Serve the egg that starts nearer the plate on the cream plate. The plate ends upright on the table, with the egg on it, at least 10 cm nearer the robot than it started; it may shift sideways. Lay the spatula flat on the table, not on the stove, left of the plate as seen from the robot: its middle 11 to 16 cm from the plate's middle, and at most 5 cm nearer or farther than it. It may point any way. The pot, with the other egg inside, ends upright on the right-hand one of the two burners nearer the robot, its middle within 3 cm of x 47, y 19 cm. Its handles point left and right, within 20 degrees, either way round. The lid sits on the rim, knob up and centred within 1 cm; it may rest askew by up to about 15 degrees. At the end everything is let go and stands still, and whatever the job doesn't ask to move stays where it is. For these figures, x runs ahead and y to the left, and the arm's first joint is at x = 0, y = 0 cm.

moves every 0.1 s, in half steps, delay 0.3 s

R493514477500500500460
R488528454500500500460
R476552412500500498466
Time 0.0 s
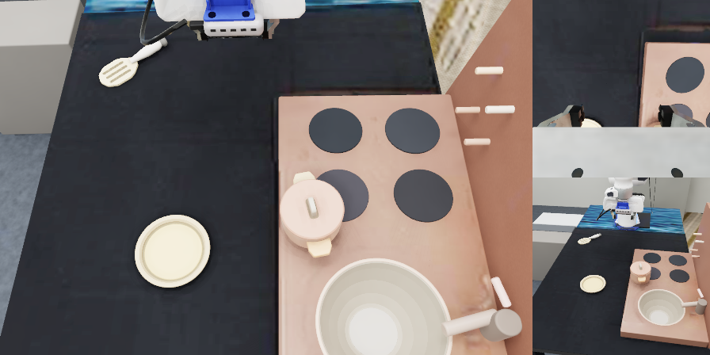C562 R483625375499600500400499500080e476523482

R466574374501500496485
R458590345501498494495
R456602331503498490500
R457606325503498490500
R457604325501500490500
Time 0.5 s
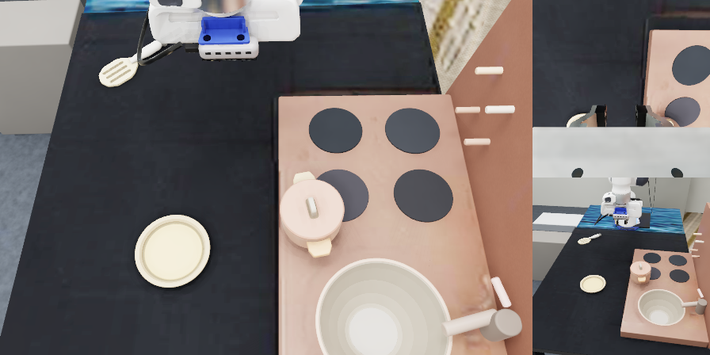C562 R479632364500600499400500500031e476526469

R459600325499500490500
R461596327499500490500
R465600340500498488500
R471608355500498488500
R481616386502498488500
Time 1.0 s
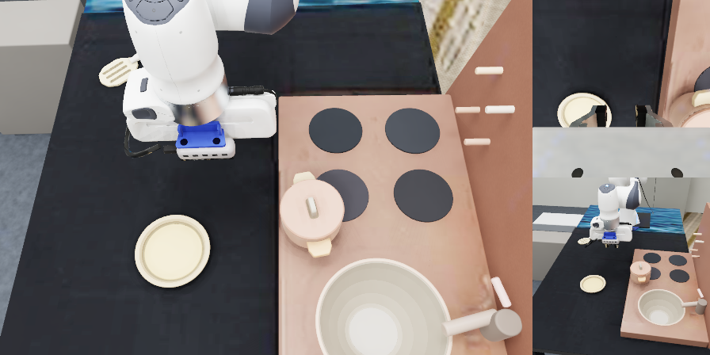C562 R471651336503600500400503501030e476540438

R489618414502498488500
R498612443502498488500
R501602462499498490500
R502564472497498492500
R503528478497500494500
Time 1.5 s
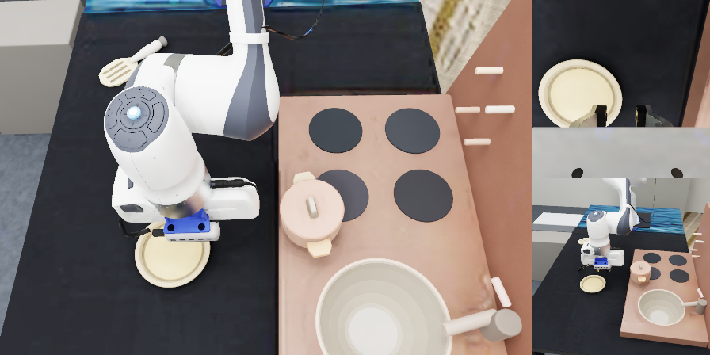C562 R466673318507600501400507500030e473559419

R503502480497500494500
R504488482497500494500
R504486486497500494500
R503490490497500494500
R503494496
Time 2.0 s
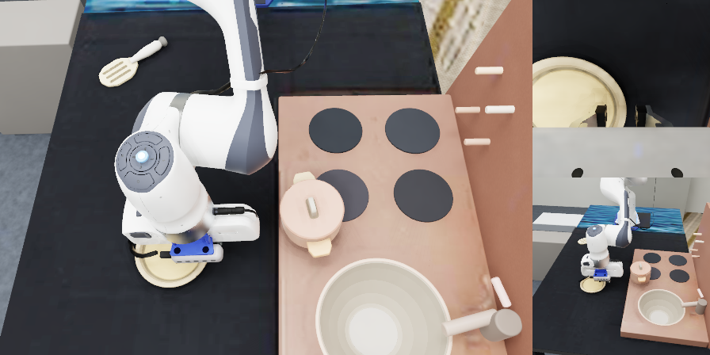C562 R466682315507600501400507500030e472567414

hold
hold
hold
hold
hold
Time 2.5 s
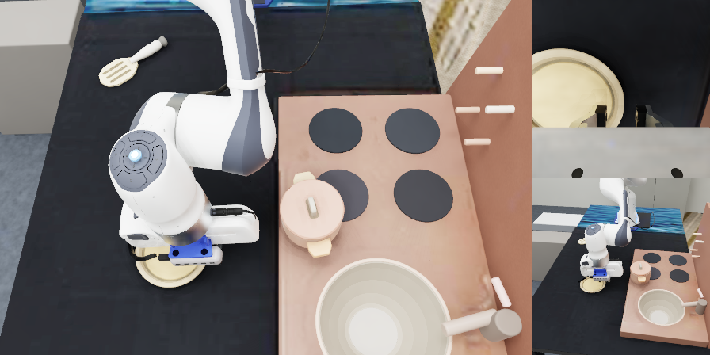C562 R466681314510599500401510500030e472568414

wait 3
R500504500
R502510500
R502512498
R502518498
R503524496
R501524496
R501526496
R499528494
R499524492
R499522490
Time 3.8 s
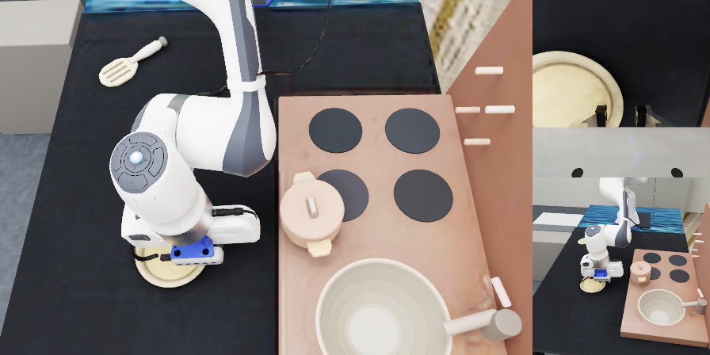C562 R467683315511599501401511500030e472568414

R500522488
R500522486
R500522486
R500524486
R500524488
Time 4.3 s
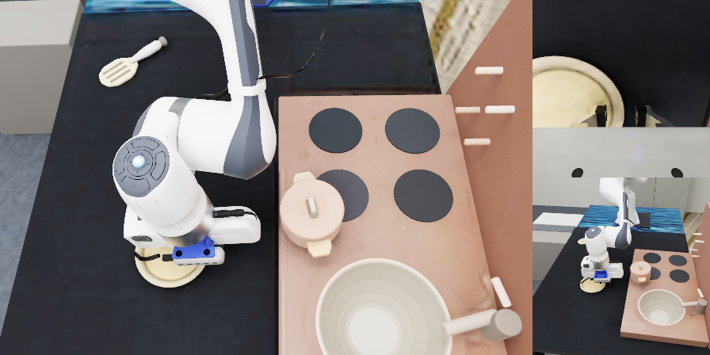C562 R467685315511599501401511500030e471569413

R500520488
R500516488
R500514488
R500514488
R499514490
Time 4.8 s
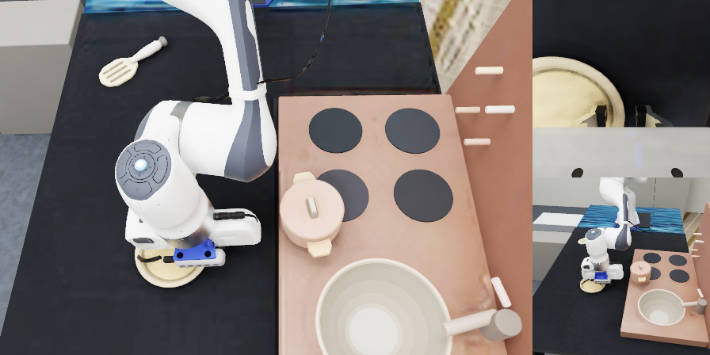C562 R467687315511599501401511500030e471570413

R499514494
R500500500
R500500500
hold
hold
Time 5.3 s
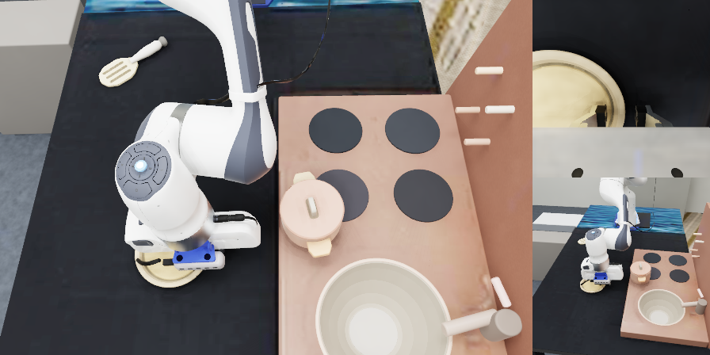C562 R467687314510599500401510500030e471571412

R500500500500500500470
R500500500500500500470
R500500500500500500486
R500500500500500500488
R500500500500500500488
R500500502500500500488
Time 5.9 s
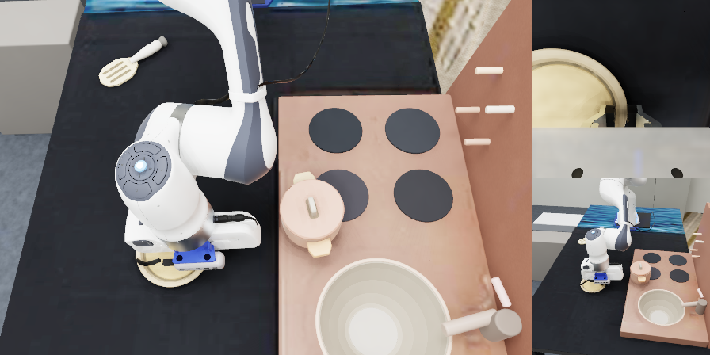C562 R467687314510599500401510500013e471571413

R500474502
R500448502
R493426523
R488408547
R472422603
R459442656
R451470687
R451488701
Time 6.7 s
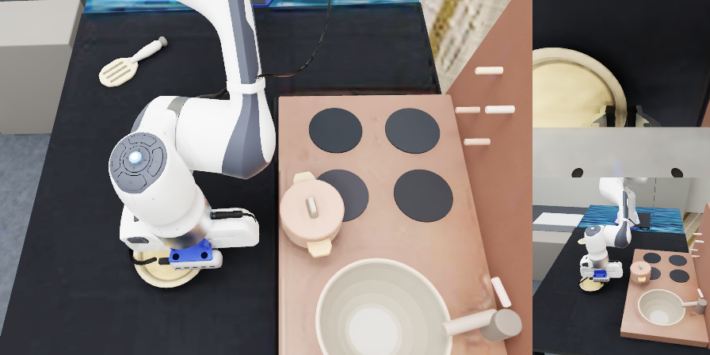C562 R466680314510599498401510499012e471566415

R466510663
R484526619
R499526570
R507522537
R508512519
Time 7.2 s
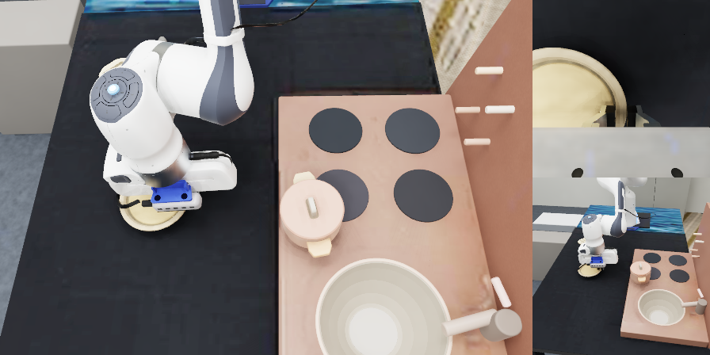C562 R456682341510599500401510500012e468553424

R506512515
R506512515
R506512515
R506512515
R506512515
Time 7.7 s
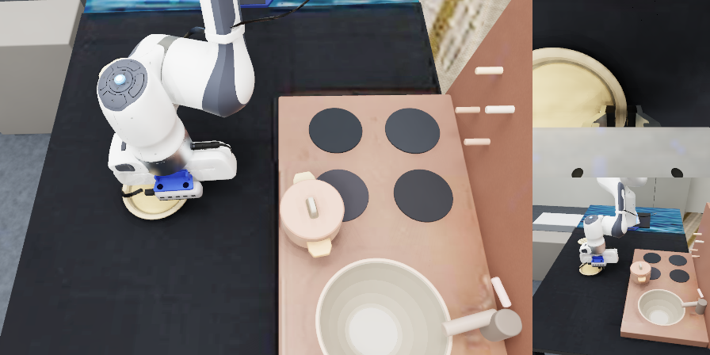C562 R456685344510600499400510500012e467552424

R506510515
R506510515
R506510515
R506508513
R506508513
R506508513
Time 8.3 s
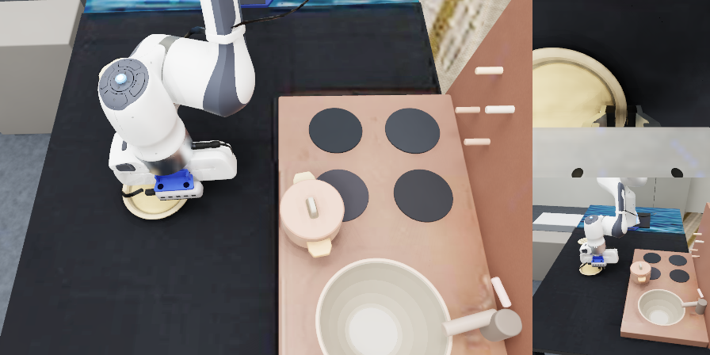C562 R456685344510600499400510499012e467552424

R503504506
R500500500
R500500500504500499521
R500500500504500499521
R500498500504500499515
R499494496
R497490496
R497490496
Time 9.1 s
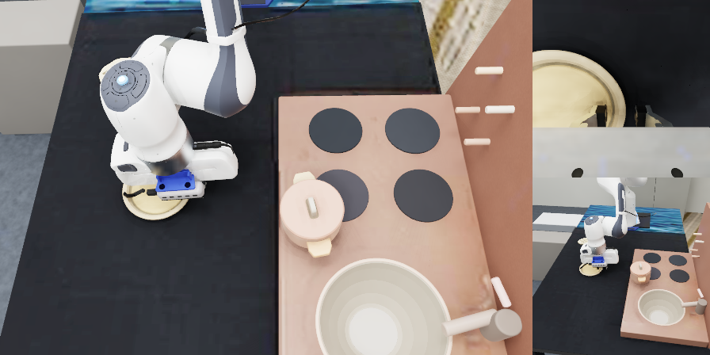C562 R457687345510600500400510499031e467553424

R496492497
R498468500500500500515
R501446504500500500515
R512402504500496502506
R523364507502492502500
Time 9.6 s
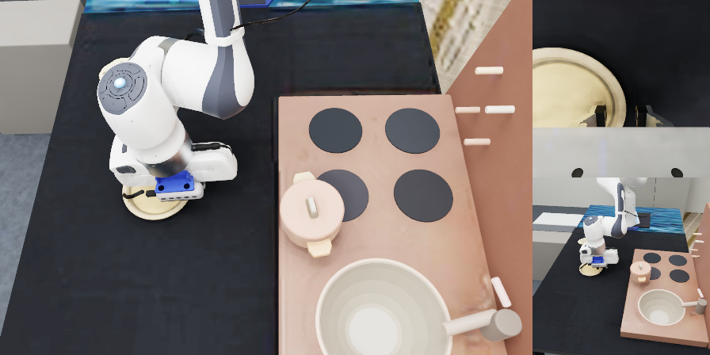C562 R456686343511599500401511499040e467552425

R551342499501488504500
R574336492501482508500
R602360479500480512500
R619386470502482512500
R631414459502484512500
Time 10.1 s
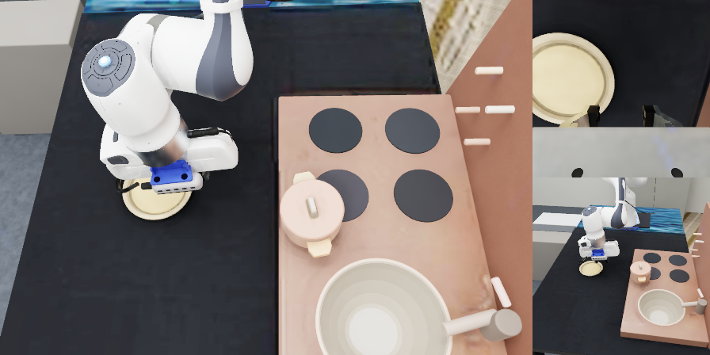C562 R461666340513599501401513494046e470545431

R630430451502486512500
R629448445502486514500
R625460438502486514500
R615494437502488514500
R604524435502488512500
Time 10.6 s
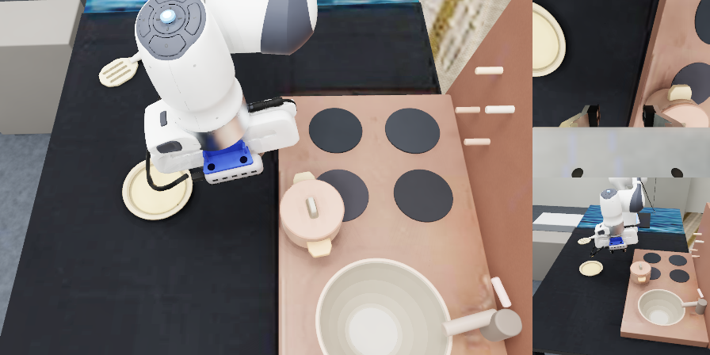C562 R487647333510599503402511481046e477541436

R582552442502494512500
R567568449500498512500
R540554461501502510500
R520534474499502510500
R504512482497502510500
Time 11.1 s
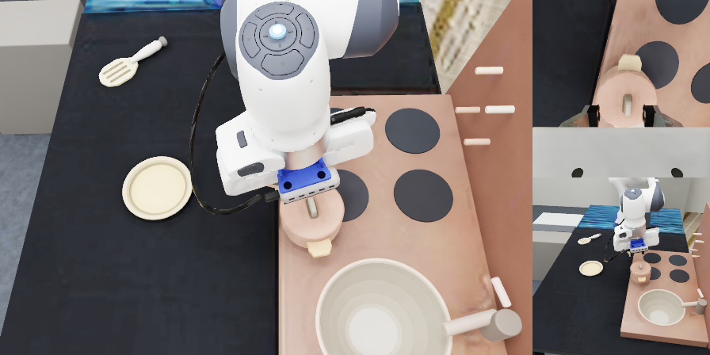C562 R508648324508600505404509473046e484546430

R497498490497504510500
R497494494497504510500
R497496496497504510500
R498498498499502510500
R502500500499502506500
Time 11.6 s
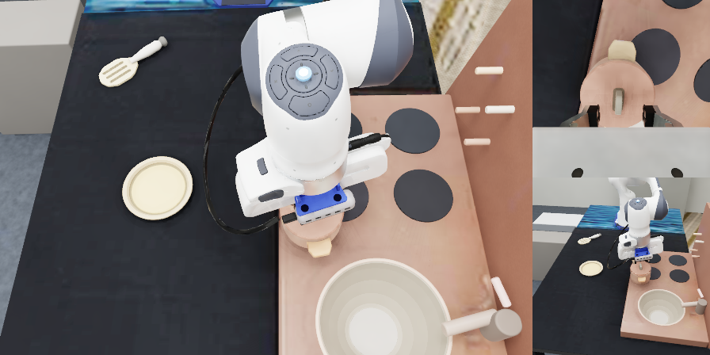C562 R510652321508600506404509473046e486551425

hold
hold
hold
R496500499
hold
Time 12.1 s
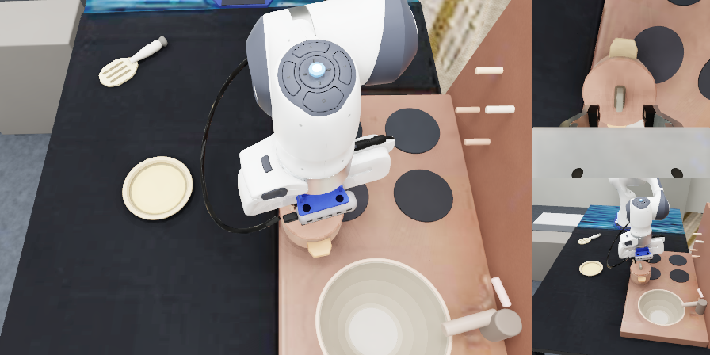C562 R511652321504600505404505474046e486551425

hold
hold
hold
hold
hold
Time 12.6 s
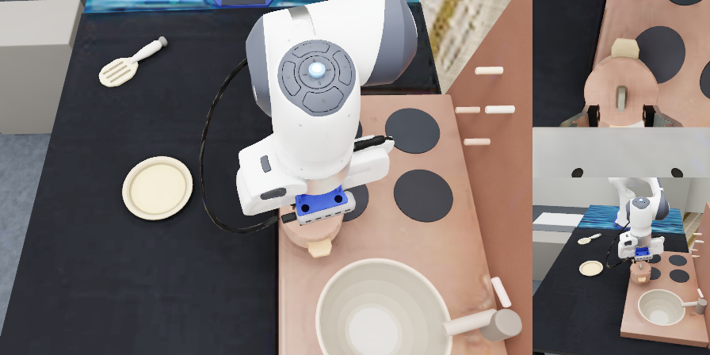C562 R510652321504600505403505474046e486552425

hold
R500516502
R502530502
R501542504
R502550502
R502544500
R502536498
R503522496
R503512496
R501506496
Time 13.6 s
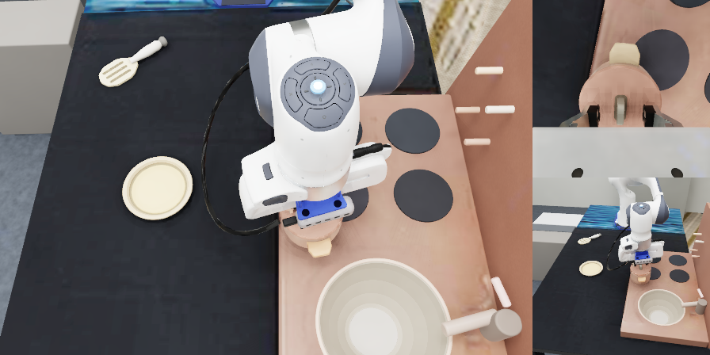C562 R510658322503600507403505474046e487554424

R501506496
R501506496
R500506498
R500506500
R500506502
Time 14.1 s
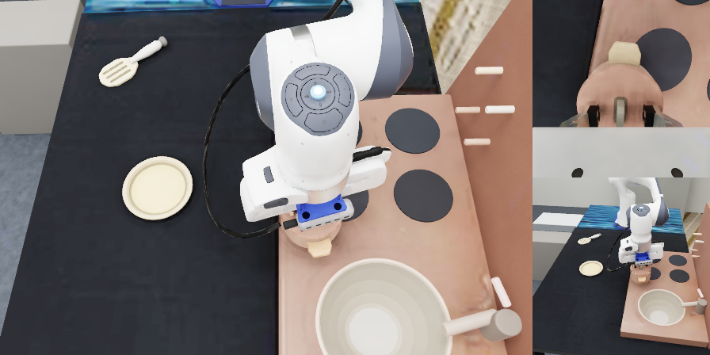C562 R510659321504600506403505474046e487554423

R500504502
hold
hold
hold
hold
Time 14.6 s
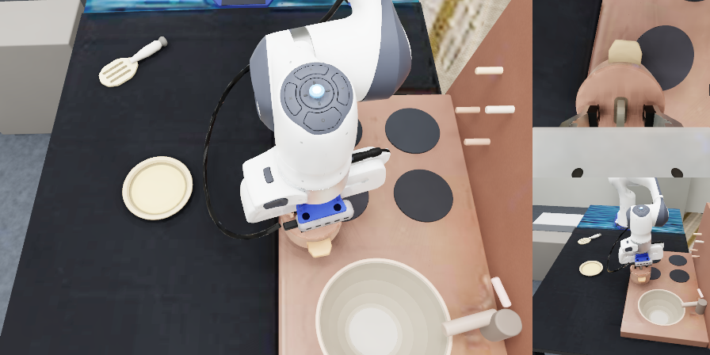C562 R510660321504600505403505474046e487554423

R500498500500498500494
R500498500500498500494
R500498500500498500488
R500498500500498500488
R500498500500498500488
R500498500500498500488
R500498500500498500488
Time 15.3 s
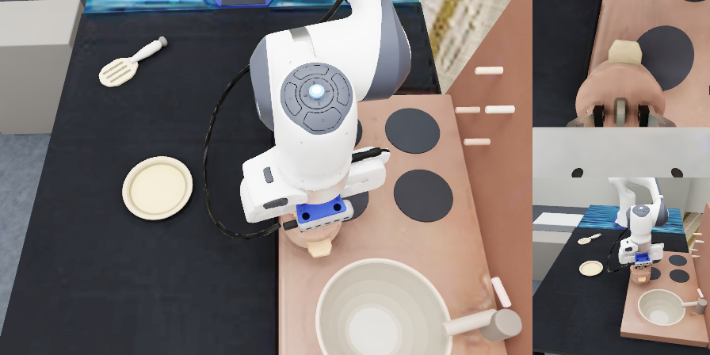C562 R510660321504600505403505474030e487554423

R500498500500498500488
R500498500500500500491
R500498500500500500493
R500498500500500500495
R500498500500500500495
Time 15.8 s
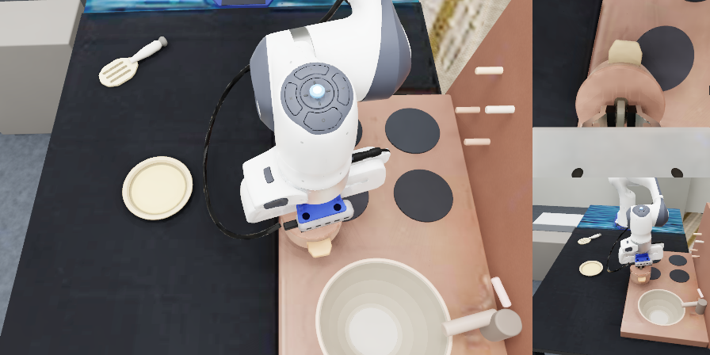C562 R510660321504600505404505474008e487554423

R500498500500500500495
R500472500500500500504
R498448500
R474428499498476500500
R449416501498454500500
R399436502498432500500
R356464505500420500500
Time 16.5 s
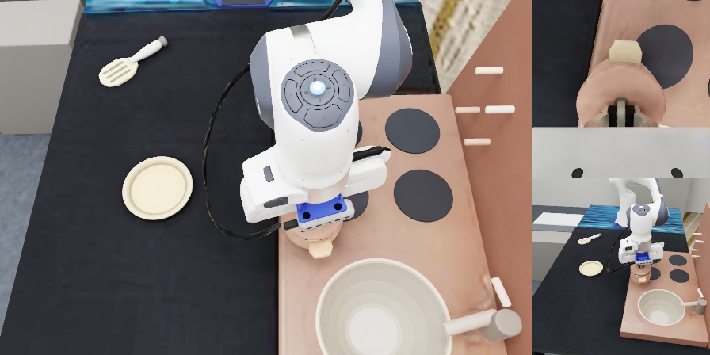C562 R510657320504600503404504471008e485553424

R333504508500408498500
R331532512500402498500
R365558512500404498500
R400574507496410497500
R441590500496416497500
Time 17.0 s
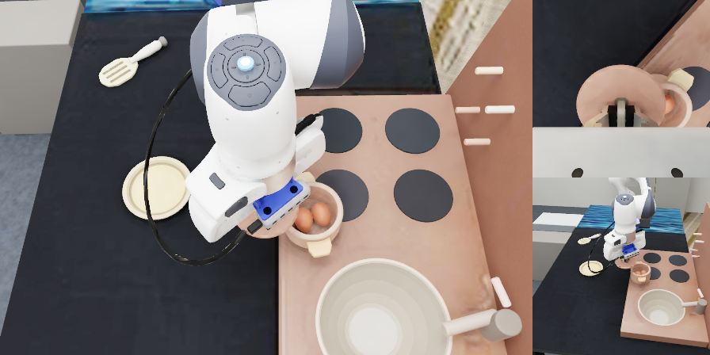C562 R485651319501600502433502426008e478550426

R466602497496422497500
R484610496498432498500
R493612495498440498500
R499602494499460496500
R501590492499480496500
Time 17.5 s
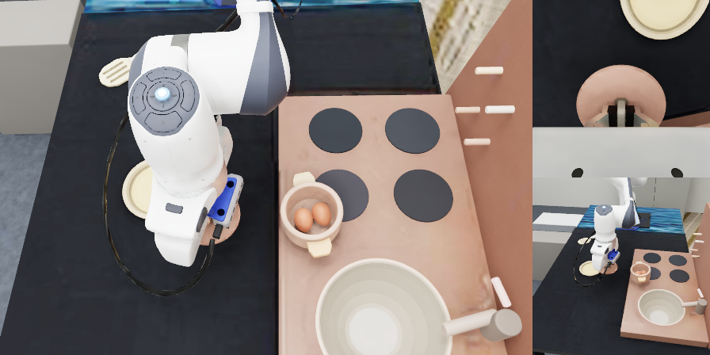C562 R469666320498600501483501401008e469555423

R500566488499492496500
R498546486
R496528485
R496520485
R496512487
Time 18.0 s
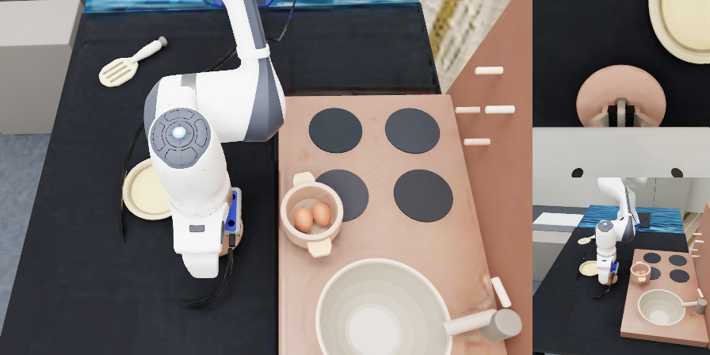C562 R470682321498600501501501400008e466562417

R496508487
R495508489
R497506490
R497508490
R497508490
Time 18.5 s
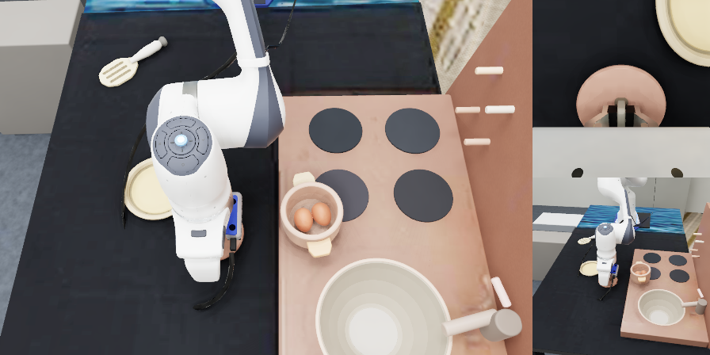C562 R470684320499600501501501400008e466565416

R497508492
R497506494
R499504496
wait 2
R504498503
R502498502
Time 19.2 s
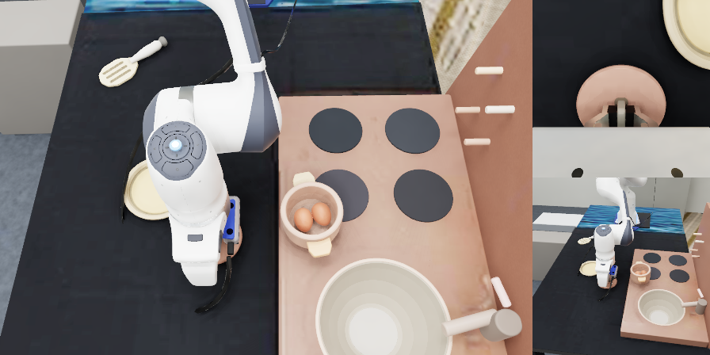C562 R469685319500600500500500400008e465566416

hold
hold
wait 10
R499498504500500500519
R499498504500500500519
R499498504500500500510
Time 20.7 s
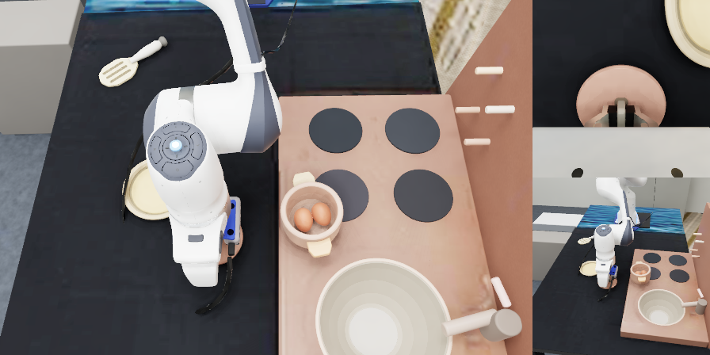C562 R469685319500600500501500400008e465566416

hold
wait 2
R499470504
R500442502
R503392504502496500500
R507350507504492499500
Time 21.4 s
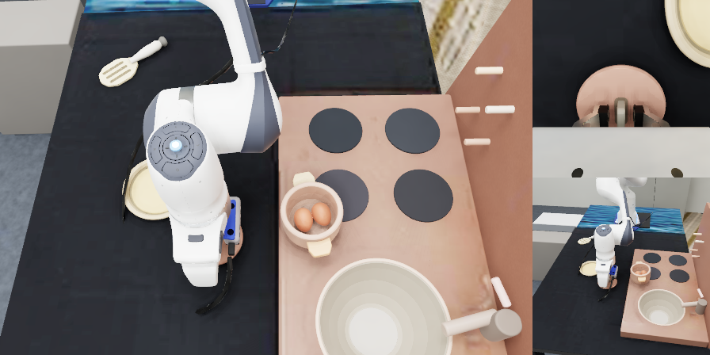C562 R469684319500600500501500400025e465564417

R535328513504482497500
R558322516505476493500
R604358522507470491500
R638394525508470489500
R665446522508472489500
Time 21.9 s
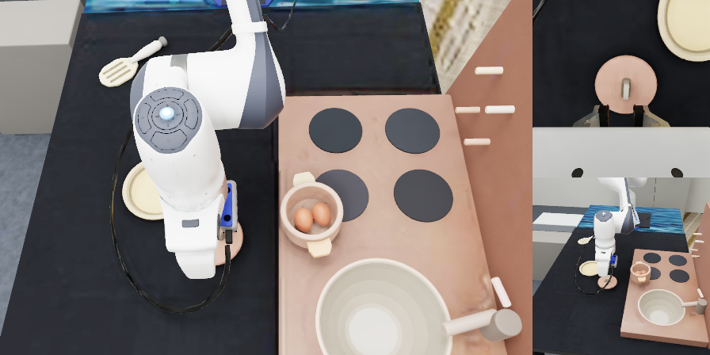C562 R471660317498600499509499400025e467556422

R677484518508474489500
R656526513507476491500
R628550507507478491500
R581576499507488491500
R544592490505494493500
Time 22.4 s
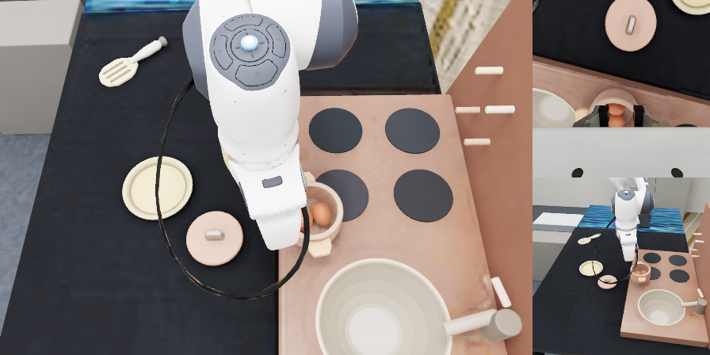C562 R499646321500600501529501404025e473549427

R519574480501498492500
R509550477
R505524476
R505506476
R505500476
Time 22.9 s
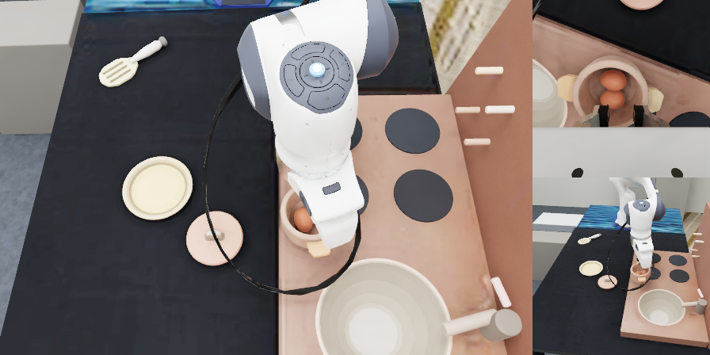C562 R509658324503600505535504406025e477552424

R505502478
R506506483
R506510487
R505510493
R506508497
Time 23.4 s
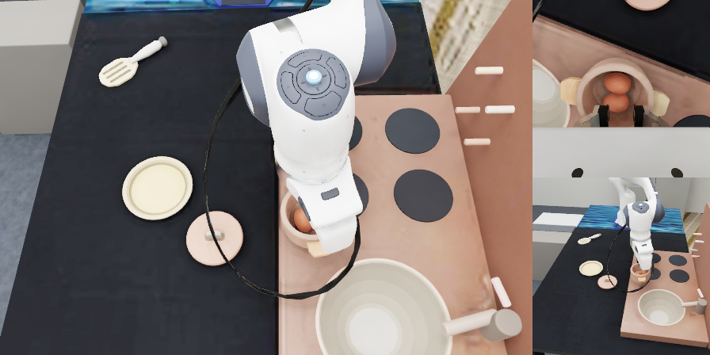C562 R509657322503600503535502406025e476554423

R506502501
R506496503
R504494503
R500494502
R497496504
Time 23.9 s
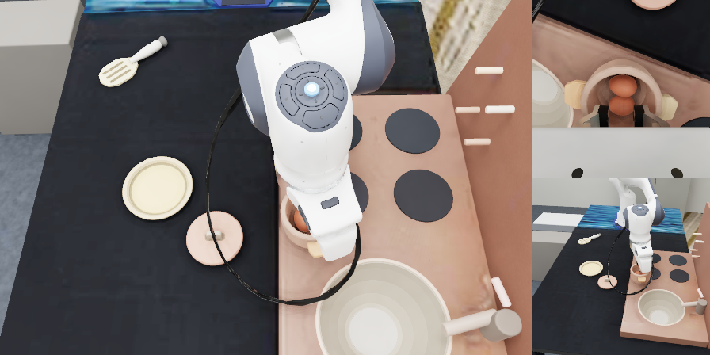C562 R510659321504600504535502406025e476555421

R497496504
R497496506
R497498506
R497498506
R497498506
R497498506
R497498506
R497498506
R497498506
R497498506
R497504506
R497512506
R497520504
R500524502
R500528500
R503532496
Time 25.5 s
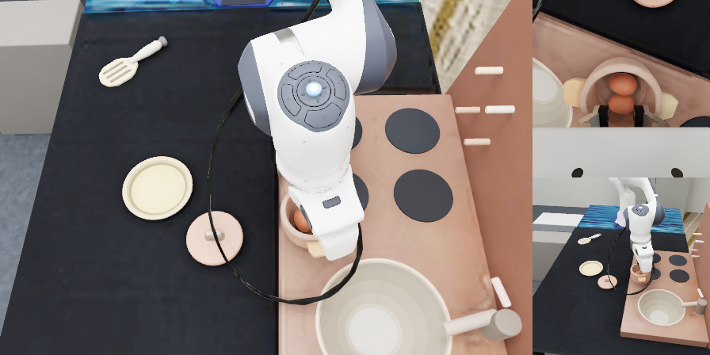C562 R510660322504600504535503406025e476555421

R503536492
R506538489
R506538487
R508536485
R508530485
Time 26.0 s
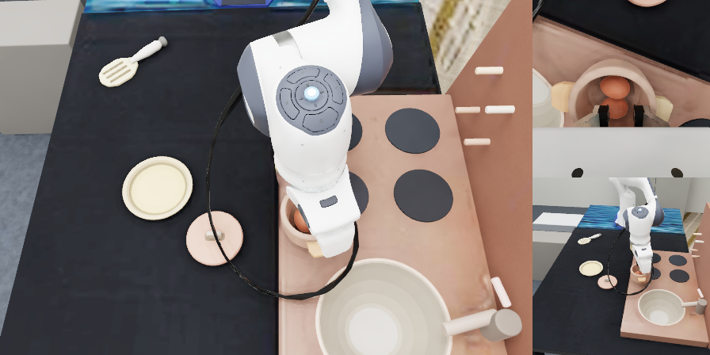C562 R509663323504600506535504406025e476556421

R506526483
R506522483
R506520483
R506518483496502501513
R506518483496502501513
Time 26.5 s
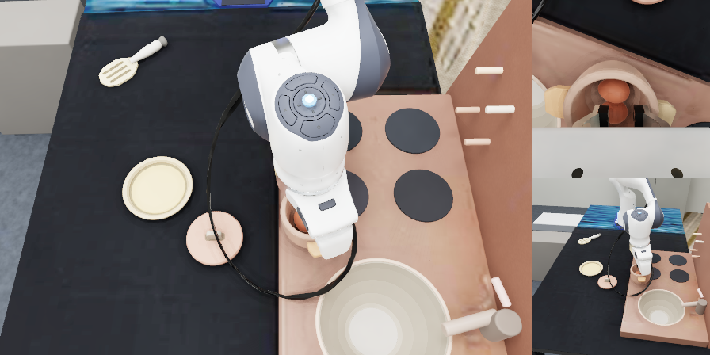C562 R509665324504600506535504406025e476557420

R506518485496500501506
R506514487
R504508488
R501500492
R499502494
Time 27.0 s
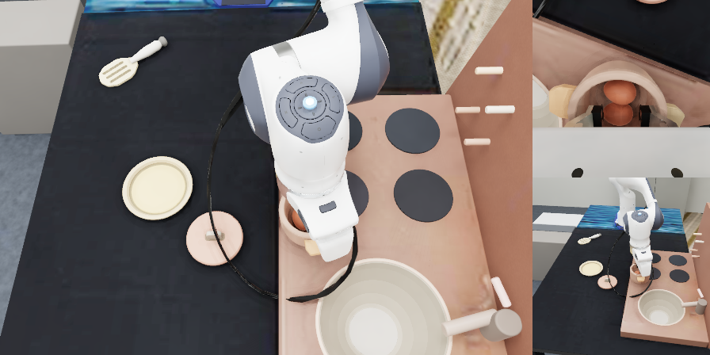C562 R510667323504600504535503406038e476558420

R494506497
R496508499
R496512501
R496514501
R496514499
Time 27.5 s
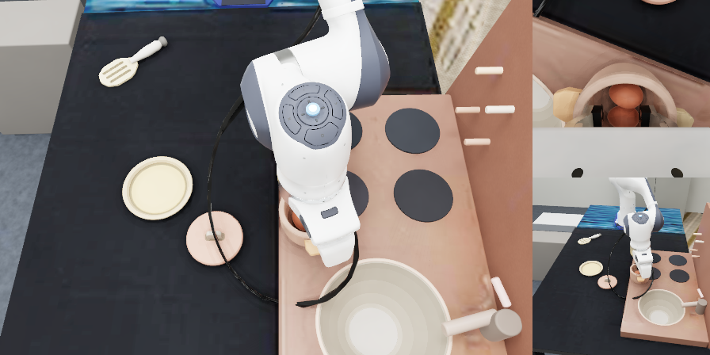C562 R510668321504600504535502406038e477559419

R498512500
R498508500
R500504500
R500500500500500500495
R500500500500500500495
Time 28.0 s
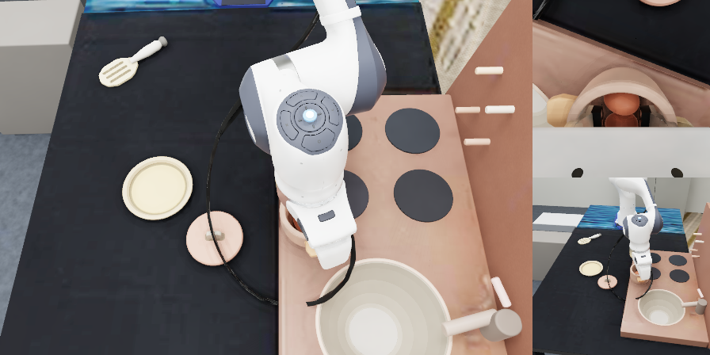C562 R509671321504600504535502406038e477560418

R500500502500500500494
R500500502500500500495
R500500502500500500495
R500500502500500500507
hold
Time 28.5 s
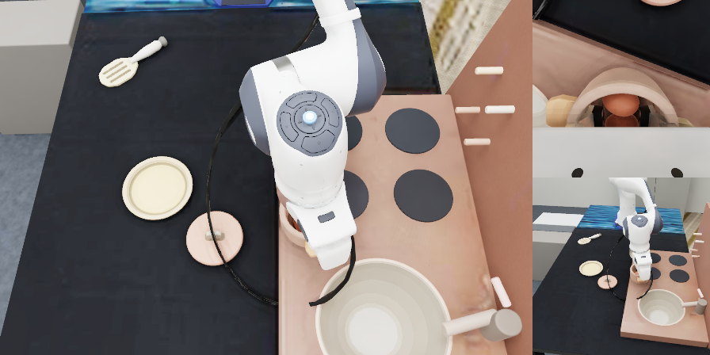C562 R509671321504600504535502406036e477561418

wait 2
R500490502
R500482502
R499474504
R499466504
R499458506
R501450508
R501434510
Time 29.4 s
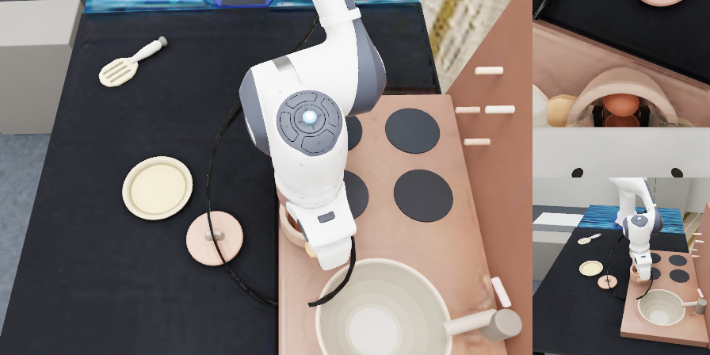C562 R509670321504600504535502406036e477560418

R500418512
R498404514
R496396516
R483400522506502499500
R470406528506502497500
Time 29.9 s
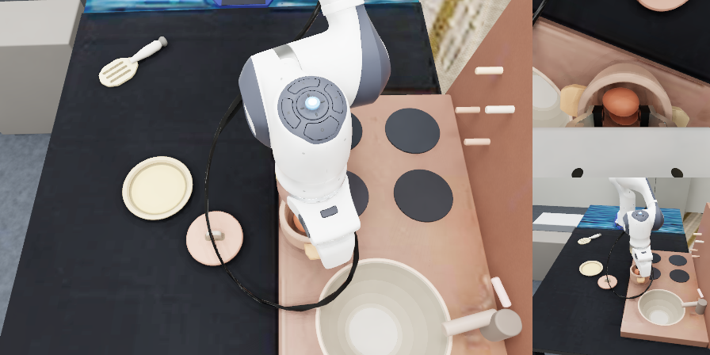C562 R509662319503600501535500406036e477557420

R429436545507502495500
R395462562507502495500
R360486580507500495500
R343498590505498493500
R338500593503496492500
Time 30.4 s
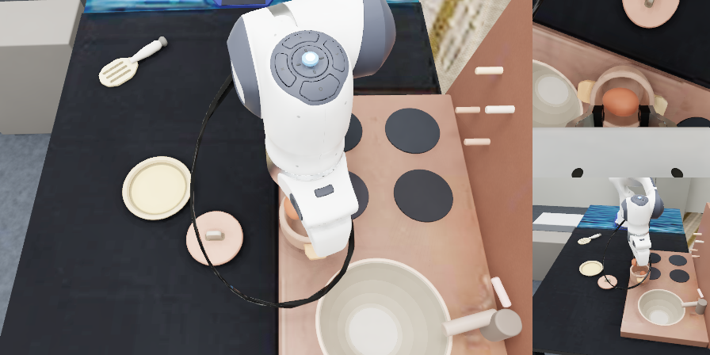C562 R501649320500600500533501406036e474550426

R338500595501496494500
R344502596499496494500
R348504595499496494500
R367522587499498494500
R383540577
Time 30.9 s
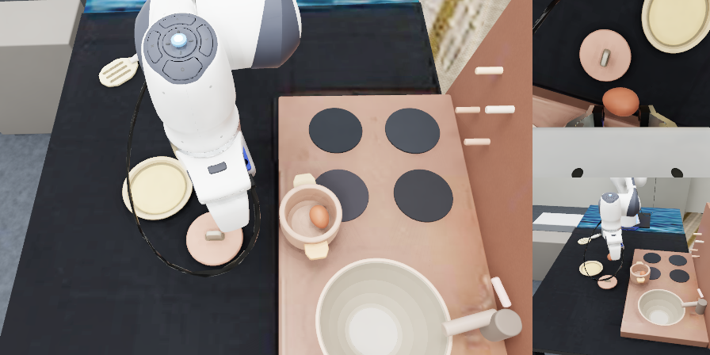C562 R469652331499600502533502406036e465544433

R419560562499498496500
R445574549499496496500
R473588533499496496500
R485600520499494496500
R492598513499494496500
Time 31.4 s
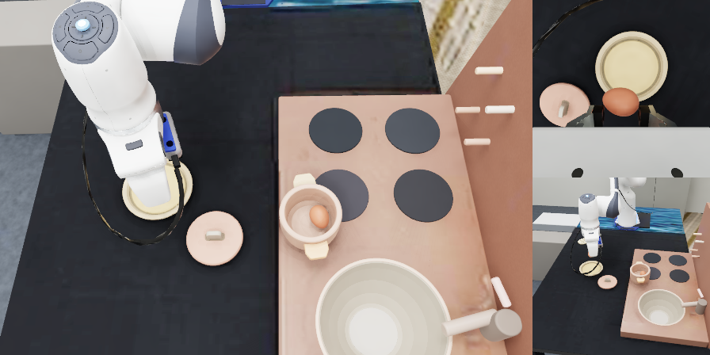C562 R445661342498600501532501405036e458543436

R495590507500494498500
R497568506
R498546502
R498526498
R497514496
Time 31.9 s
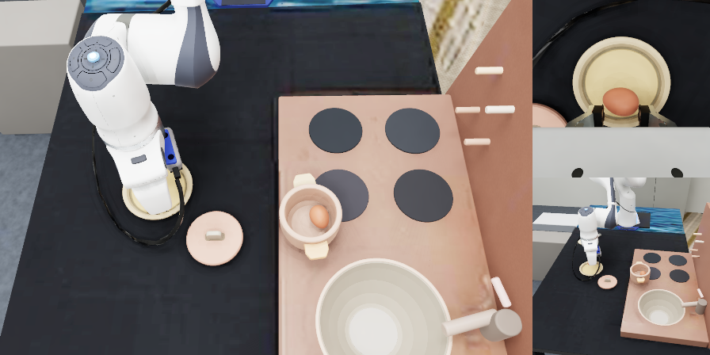C562 R444679345500600500533500406036e454549431

R497506496
R496502497
hold
hold
hold
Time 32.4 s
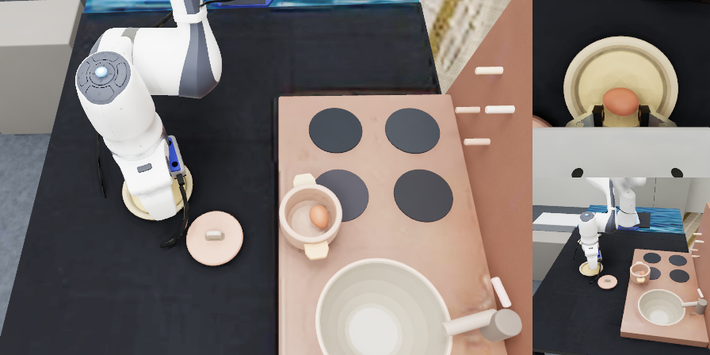C562 R444682345500600500533500406036e454552429

hold
R498502500500498500514
R498502500500498500510
hold
hold
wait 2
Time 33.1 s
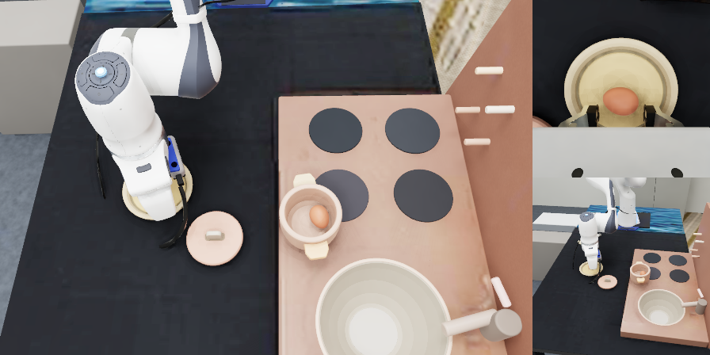C562 R444682345499600500534500406047e454552429

R500472500
R500446500
R506400501500520498495
R512358504502540498495
R534340505504572497494
R552336501507594495494
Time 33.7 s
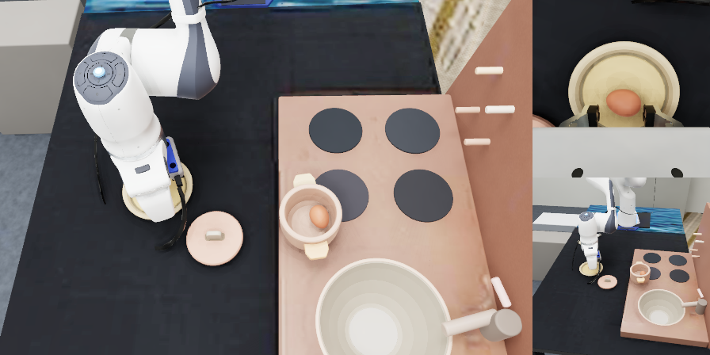C562 R443680343499600499534499406044e455550430

R581360495507604495494
R599388485507610495495
R621424474507612495500
R632450461507612495500
R646470451507612495500
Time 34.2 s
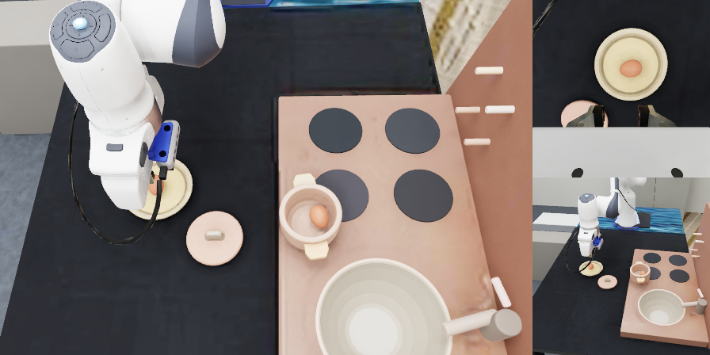C562 R451654338498600500482499402034e462541437

R653480444509612495500
R654492436509612495500
R655498430509612495500
R632522435509604495500
R611542442509596495500
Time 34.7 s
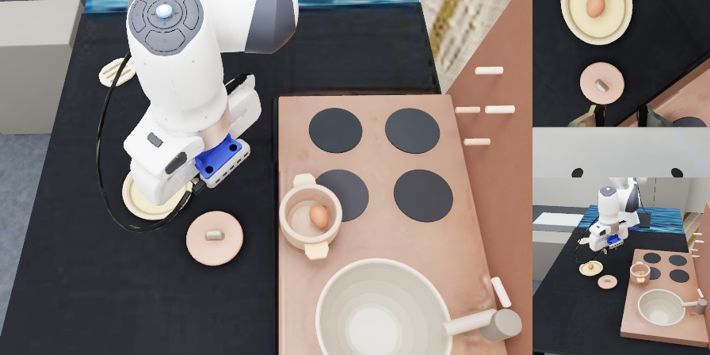C562 R478646329498600501423499437033e473542435

R570566461509568495500
R538582475509540495500
R514560488507522493500
R503532490505516493500
R503504494501512492500
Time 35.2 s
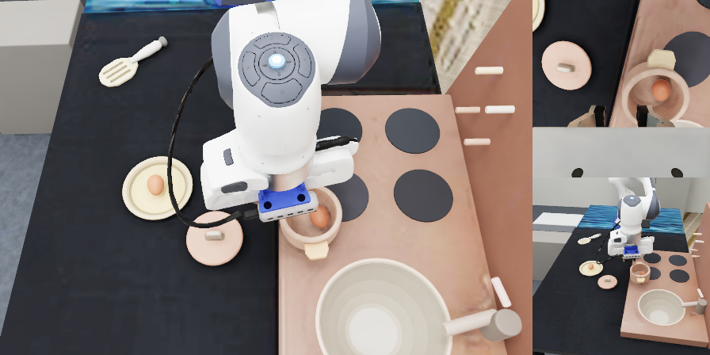C562 R499655320498600503402499481033e482550426

R506488497501512492500
R508484499501510492500
R508488501501510492500
R505490505503508494500
R503494506503506496500
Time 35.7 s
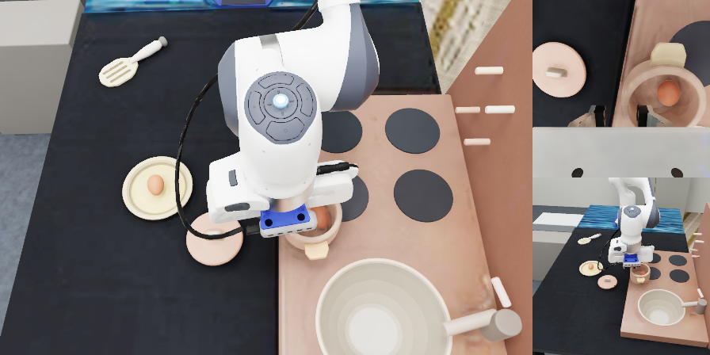C562 R498660319499600505401500484033e483555422

R501494508
R499494508
R499494508
R497494506
R497496506
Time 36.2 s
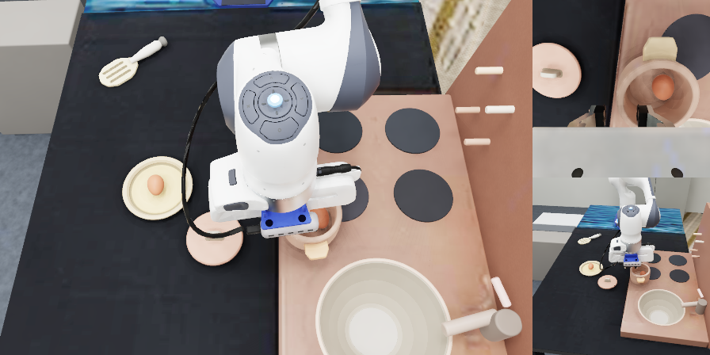C562 R499659318502600505401503488033e483555422

R497498504
hold
R499502504
R501502504
R501502504
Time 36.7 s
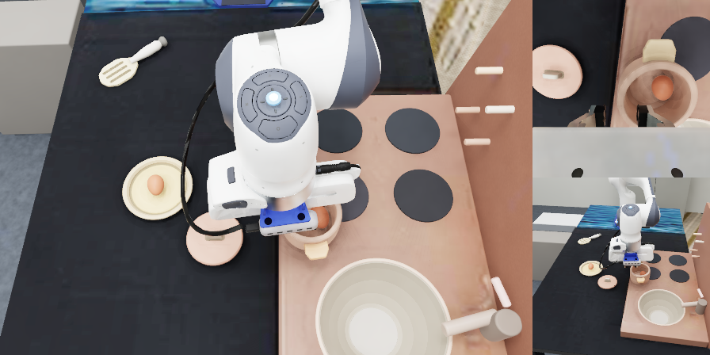C562 R499658319502600505401503488033e483555422

hold
hold
hold
hold
hold
hold
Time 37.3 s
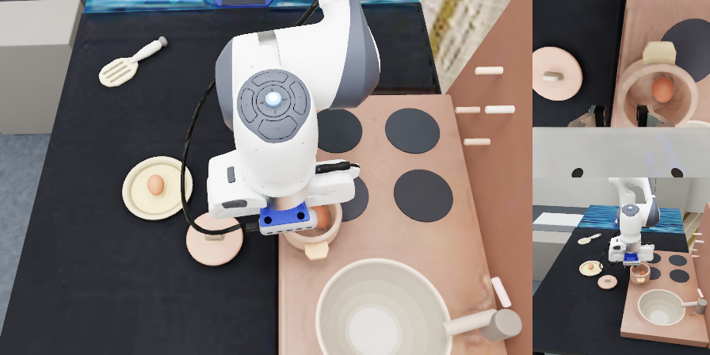C562 R499658320502600506401503488033e483555422

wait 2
R501518496498498502500
R501536496498496500500
R503548496
R503558494
R501554490
R500546488
R500534486
R500524484
R500516484
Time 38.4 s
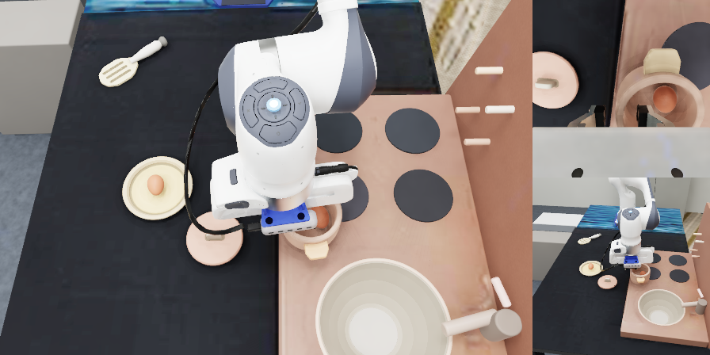C562 R499665321502600506401503488033e483555422

R500514484
R500514484
R500514484
R500514486
R500512486
R500508488
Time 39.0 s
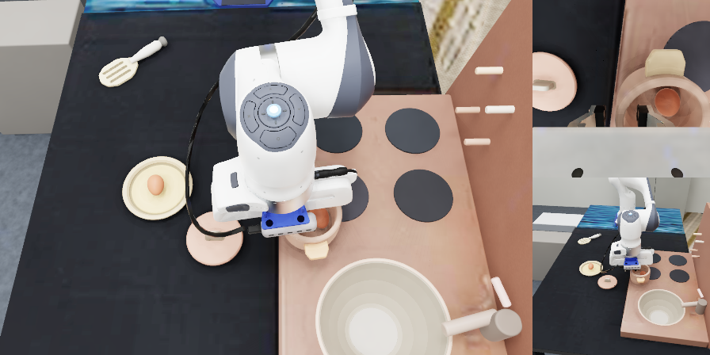C562 R499666321502600506401503488033e483557421

R499504490
R499500496
hold
R498496502
R497496504
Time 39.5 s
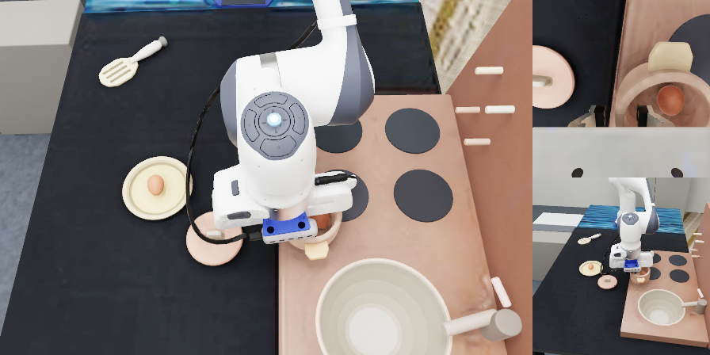C562 R499668319503600505401503486033e483558420

R497496504
R497498504
R497498504
R497498504
R497498504
R497498504
R499498504
R499498504
R499498504
R499498504
R499496504
R499496504
R500496502500500502467
R500496502500500502467
R500496502500500500483
R502498502500500500489
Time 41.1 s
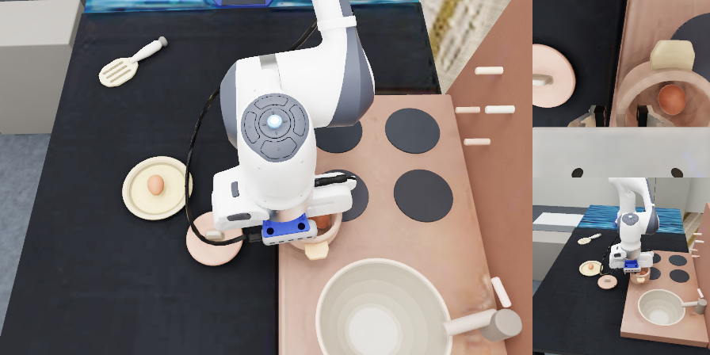C562 R499668319502600505401503486017e483559419

R502498502500500500489
R502498502500500500489
R502472502500496500490
R502448502500490500490
R512430518498462500490
R524420533496438497490
R545438571497418496490
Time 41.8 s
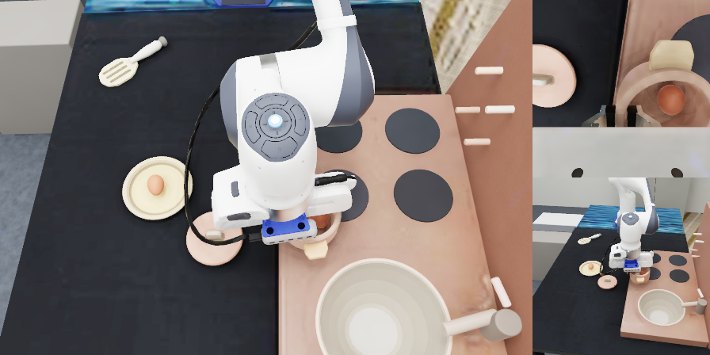C562 R499666319502600506401502485012e483557421

R561462601497408496490
R568482622497402496490
R571494629493400495490
R571496629491400495490
R567494628491400495490
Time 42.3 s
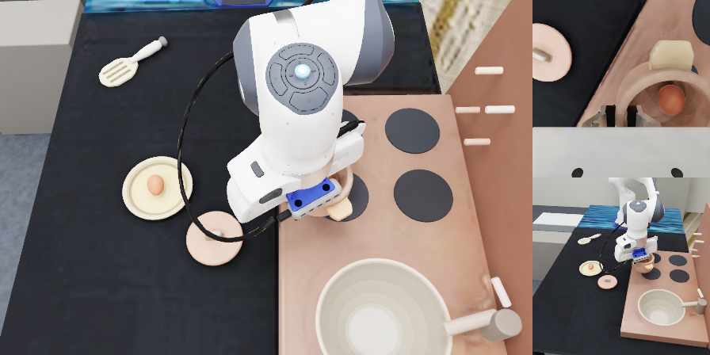C562 R507656330500600506420503439012e483548428

R561502617490400497490
R555510604490400497490
R535526569492420497490
R519540539493442495490
R505540511495466495490
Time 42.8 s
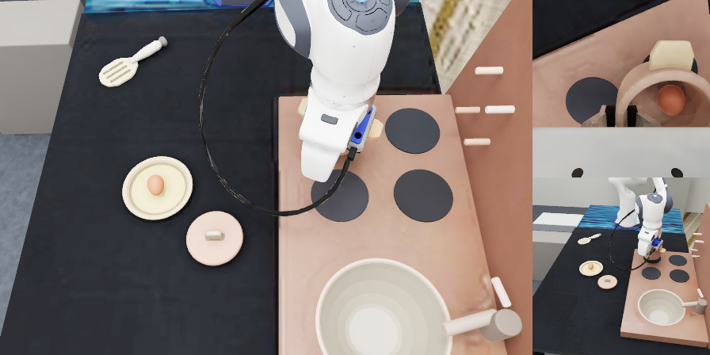C562 R522658353498600503475503403012e484539438

R499536494495482495490
R502528484495492493490
R507526479495496493490
R509520479495498493490
R509516479497498496490
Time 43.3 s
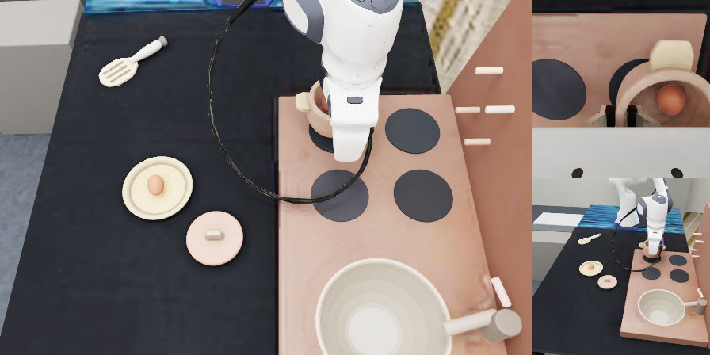C562 R523664361497600502499502400012e484538440

R507512479497498496490
R507508479495498495490
R507508479495500495490
R507508479495500493490
R506508483
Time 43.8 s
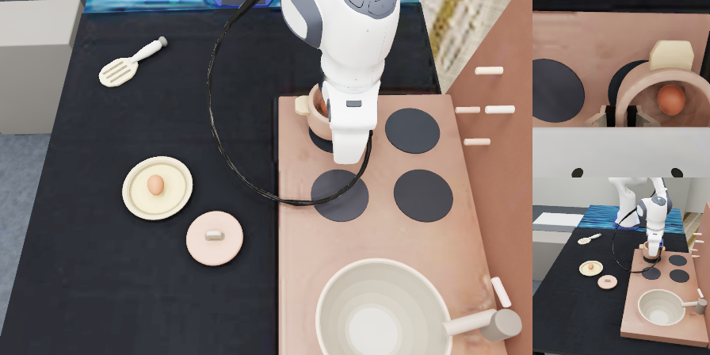C562 R523665361497600502500502400012e484539439

R504508486
R506504489
R505502493
R506498497
R504496501
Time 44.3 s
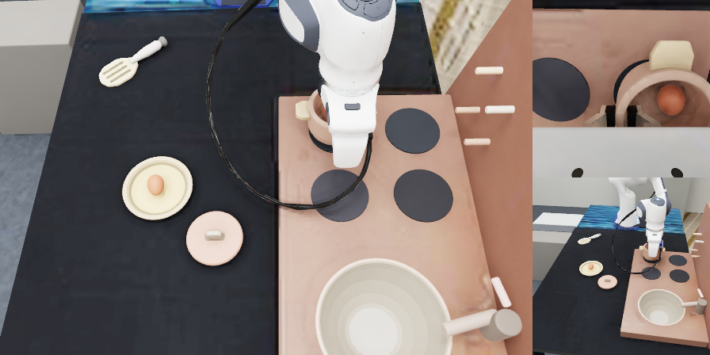C562 R524667359500600500500500400012e484539438

R502496502
R499498504
R497498504
R497498504
R497498504
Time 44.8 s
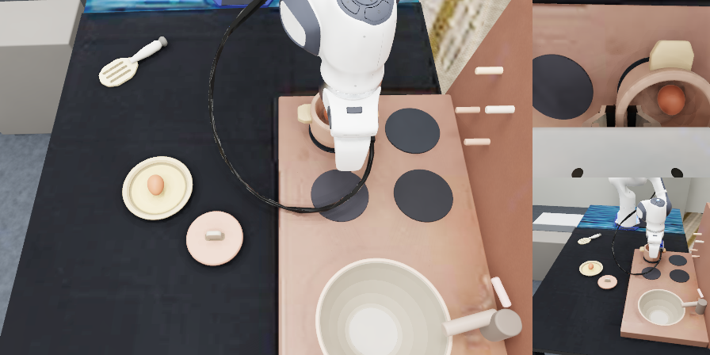C562 R525667358501600499500499400012e484540437

R499498504
R499498504
R499498504
R499498504
R499498504
R499498504
R497498504
R497498504
R497498504502500502521
R497498504502500502521
R497498504502500502515
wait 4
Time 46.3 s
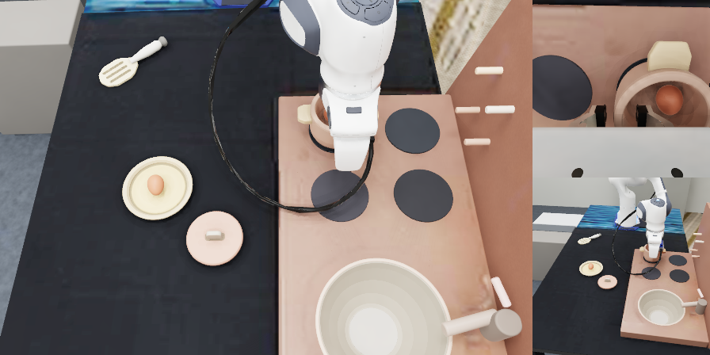C562 R524667358500600500500500400032e484540437

R502474500
R502448500
R489406490500500500514
R476374481500500498514
R434400451498500498506
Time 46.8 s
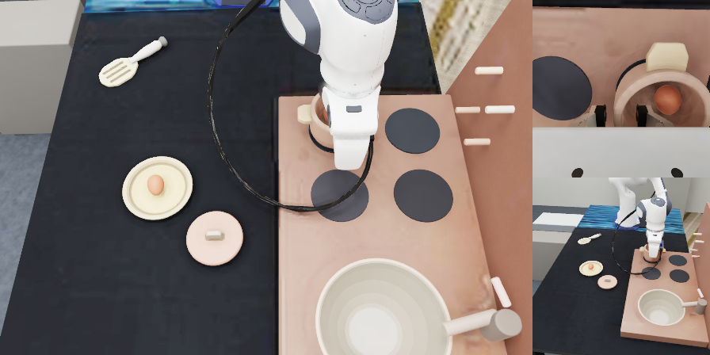C562 R524665358499600500501500400032e483538439

R397438428
R371486408
R363518397503502494500
R364534389505502493500
R373540382505502493500
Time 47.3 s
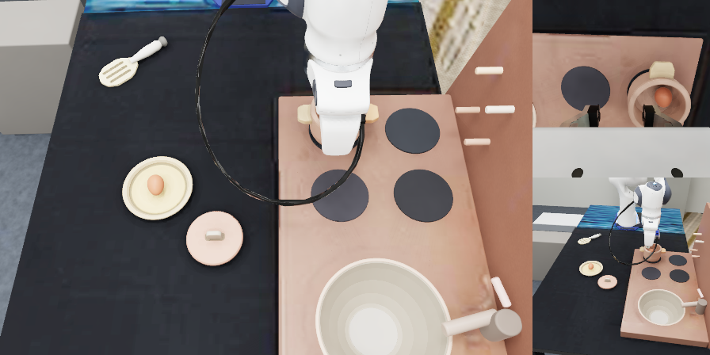C562 R511646351497600498502498400045e480534446

R377548378503502492500
R379552377503502494500
R392574387503502494500
R405594398
R434620418
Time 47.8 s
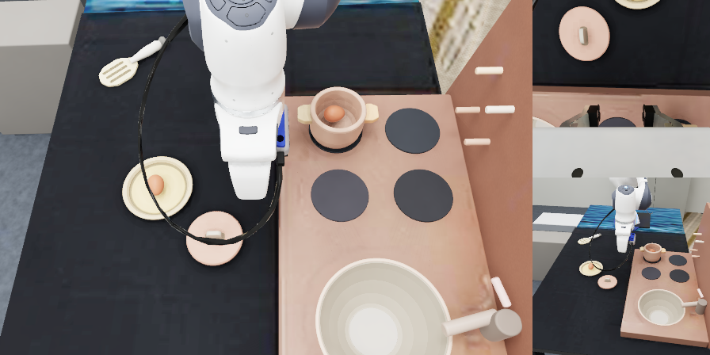C562 R484648334498600499501499400045e472540437

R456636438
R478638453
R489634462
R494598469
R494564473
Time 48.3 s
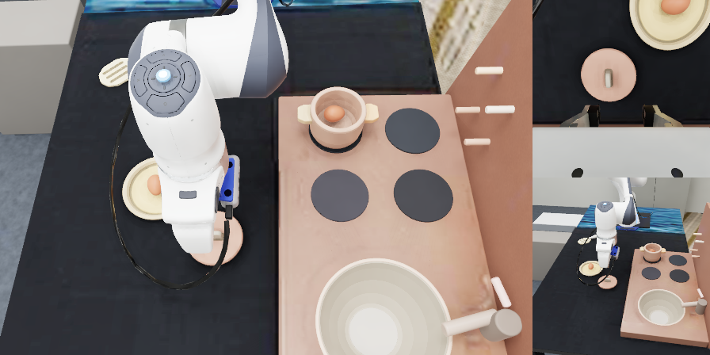C562 R470664323500600502499502400045e466551425

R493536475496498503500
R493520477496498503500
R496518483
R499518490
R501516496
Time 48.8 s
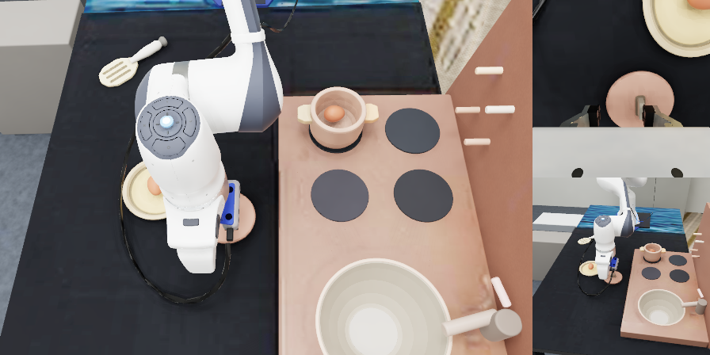C562 R470674321501600501500501400045e465559420

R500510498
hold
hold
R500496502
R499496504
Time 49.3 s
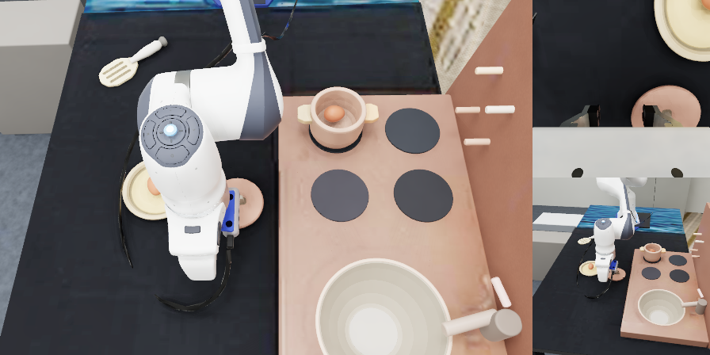C562 R469677319500600501501501400045e465561418

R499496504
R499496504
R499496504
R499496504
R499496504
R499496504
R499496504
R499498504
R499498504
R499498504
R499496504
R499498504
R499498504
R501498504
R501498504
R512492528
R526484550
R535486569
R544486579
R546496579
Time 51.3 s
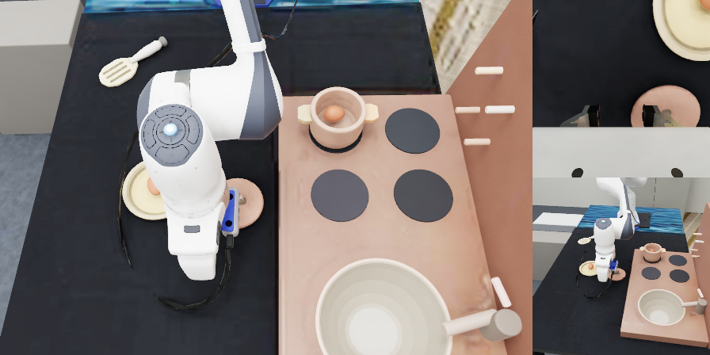C562 R470676321500600501500501400045e465559420

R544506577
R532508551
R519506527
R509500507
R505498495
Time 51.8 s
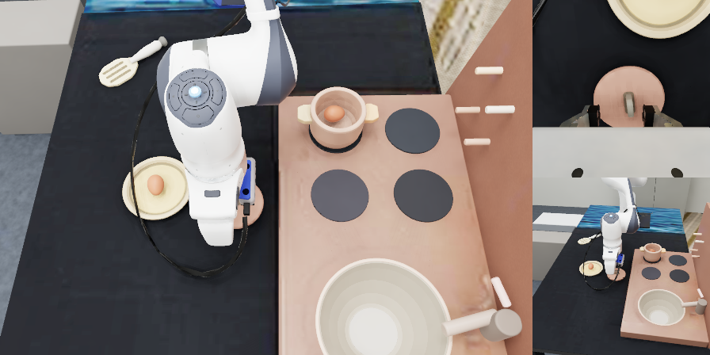C562 R477676335501600502500502400045e467552424

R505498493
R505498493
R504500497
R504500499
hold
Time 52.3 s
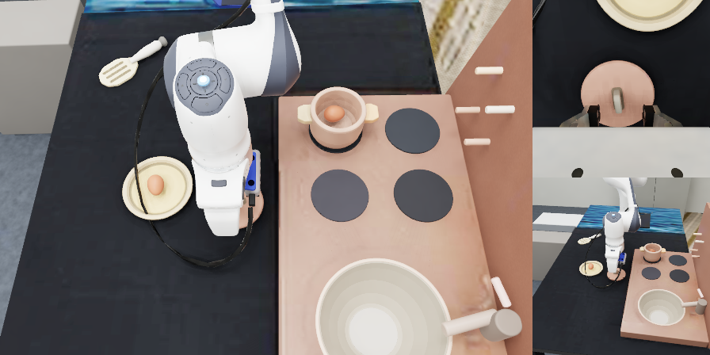C562 R478676336500600501500501400045e468551426

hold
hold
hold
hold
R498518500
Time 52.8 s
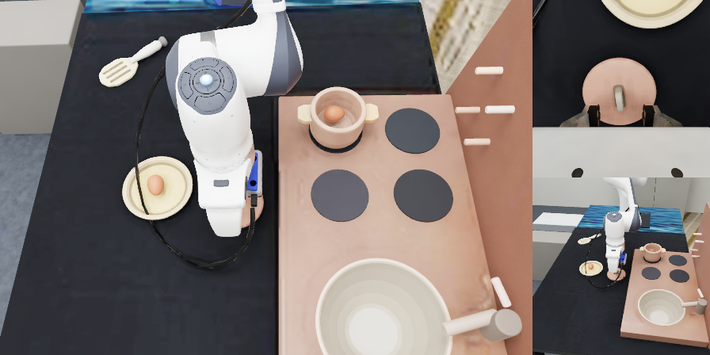C562 R478676336500600500500500400045e468551425

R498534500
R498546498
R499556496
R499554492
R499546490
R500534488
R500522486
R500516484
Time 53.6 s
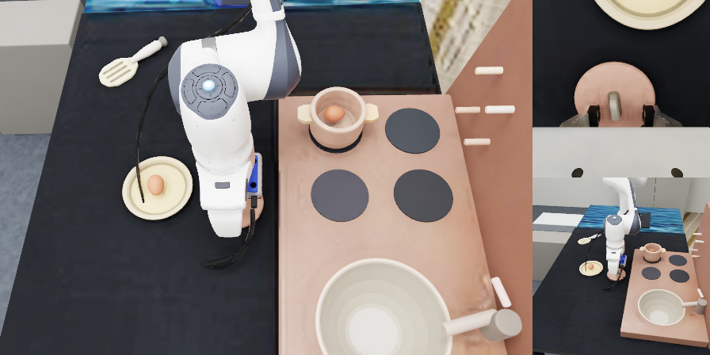C562 R478682338500600501500501400045e468553424

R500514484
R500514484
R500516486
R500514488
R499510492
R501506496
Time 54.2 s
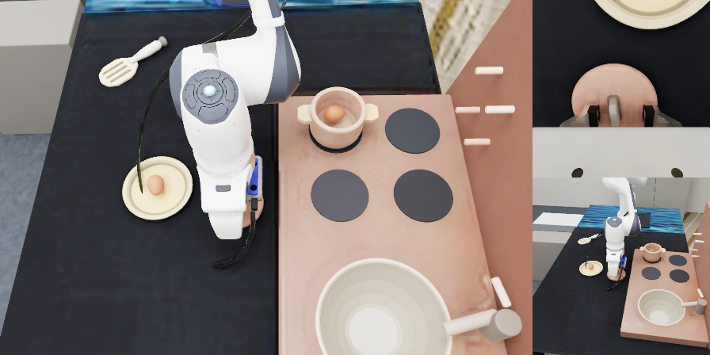C562 R478683337500600500500500400045e468555423

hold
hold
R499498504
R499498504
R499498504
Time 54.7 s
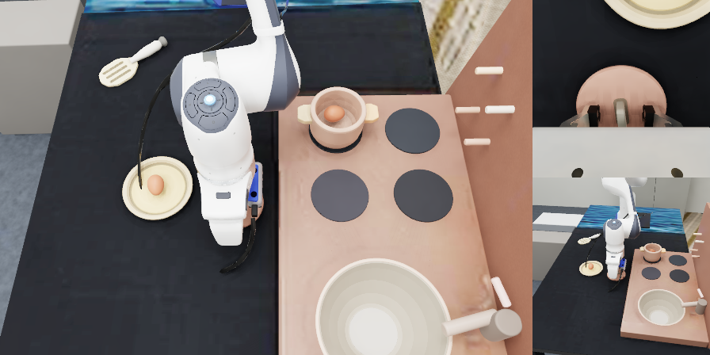C562 R478685335500600500500500400045e468556421

R499498504
R499498504
R499498504
R499498504
R499498504
R499498504
R499498504
R499498504
R499498504
R499498504
R499498504
R499498504500500500494
R499498504500500500494
R499498504500500500488
R499498504500500500488
R499498504500500500488
R500498502500500500488
R500498502500500500488
R500498502500500500488
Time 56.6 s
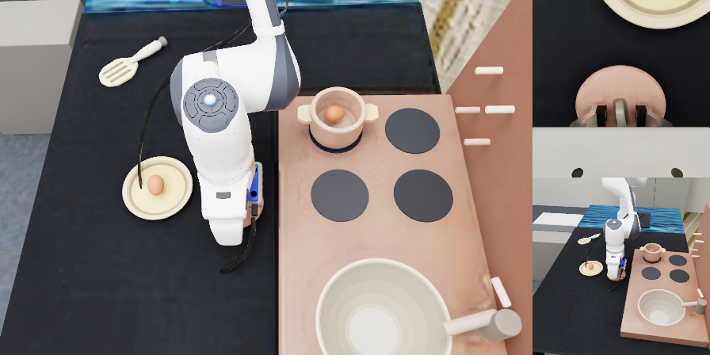C562 R478685336500600500500500400026e468556421

R500498502500500500491
R500498500500500500493
R500498500500500500495
R500498498500500500495
R500498498500500500495
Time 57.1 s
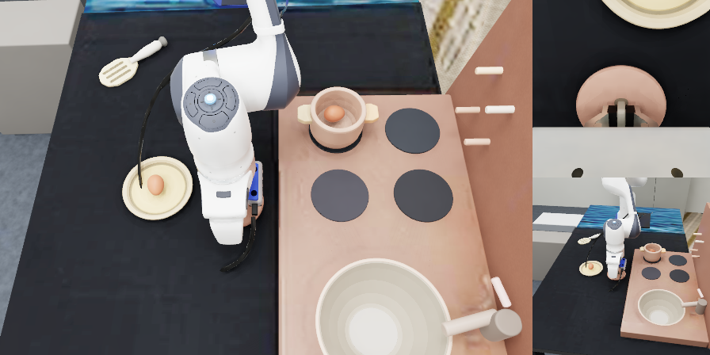C562 R478685336500600501500501400008e468556422

R500472498500500500504
R500444498
R500396498
R502354500
R518326513
R533316525
R564338549
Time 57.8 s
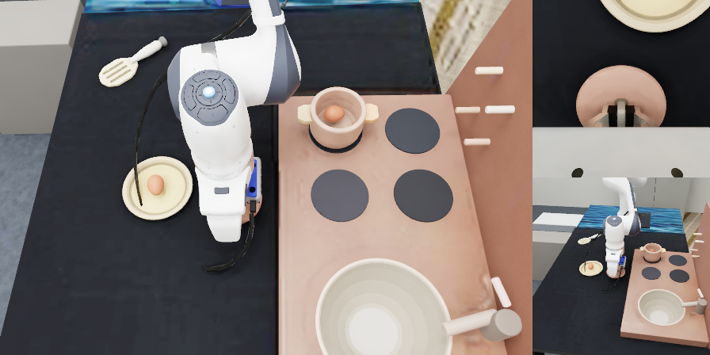C562 R477676335498600501501501400008e469551426

R590362569499500494500
R617410588499500494500
R634446599499502494500
R645478604501502494500
R648494603499502492500
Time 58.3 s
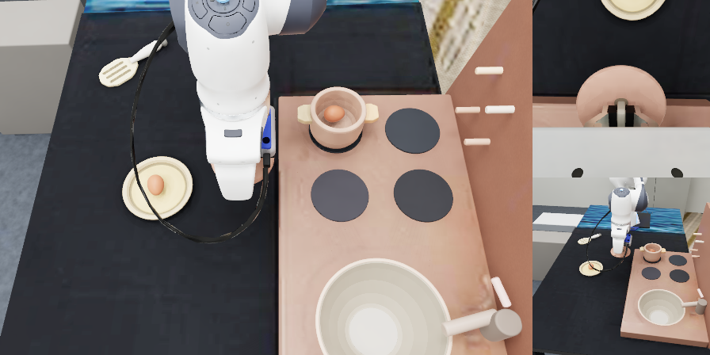C562 R488647342497600500501500400008e473536442

R643502594497502492500
R634506585495502491500
R605520563495502491500
R579534541495502491500
R546550516495502491500
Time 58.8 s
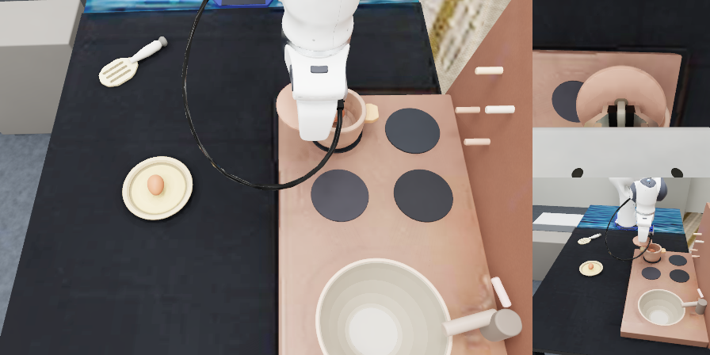C562 R514646363496600502501502400008e481530453

R527562498497502492500
R518550484497502494500
R517536476497502494500
R518520472497500494500
R520508472495500493500
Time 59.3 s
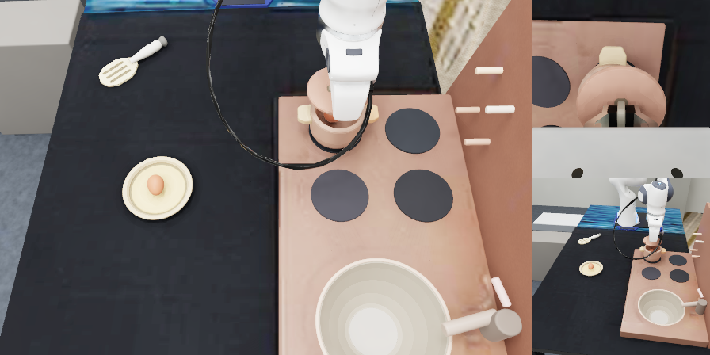C562 R522654372497600502501502400008e483530454

R520502472495500495500
R520502472495500495500
R517504476
R513506480
R506506487
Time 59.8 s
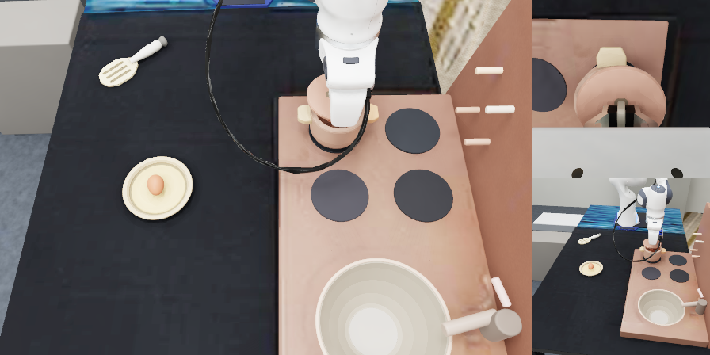C562 R523656371499600501500501400008e483531452

R503504492
hold
hold
R499496504
R497496504
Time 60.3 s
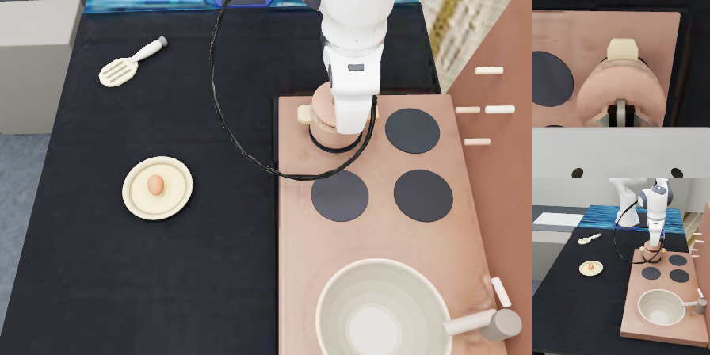C562 R525657368500600500500500400008e483532450

R497496504
R497496504
R497496504
R497496504
R497496504
R497496504
R497496504
R497496504
R497496504
R497496504
R497496504
R497498504
R497498504
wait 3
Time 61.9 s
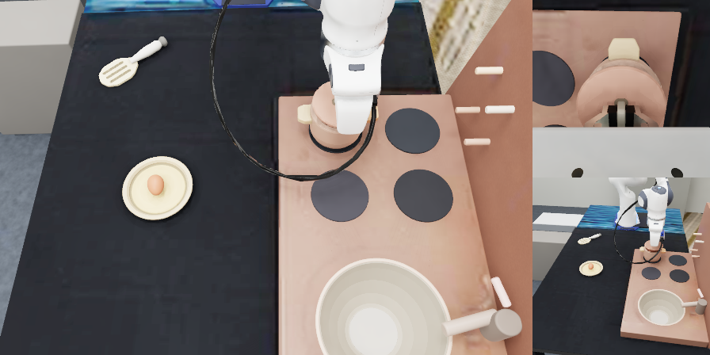C562 R524656368500600500500500400008e483532450

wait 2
R500506500
R500512500
R500518500
R500522498
R503520496
R503518494
R505516493
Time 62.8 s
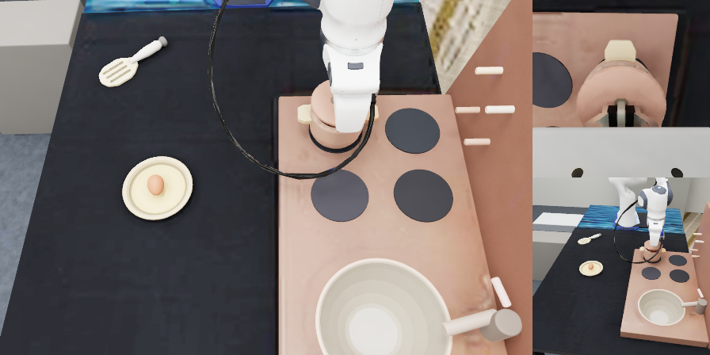C562 R524657369499600500500500400008e483532450

R505516493
R505516491500498498525
R505516491500498498525
R505516493500500498514
R507514493
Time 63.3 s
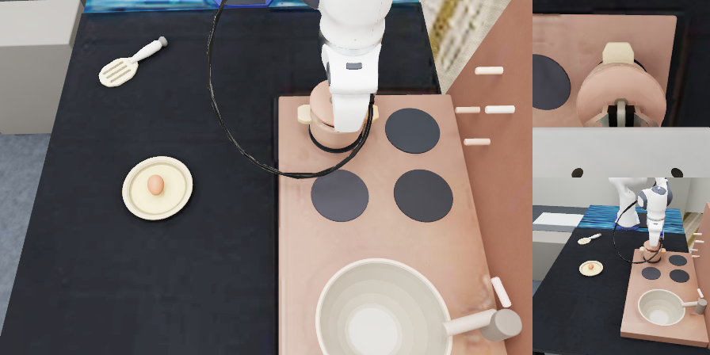C562 R524657369499600500500500400018e483532450

R505512495
R505506495
R503500494
R503496494
R501496496
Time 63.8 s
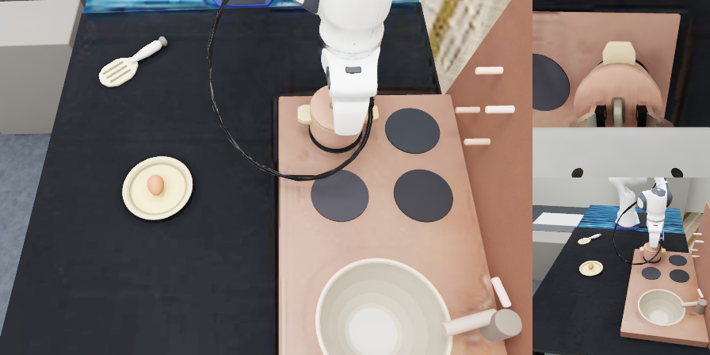C562 R524659369500600500500500400031e483533448

hold
hold
hold
hold
R500470502
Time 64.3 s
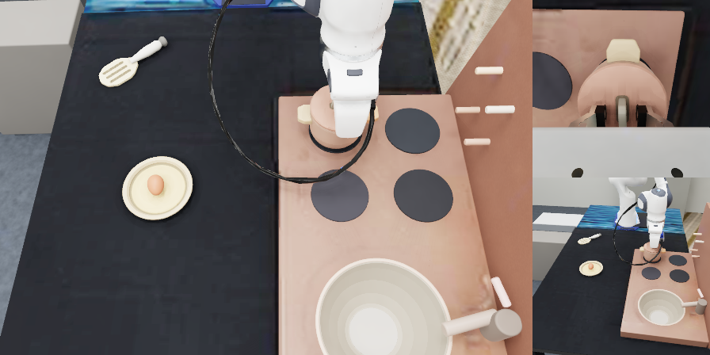C562 R524659368500600500500500400031e483532449

R500442502
R480408515502518500515
R460380531500538500515
R415404563500564498506
R373440590500580500500
R341482614500588500500
R328508624500592500500
R330516622496594497500
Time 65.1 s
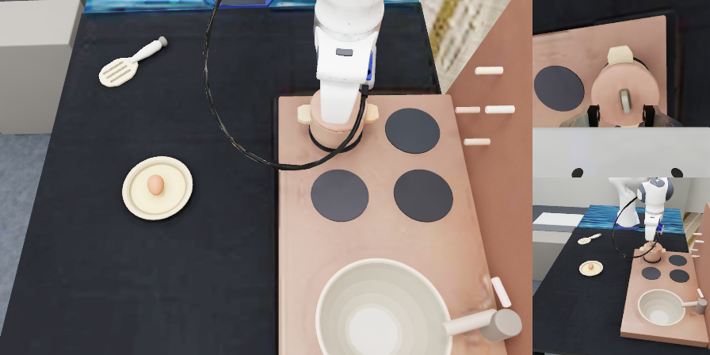C562 R517646369500600500475500403046e482528459

R337516619494596497500
R341512616494596497500
R344510612492594499500
R344508610492594499500
R344510610492594499500
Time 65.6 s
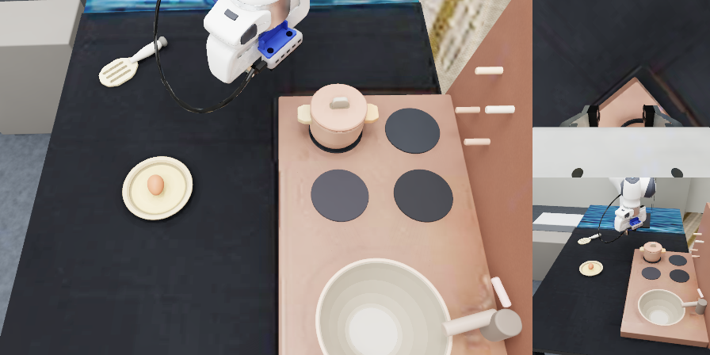C562 R486651388499600503424501435046e480524475

R346510610492596499500
R346512608492596501500
R348514609492596501500
R348514607494596503500
R359532600494598503500
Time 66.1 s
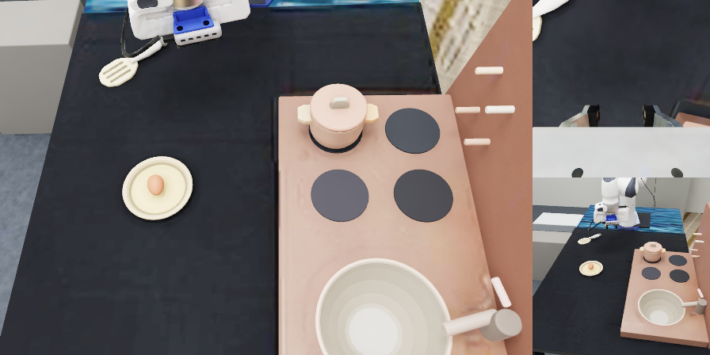C562 R456655406500600503401501489046e478523483

R370550594496600503500
R404582572497594504500
R432610553500588502500
R463626531502560500500
R483630518502534498500
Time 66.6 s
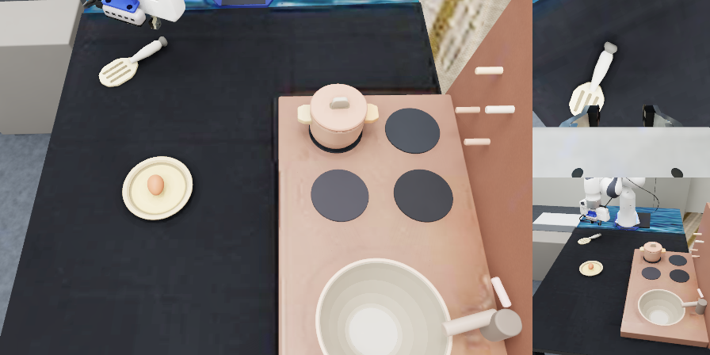C562 R429660422500600500414500552046e472524481

R491596509503516496500
R490558503500508498500
R490524499
R492502499
R496492503
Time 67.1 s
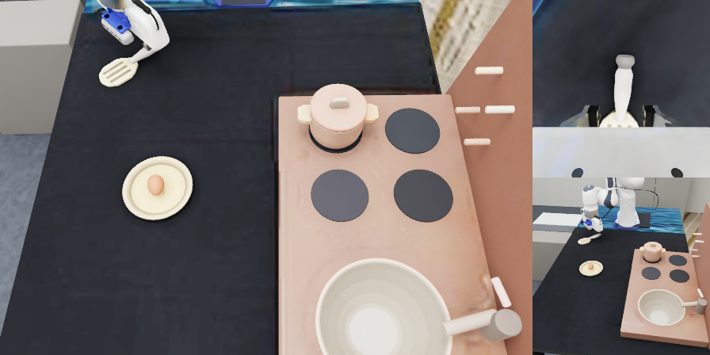C562 R425680427501600501430499572046e456528464

R497492506
R499492508
R501492508
R503494508
R503494508
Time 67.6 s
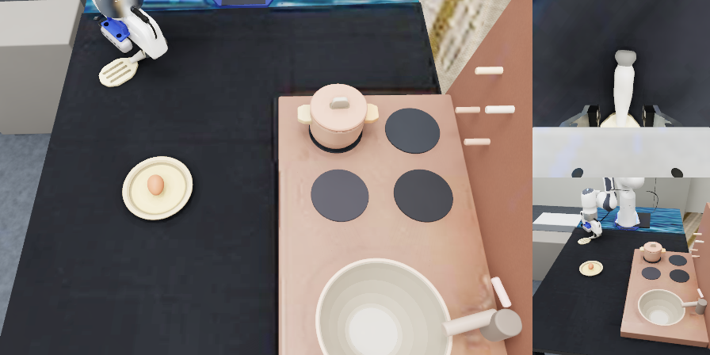C562 R424681425500600501431499572046e453531461

R503494508
R501494504
R500494502
R500496500
hold
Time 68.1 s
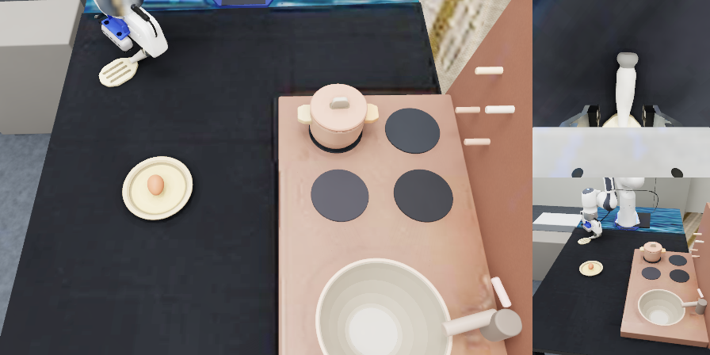C562 R424680427500600500431500572046e453530461

hold
hold
hold
R503518494500504498500
R505534493500510498500
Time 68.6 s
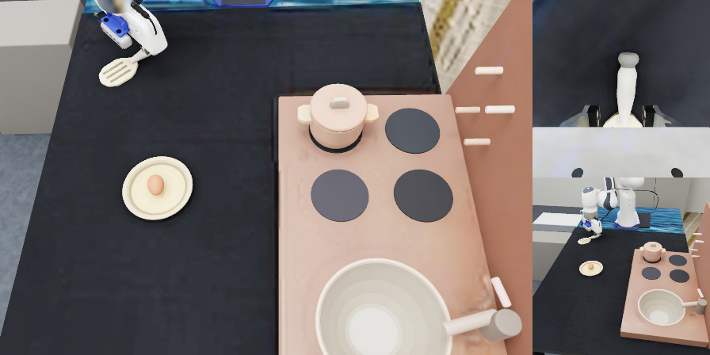C562 R424680427499600500431500573046e453530462

R507546491500512498500
R507558491500512498500
R505558491502508498500
R504554488502506498500
R500542486
R496534485
R496526485
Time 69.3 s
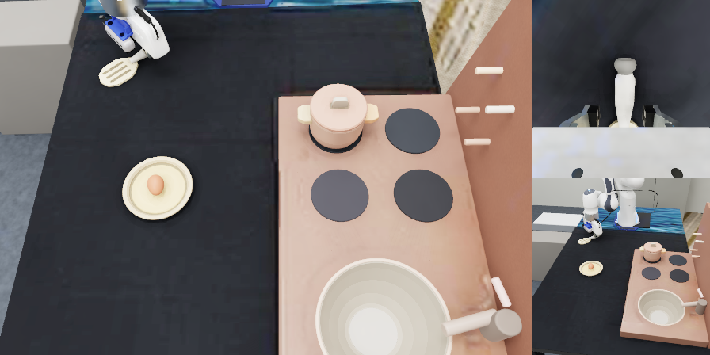C562 R426684427500600499434500575046e451532459

R496524487
R496522487
R498522488
R497522492
R499520496
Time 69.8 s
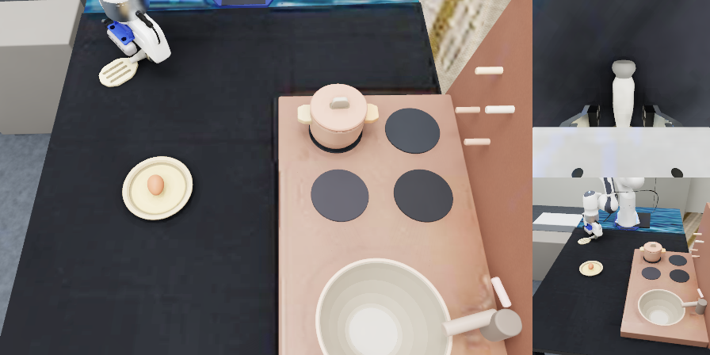C562 R425685427500600499435501576046e449534456

R498514500
R498508502
hold
R500500500
hold
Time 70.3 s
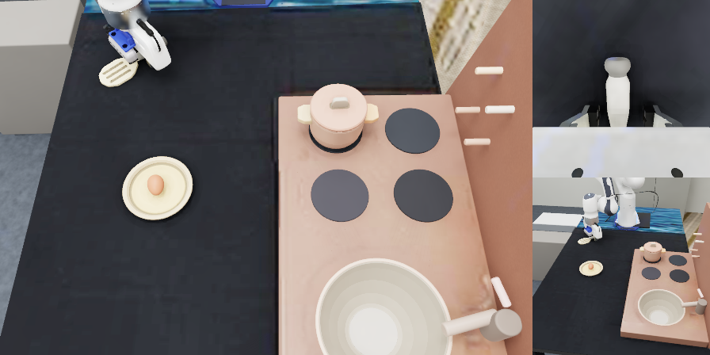C562 R425688425500600500436500577046e447536452

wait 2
R500498500
hold
R500496500500500500491
R500496500500500500491
R502498500500500500482
R502496500500500500482
R504498501500500500482
R504498501500500500485
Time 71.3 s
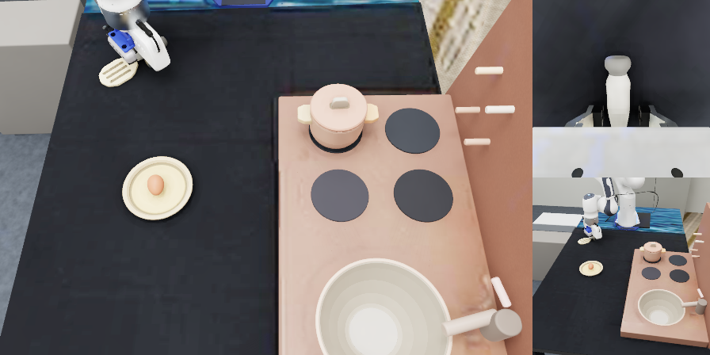C562 R425688425500600500436500577030e447536452

R504496501500500500486
R502496502500500500491
R502496502500500500491
R502470502500500500491
R502442502
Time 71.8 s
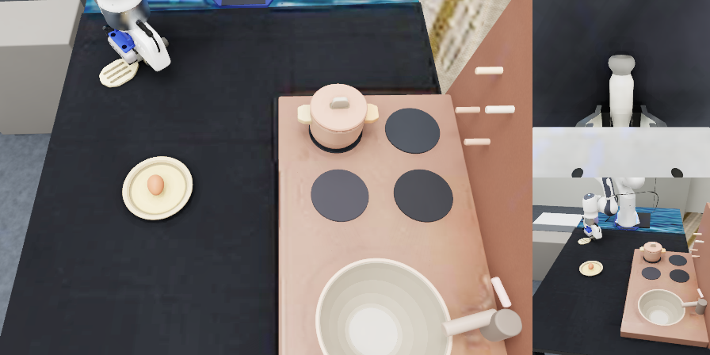C562 R425688425500600500436500577021e448536452

R509392491500490500490
R517346482500480500490
R541336447498466500490
R563342422498454502490
R584388400497452504490
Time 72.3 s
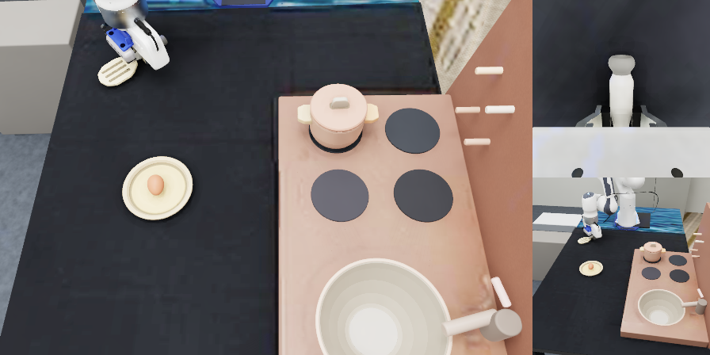C562 R426682422501600501434500575021e453532458

R597434382498452502490
R597472368500454500490
R592492359502458498490
R587502350504460499490
R583508346506462499490
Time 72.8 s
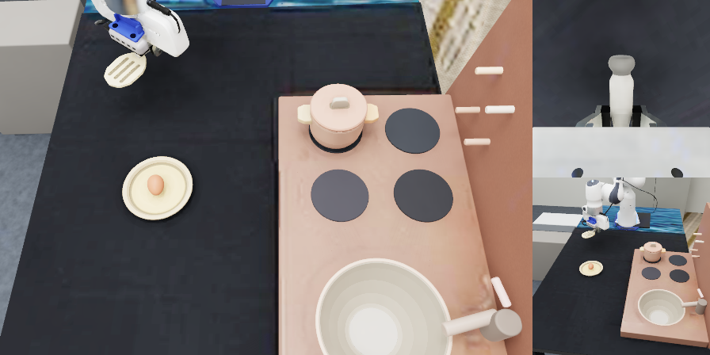C562 R441662403499600498416500554021e470525470

R580512343506460501490
R578512341506460501490
R576514339506460501490
R574516338506460503490
R559534361504460503490
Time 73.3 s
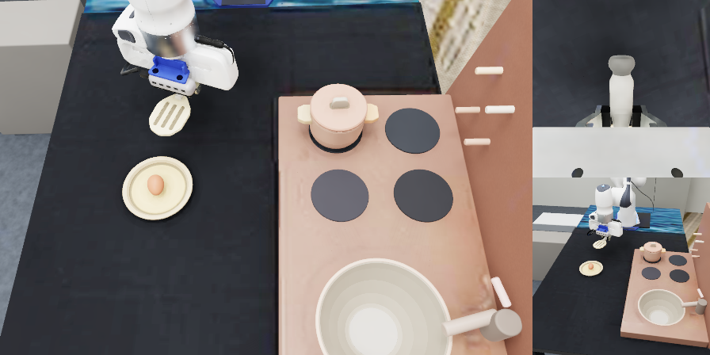C562 R461661376501600498405501531021e469529457

R544552381503462504490
R521574416503468504490
R504586440503472504490
R489590462503478504490
R480590471499484504490
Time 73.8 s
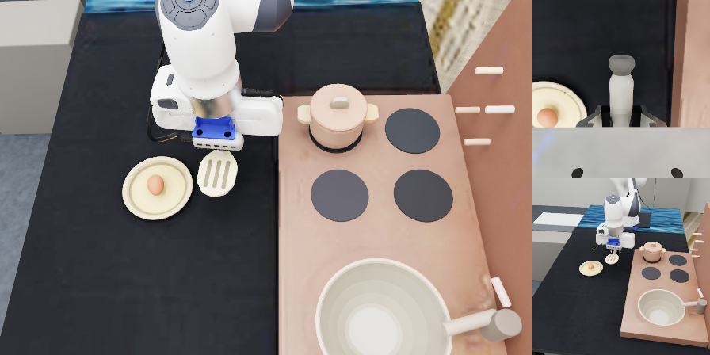C562 R477668353502600499400502509021e467539440

R477572477497488504490
R476552481497490506490
R476532481497492506490
R478518481497492506490
R480508481495492505490
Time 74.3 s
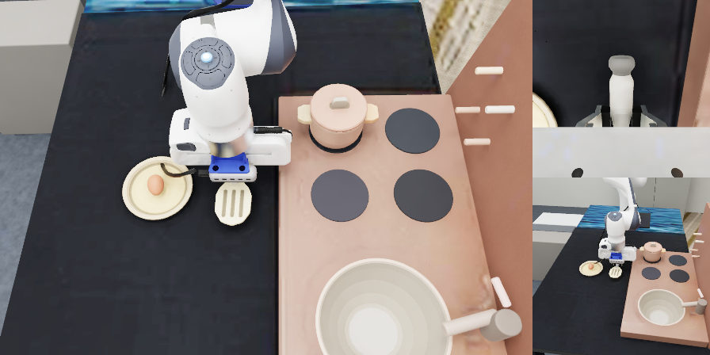C562 R478685350502600502400502503021e466549428

R480506483495492505490
R480502485495492505490
R480500485497494506490
R480498485497494506490
R480496485497494506490
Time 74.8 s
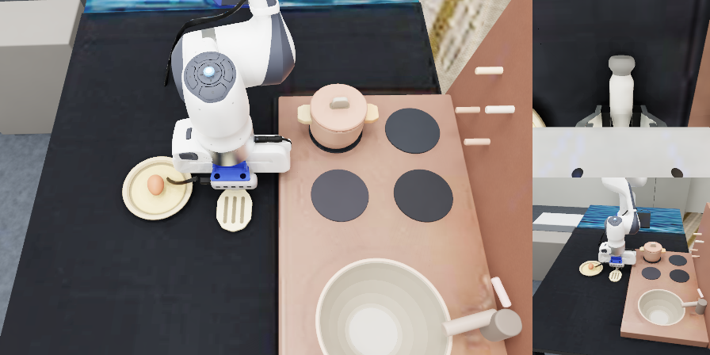C562 R478688350502600502400502502021e466552425

R480496487497494506490
R480496487497494506490
R483498490
R489500492
R494500497
hold
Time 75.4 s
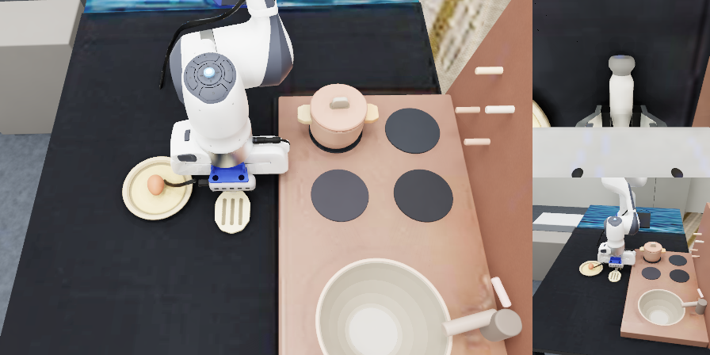C562 R476688348500600500400500500021e466552425

hold
hold
hold
R500498502500500498526
R500498502500500498526
R500498502500500498516
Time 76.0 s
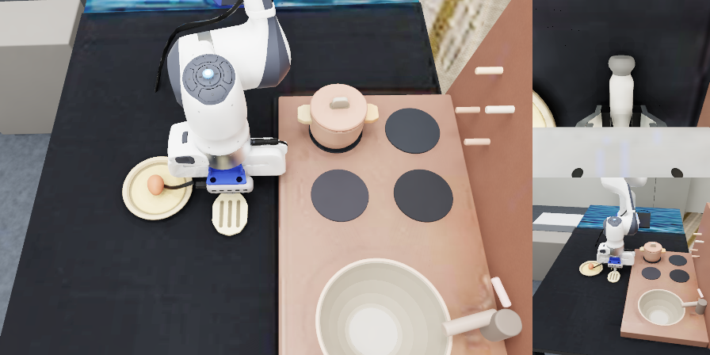C562 R476688348499600500400499499021e466552425

hold
hold
hold
hold
R502478502
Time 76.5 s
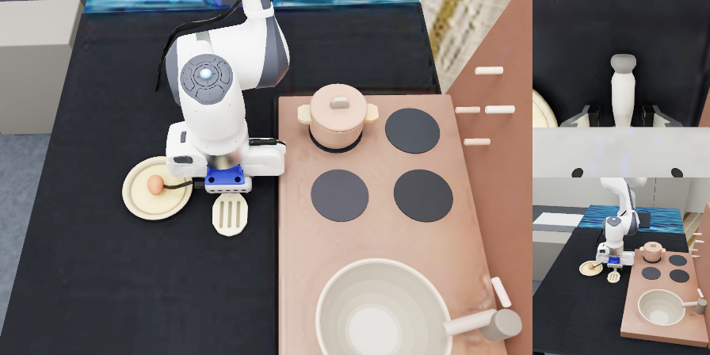C562 R475688348500600500400500500045e465552425

R500456502
R497414504
R495374505
R495344507
R498328514
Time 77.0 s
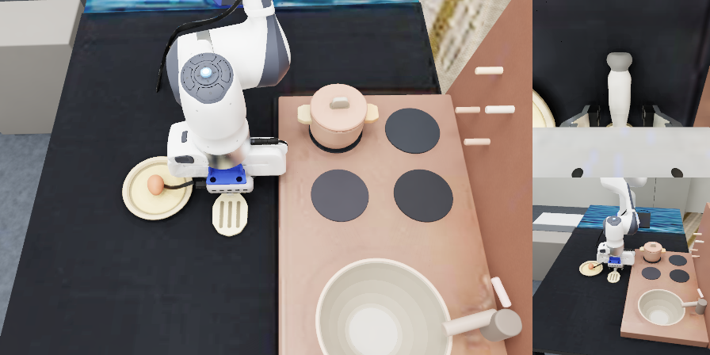C562 R476685347501600500400501500045e465550427

R501346522
R502370529
R504420531
R504458527
R505486523
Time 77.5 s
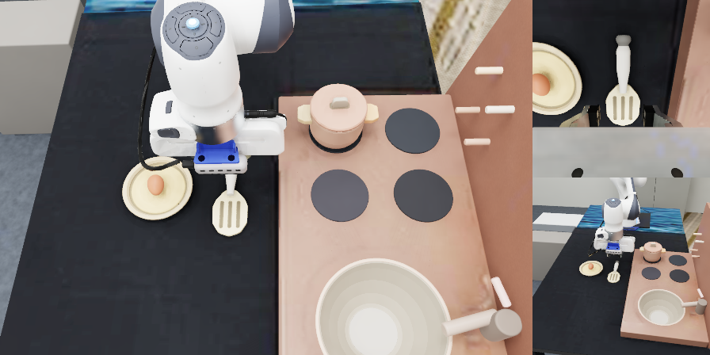C562 R475659344498600499400498500045e466540438

R506496519503500494500
R506496517503500494500
R506494513501500494500
R505492511
R501490508
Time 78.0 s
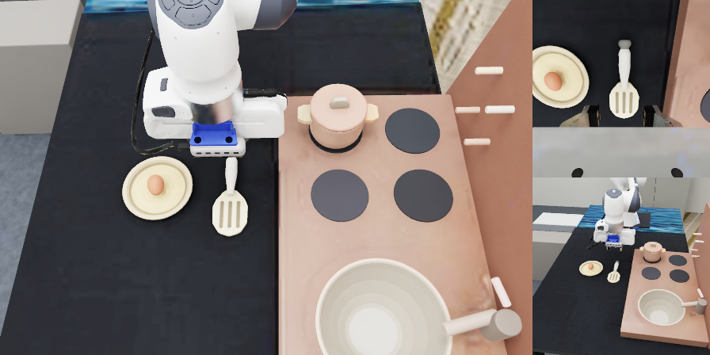C562 R475655347498600500400498500045e468536443

R499490506
R499492504
R500496502
hold
hold
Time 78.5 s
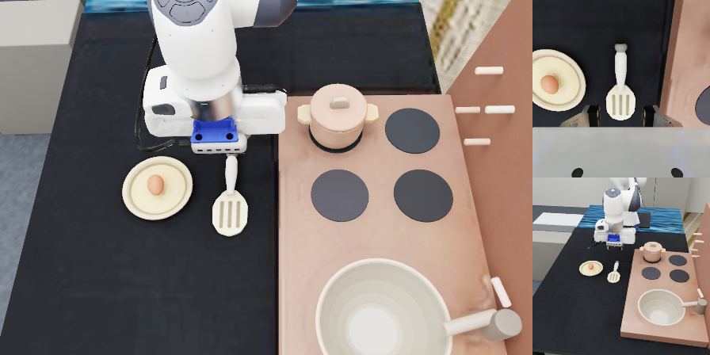C562 R476654348500600500400500500045e468535444

hold
R500502498
R500502498
R500502498
R500502498
R501502496
R501502496
R503502496
R503502496
R503502496
R503502496
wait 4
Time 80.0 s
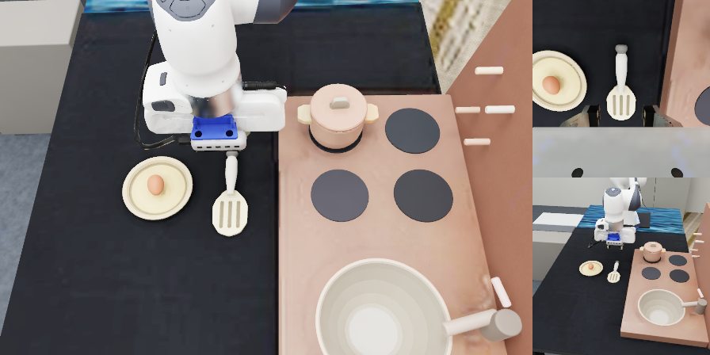C562 R476653348500600500400500500045e469535445

hold
hold
hold
hold
hold
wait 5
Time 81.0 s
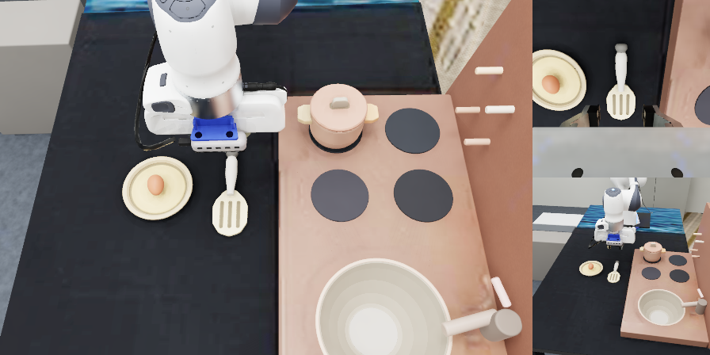C562 R476653348500600500400500500045e469535444

done
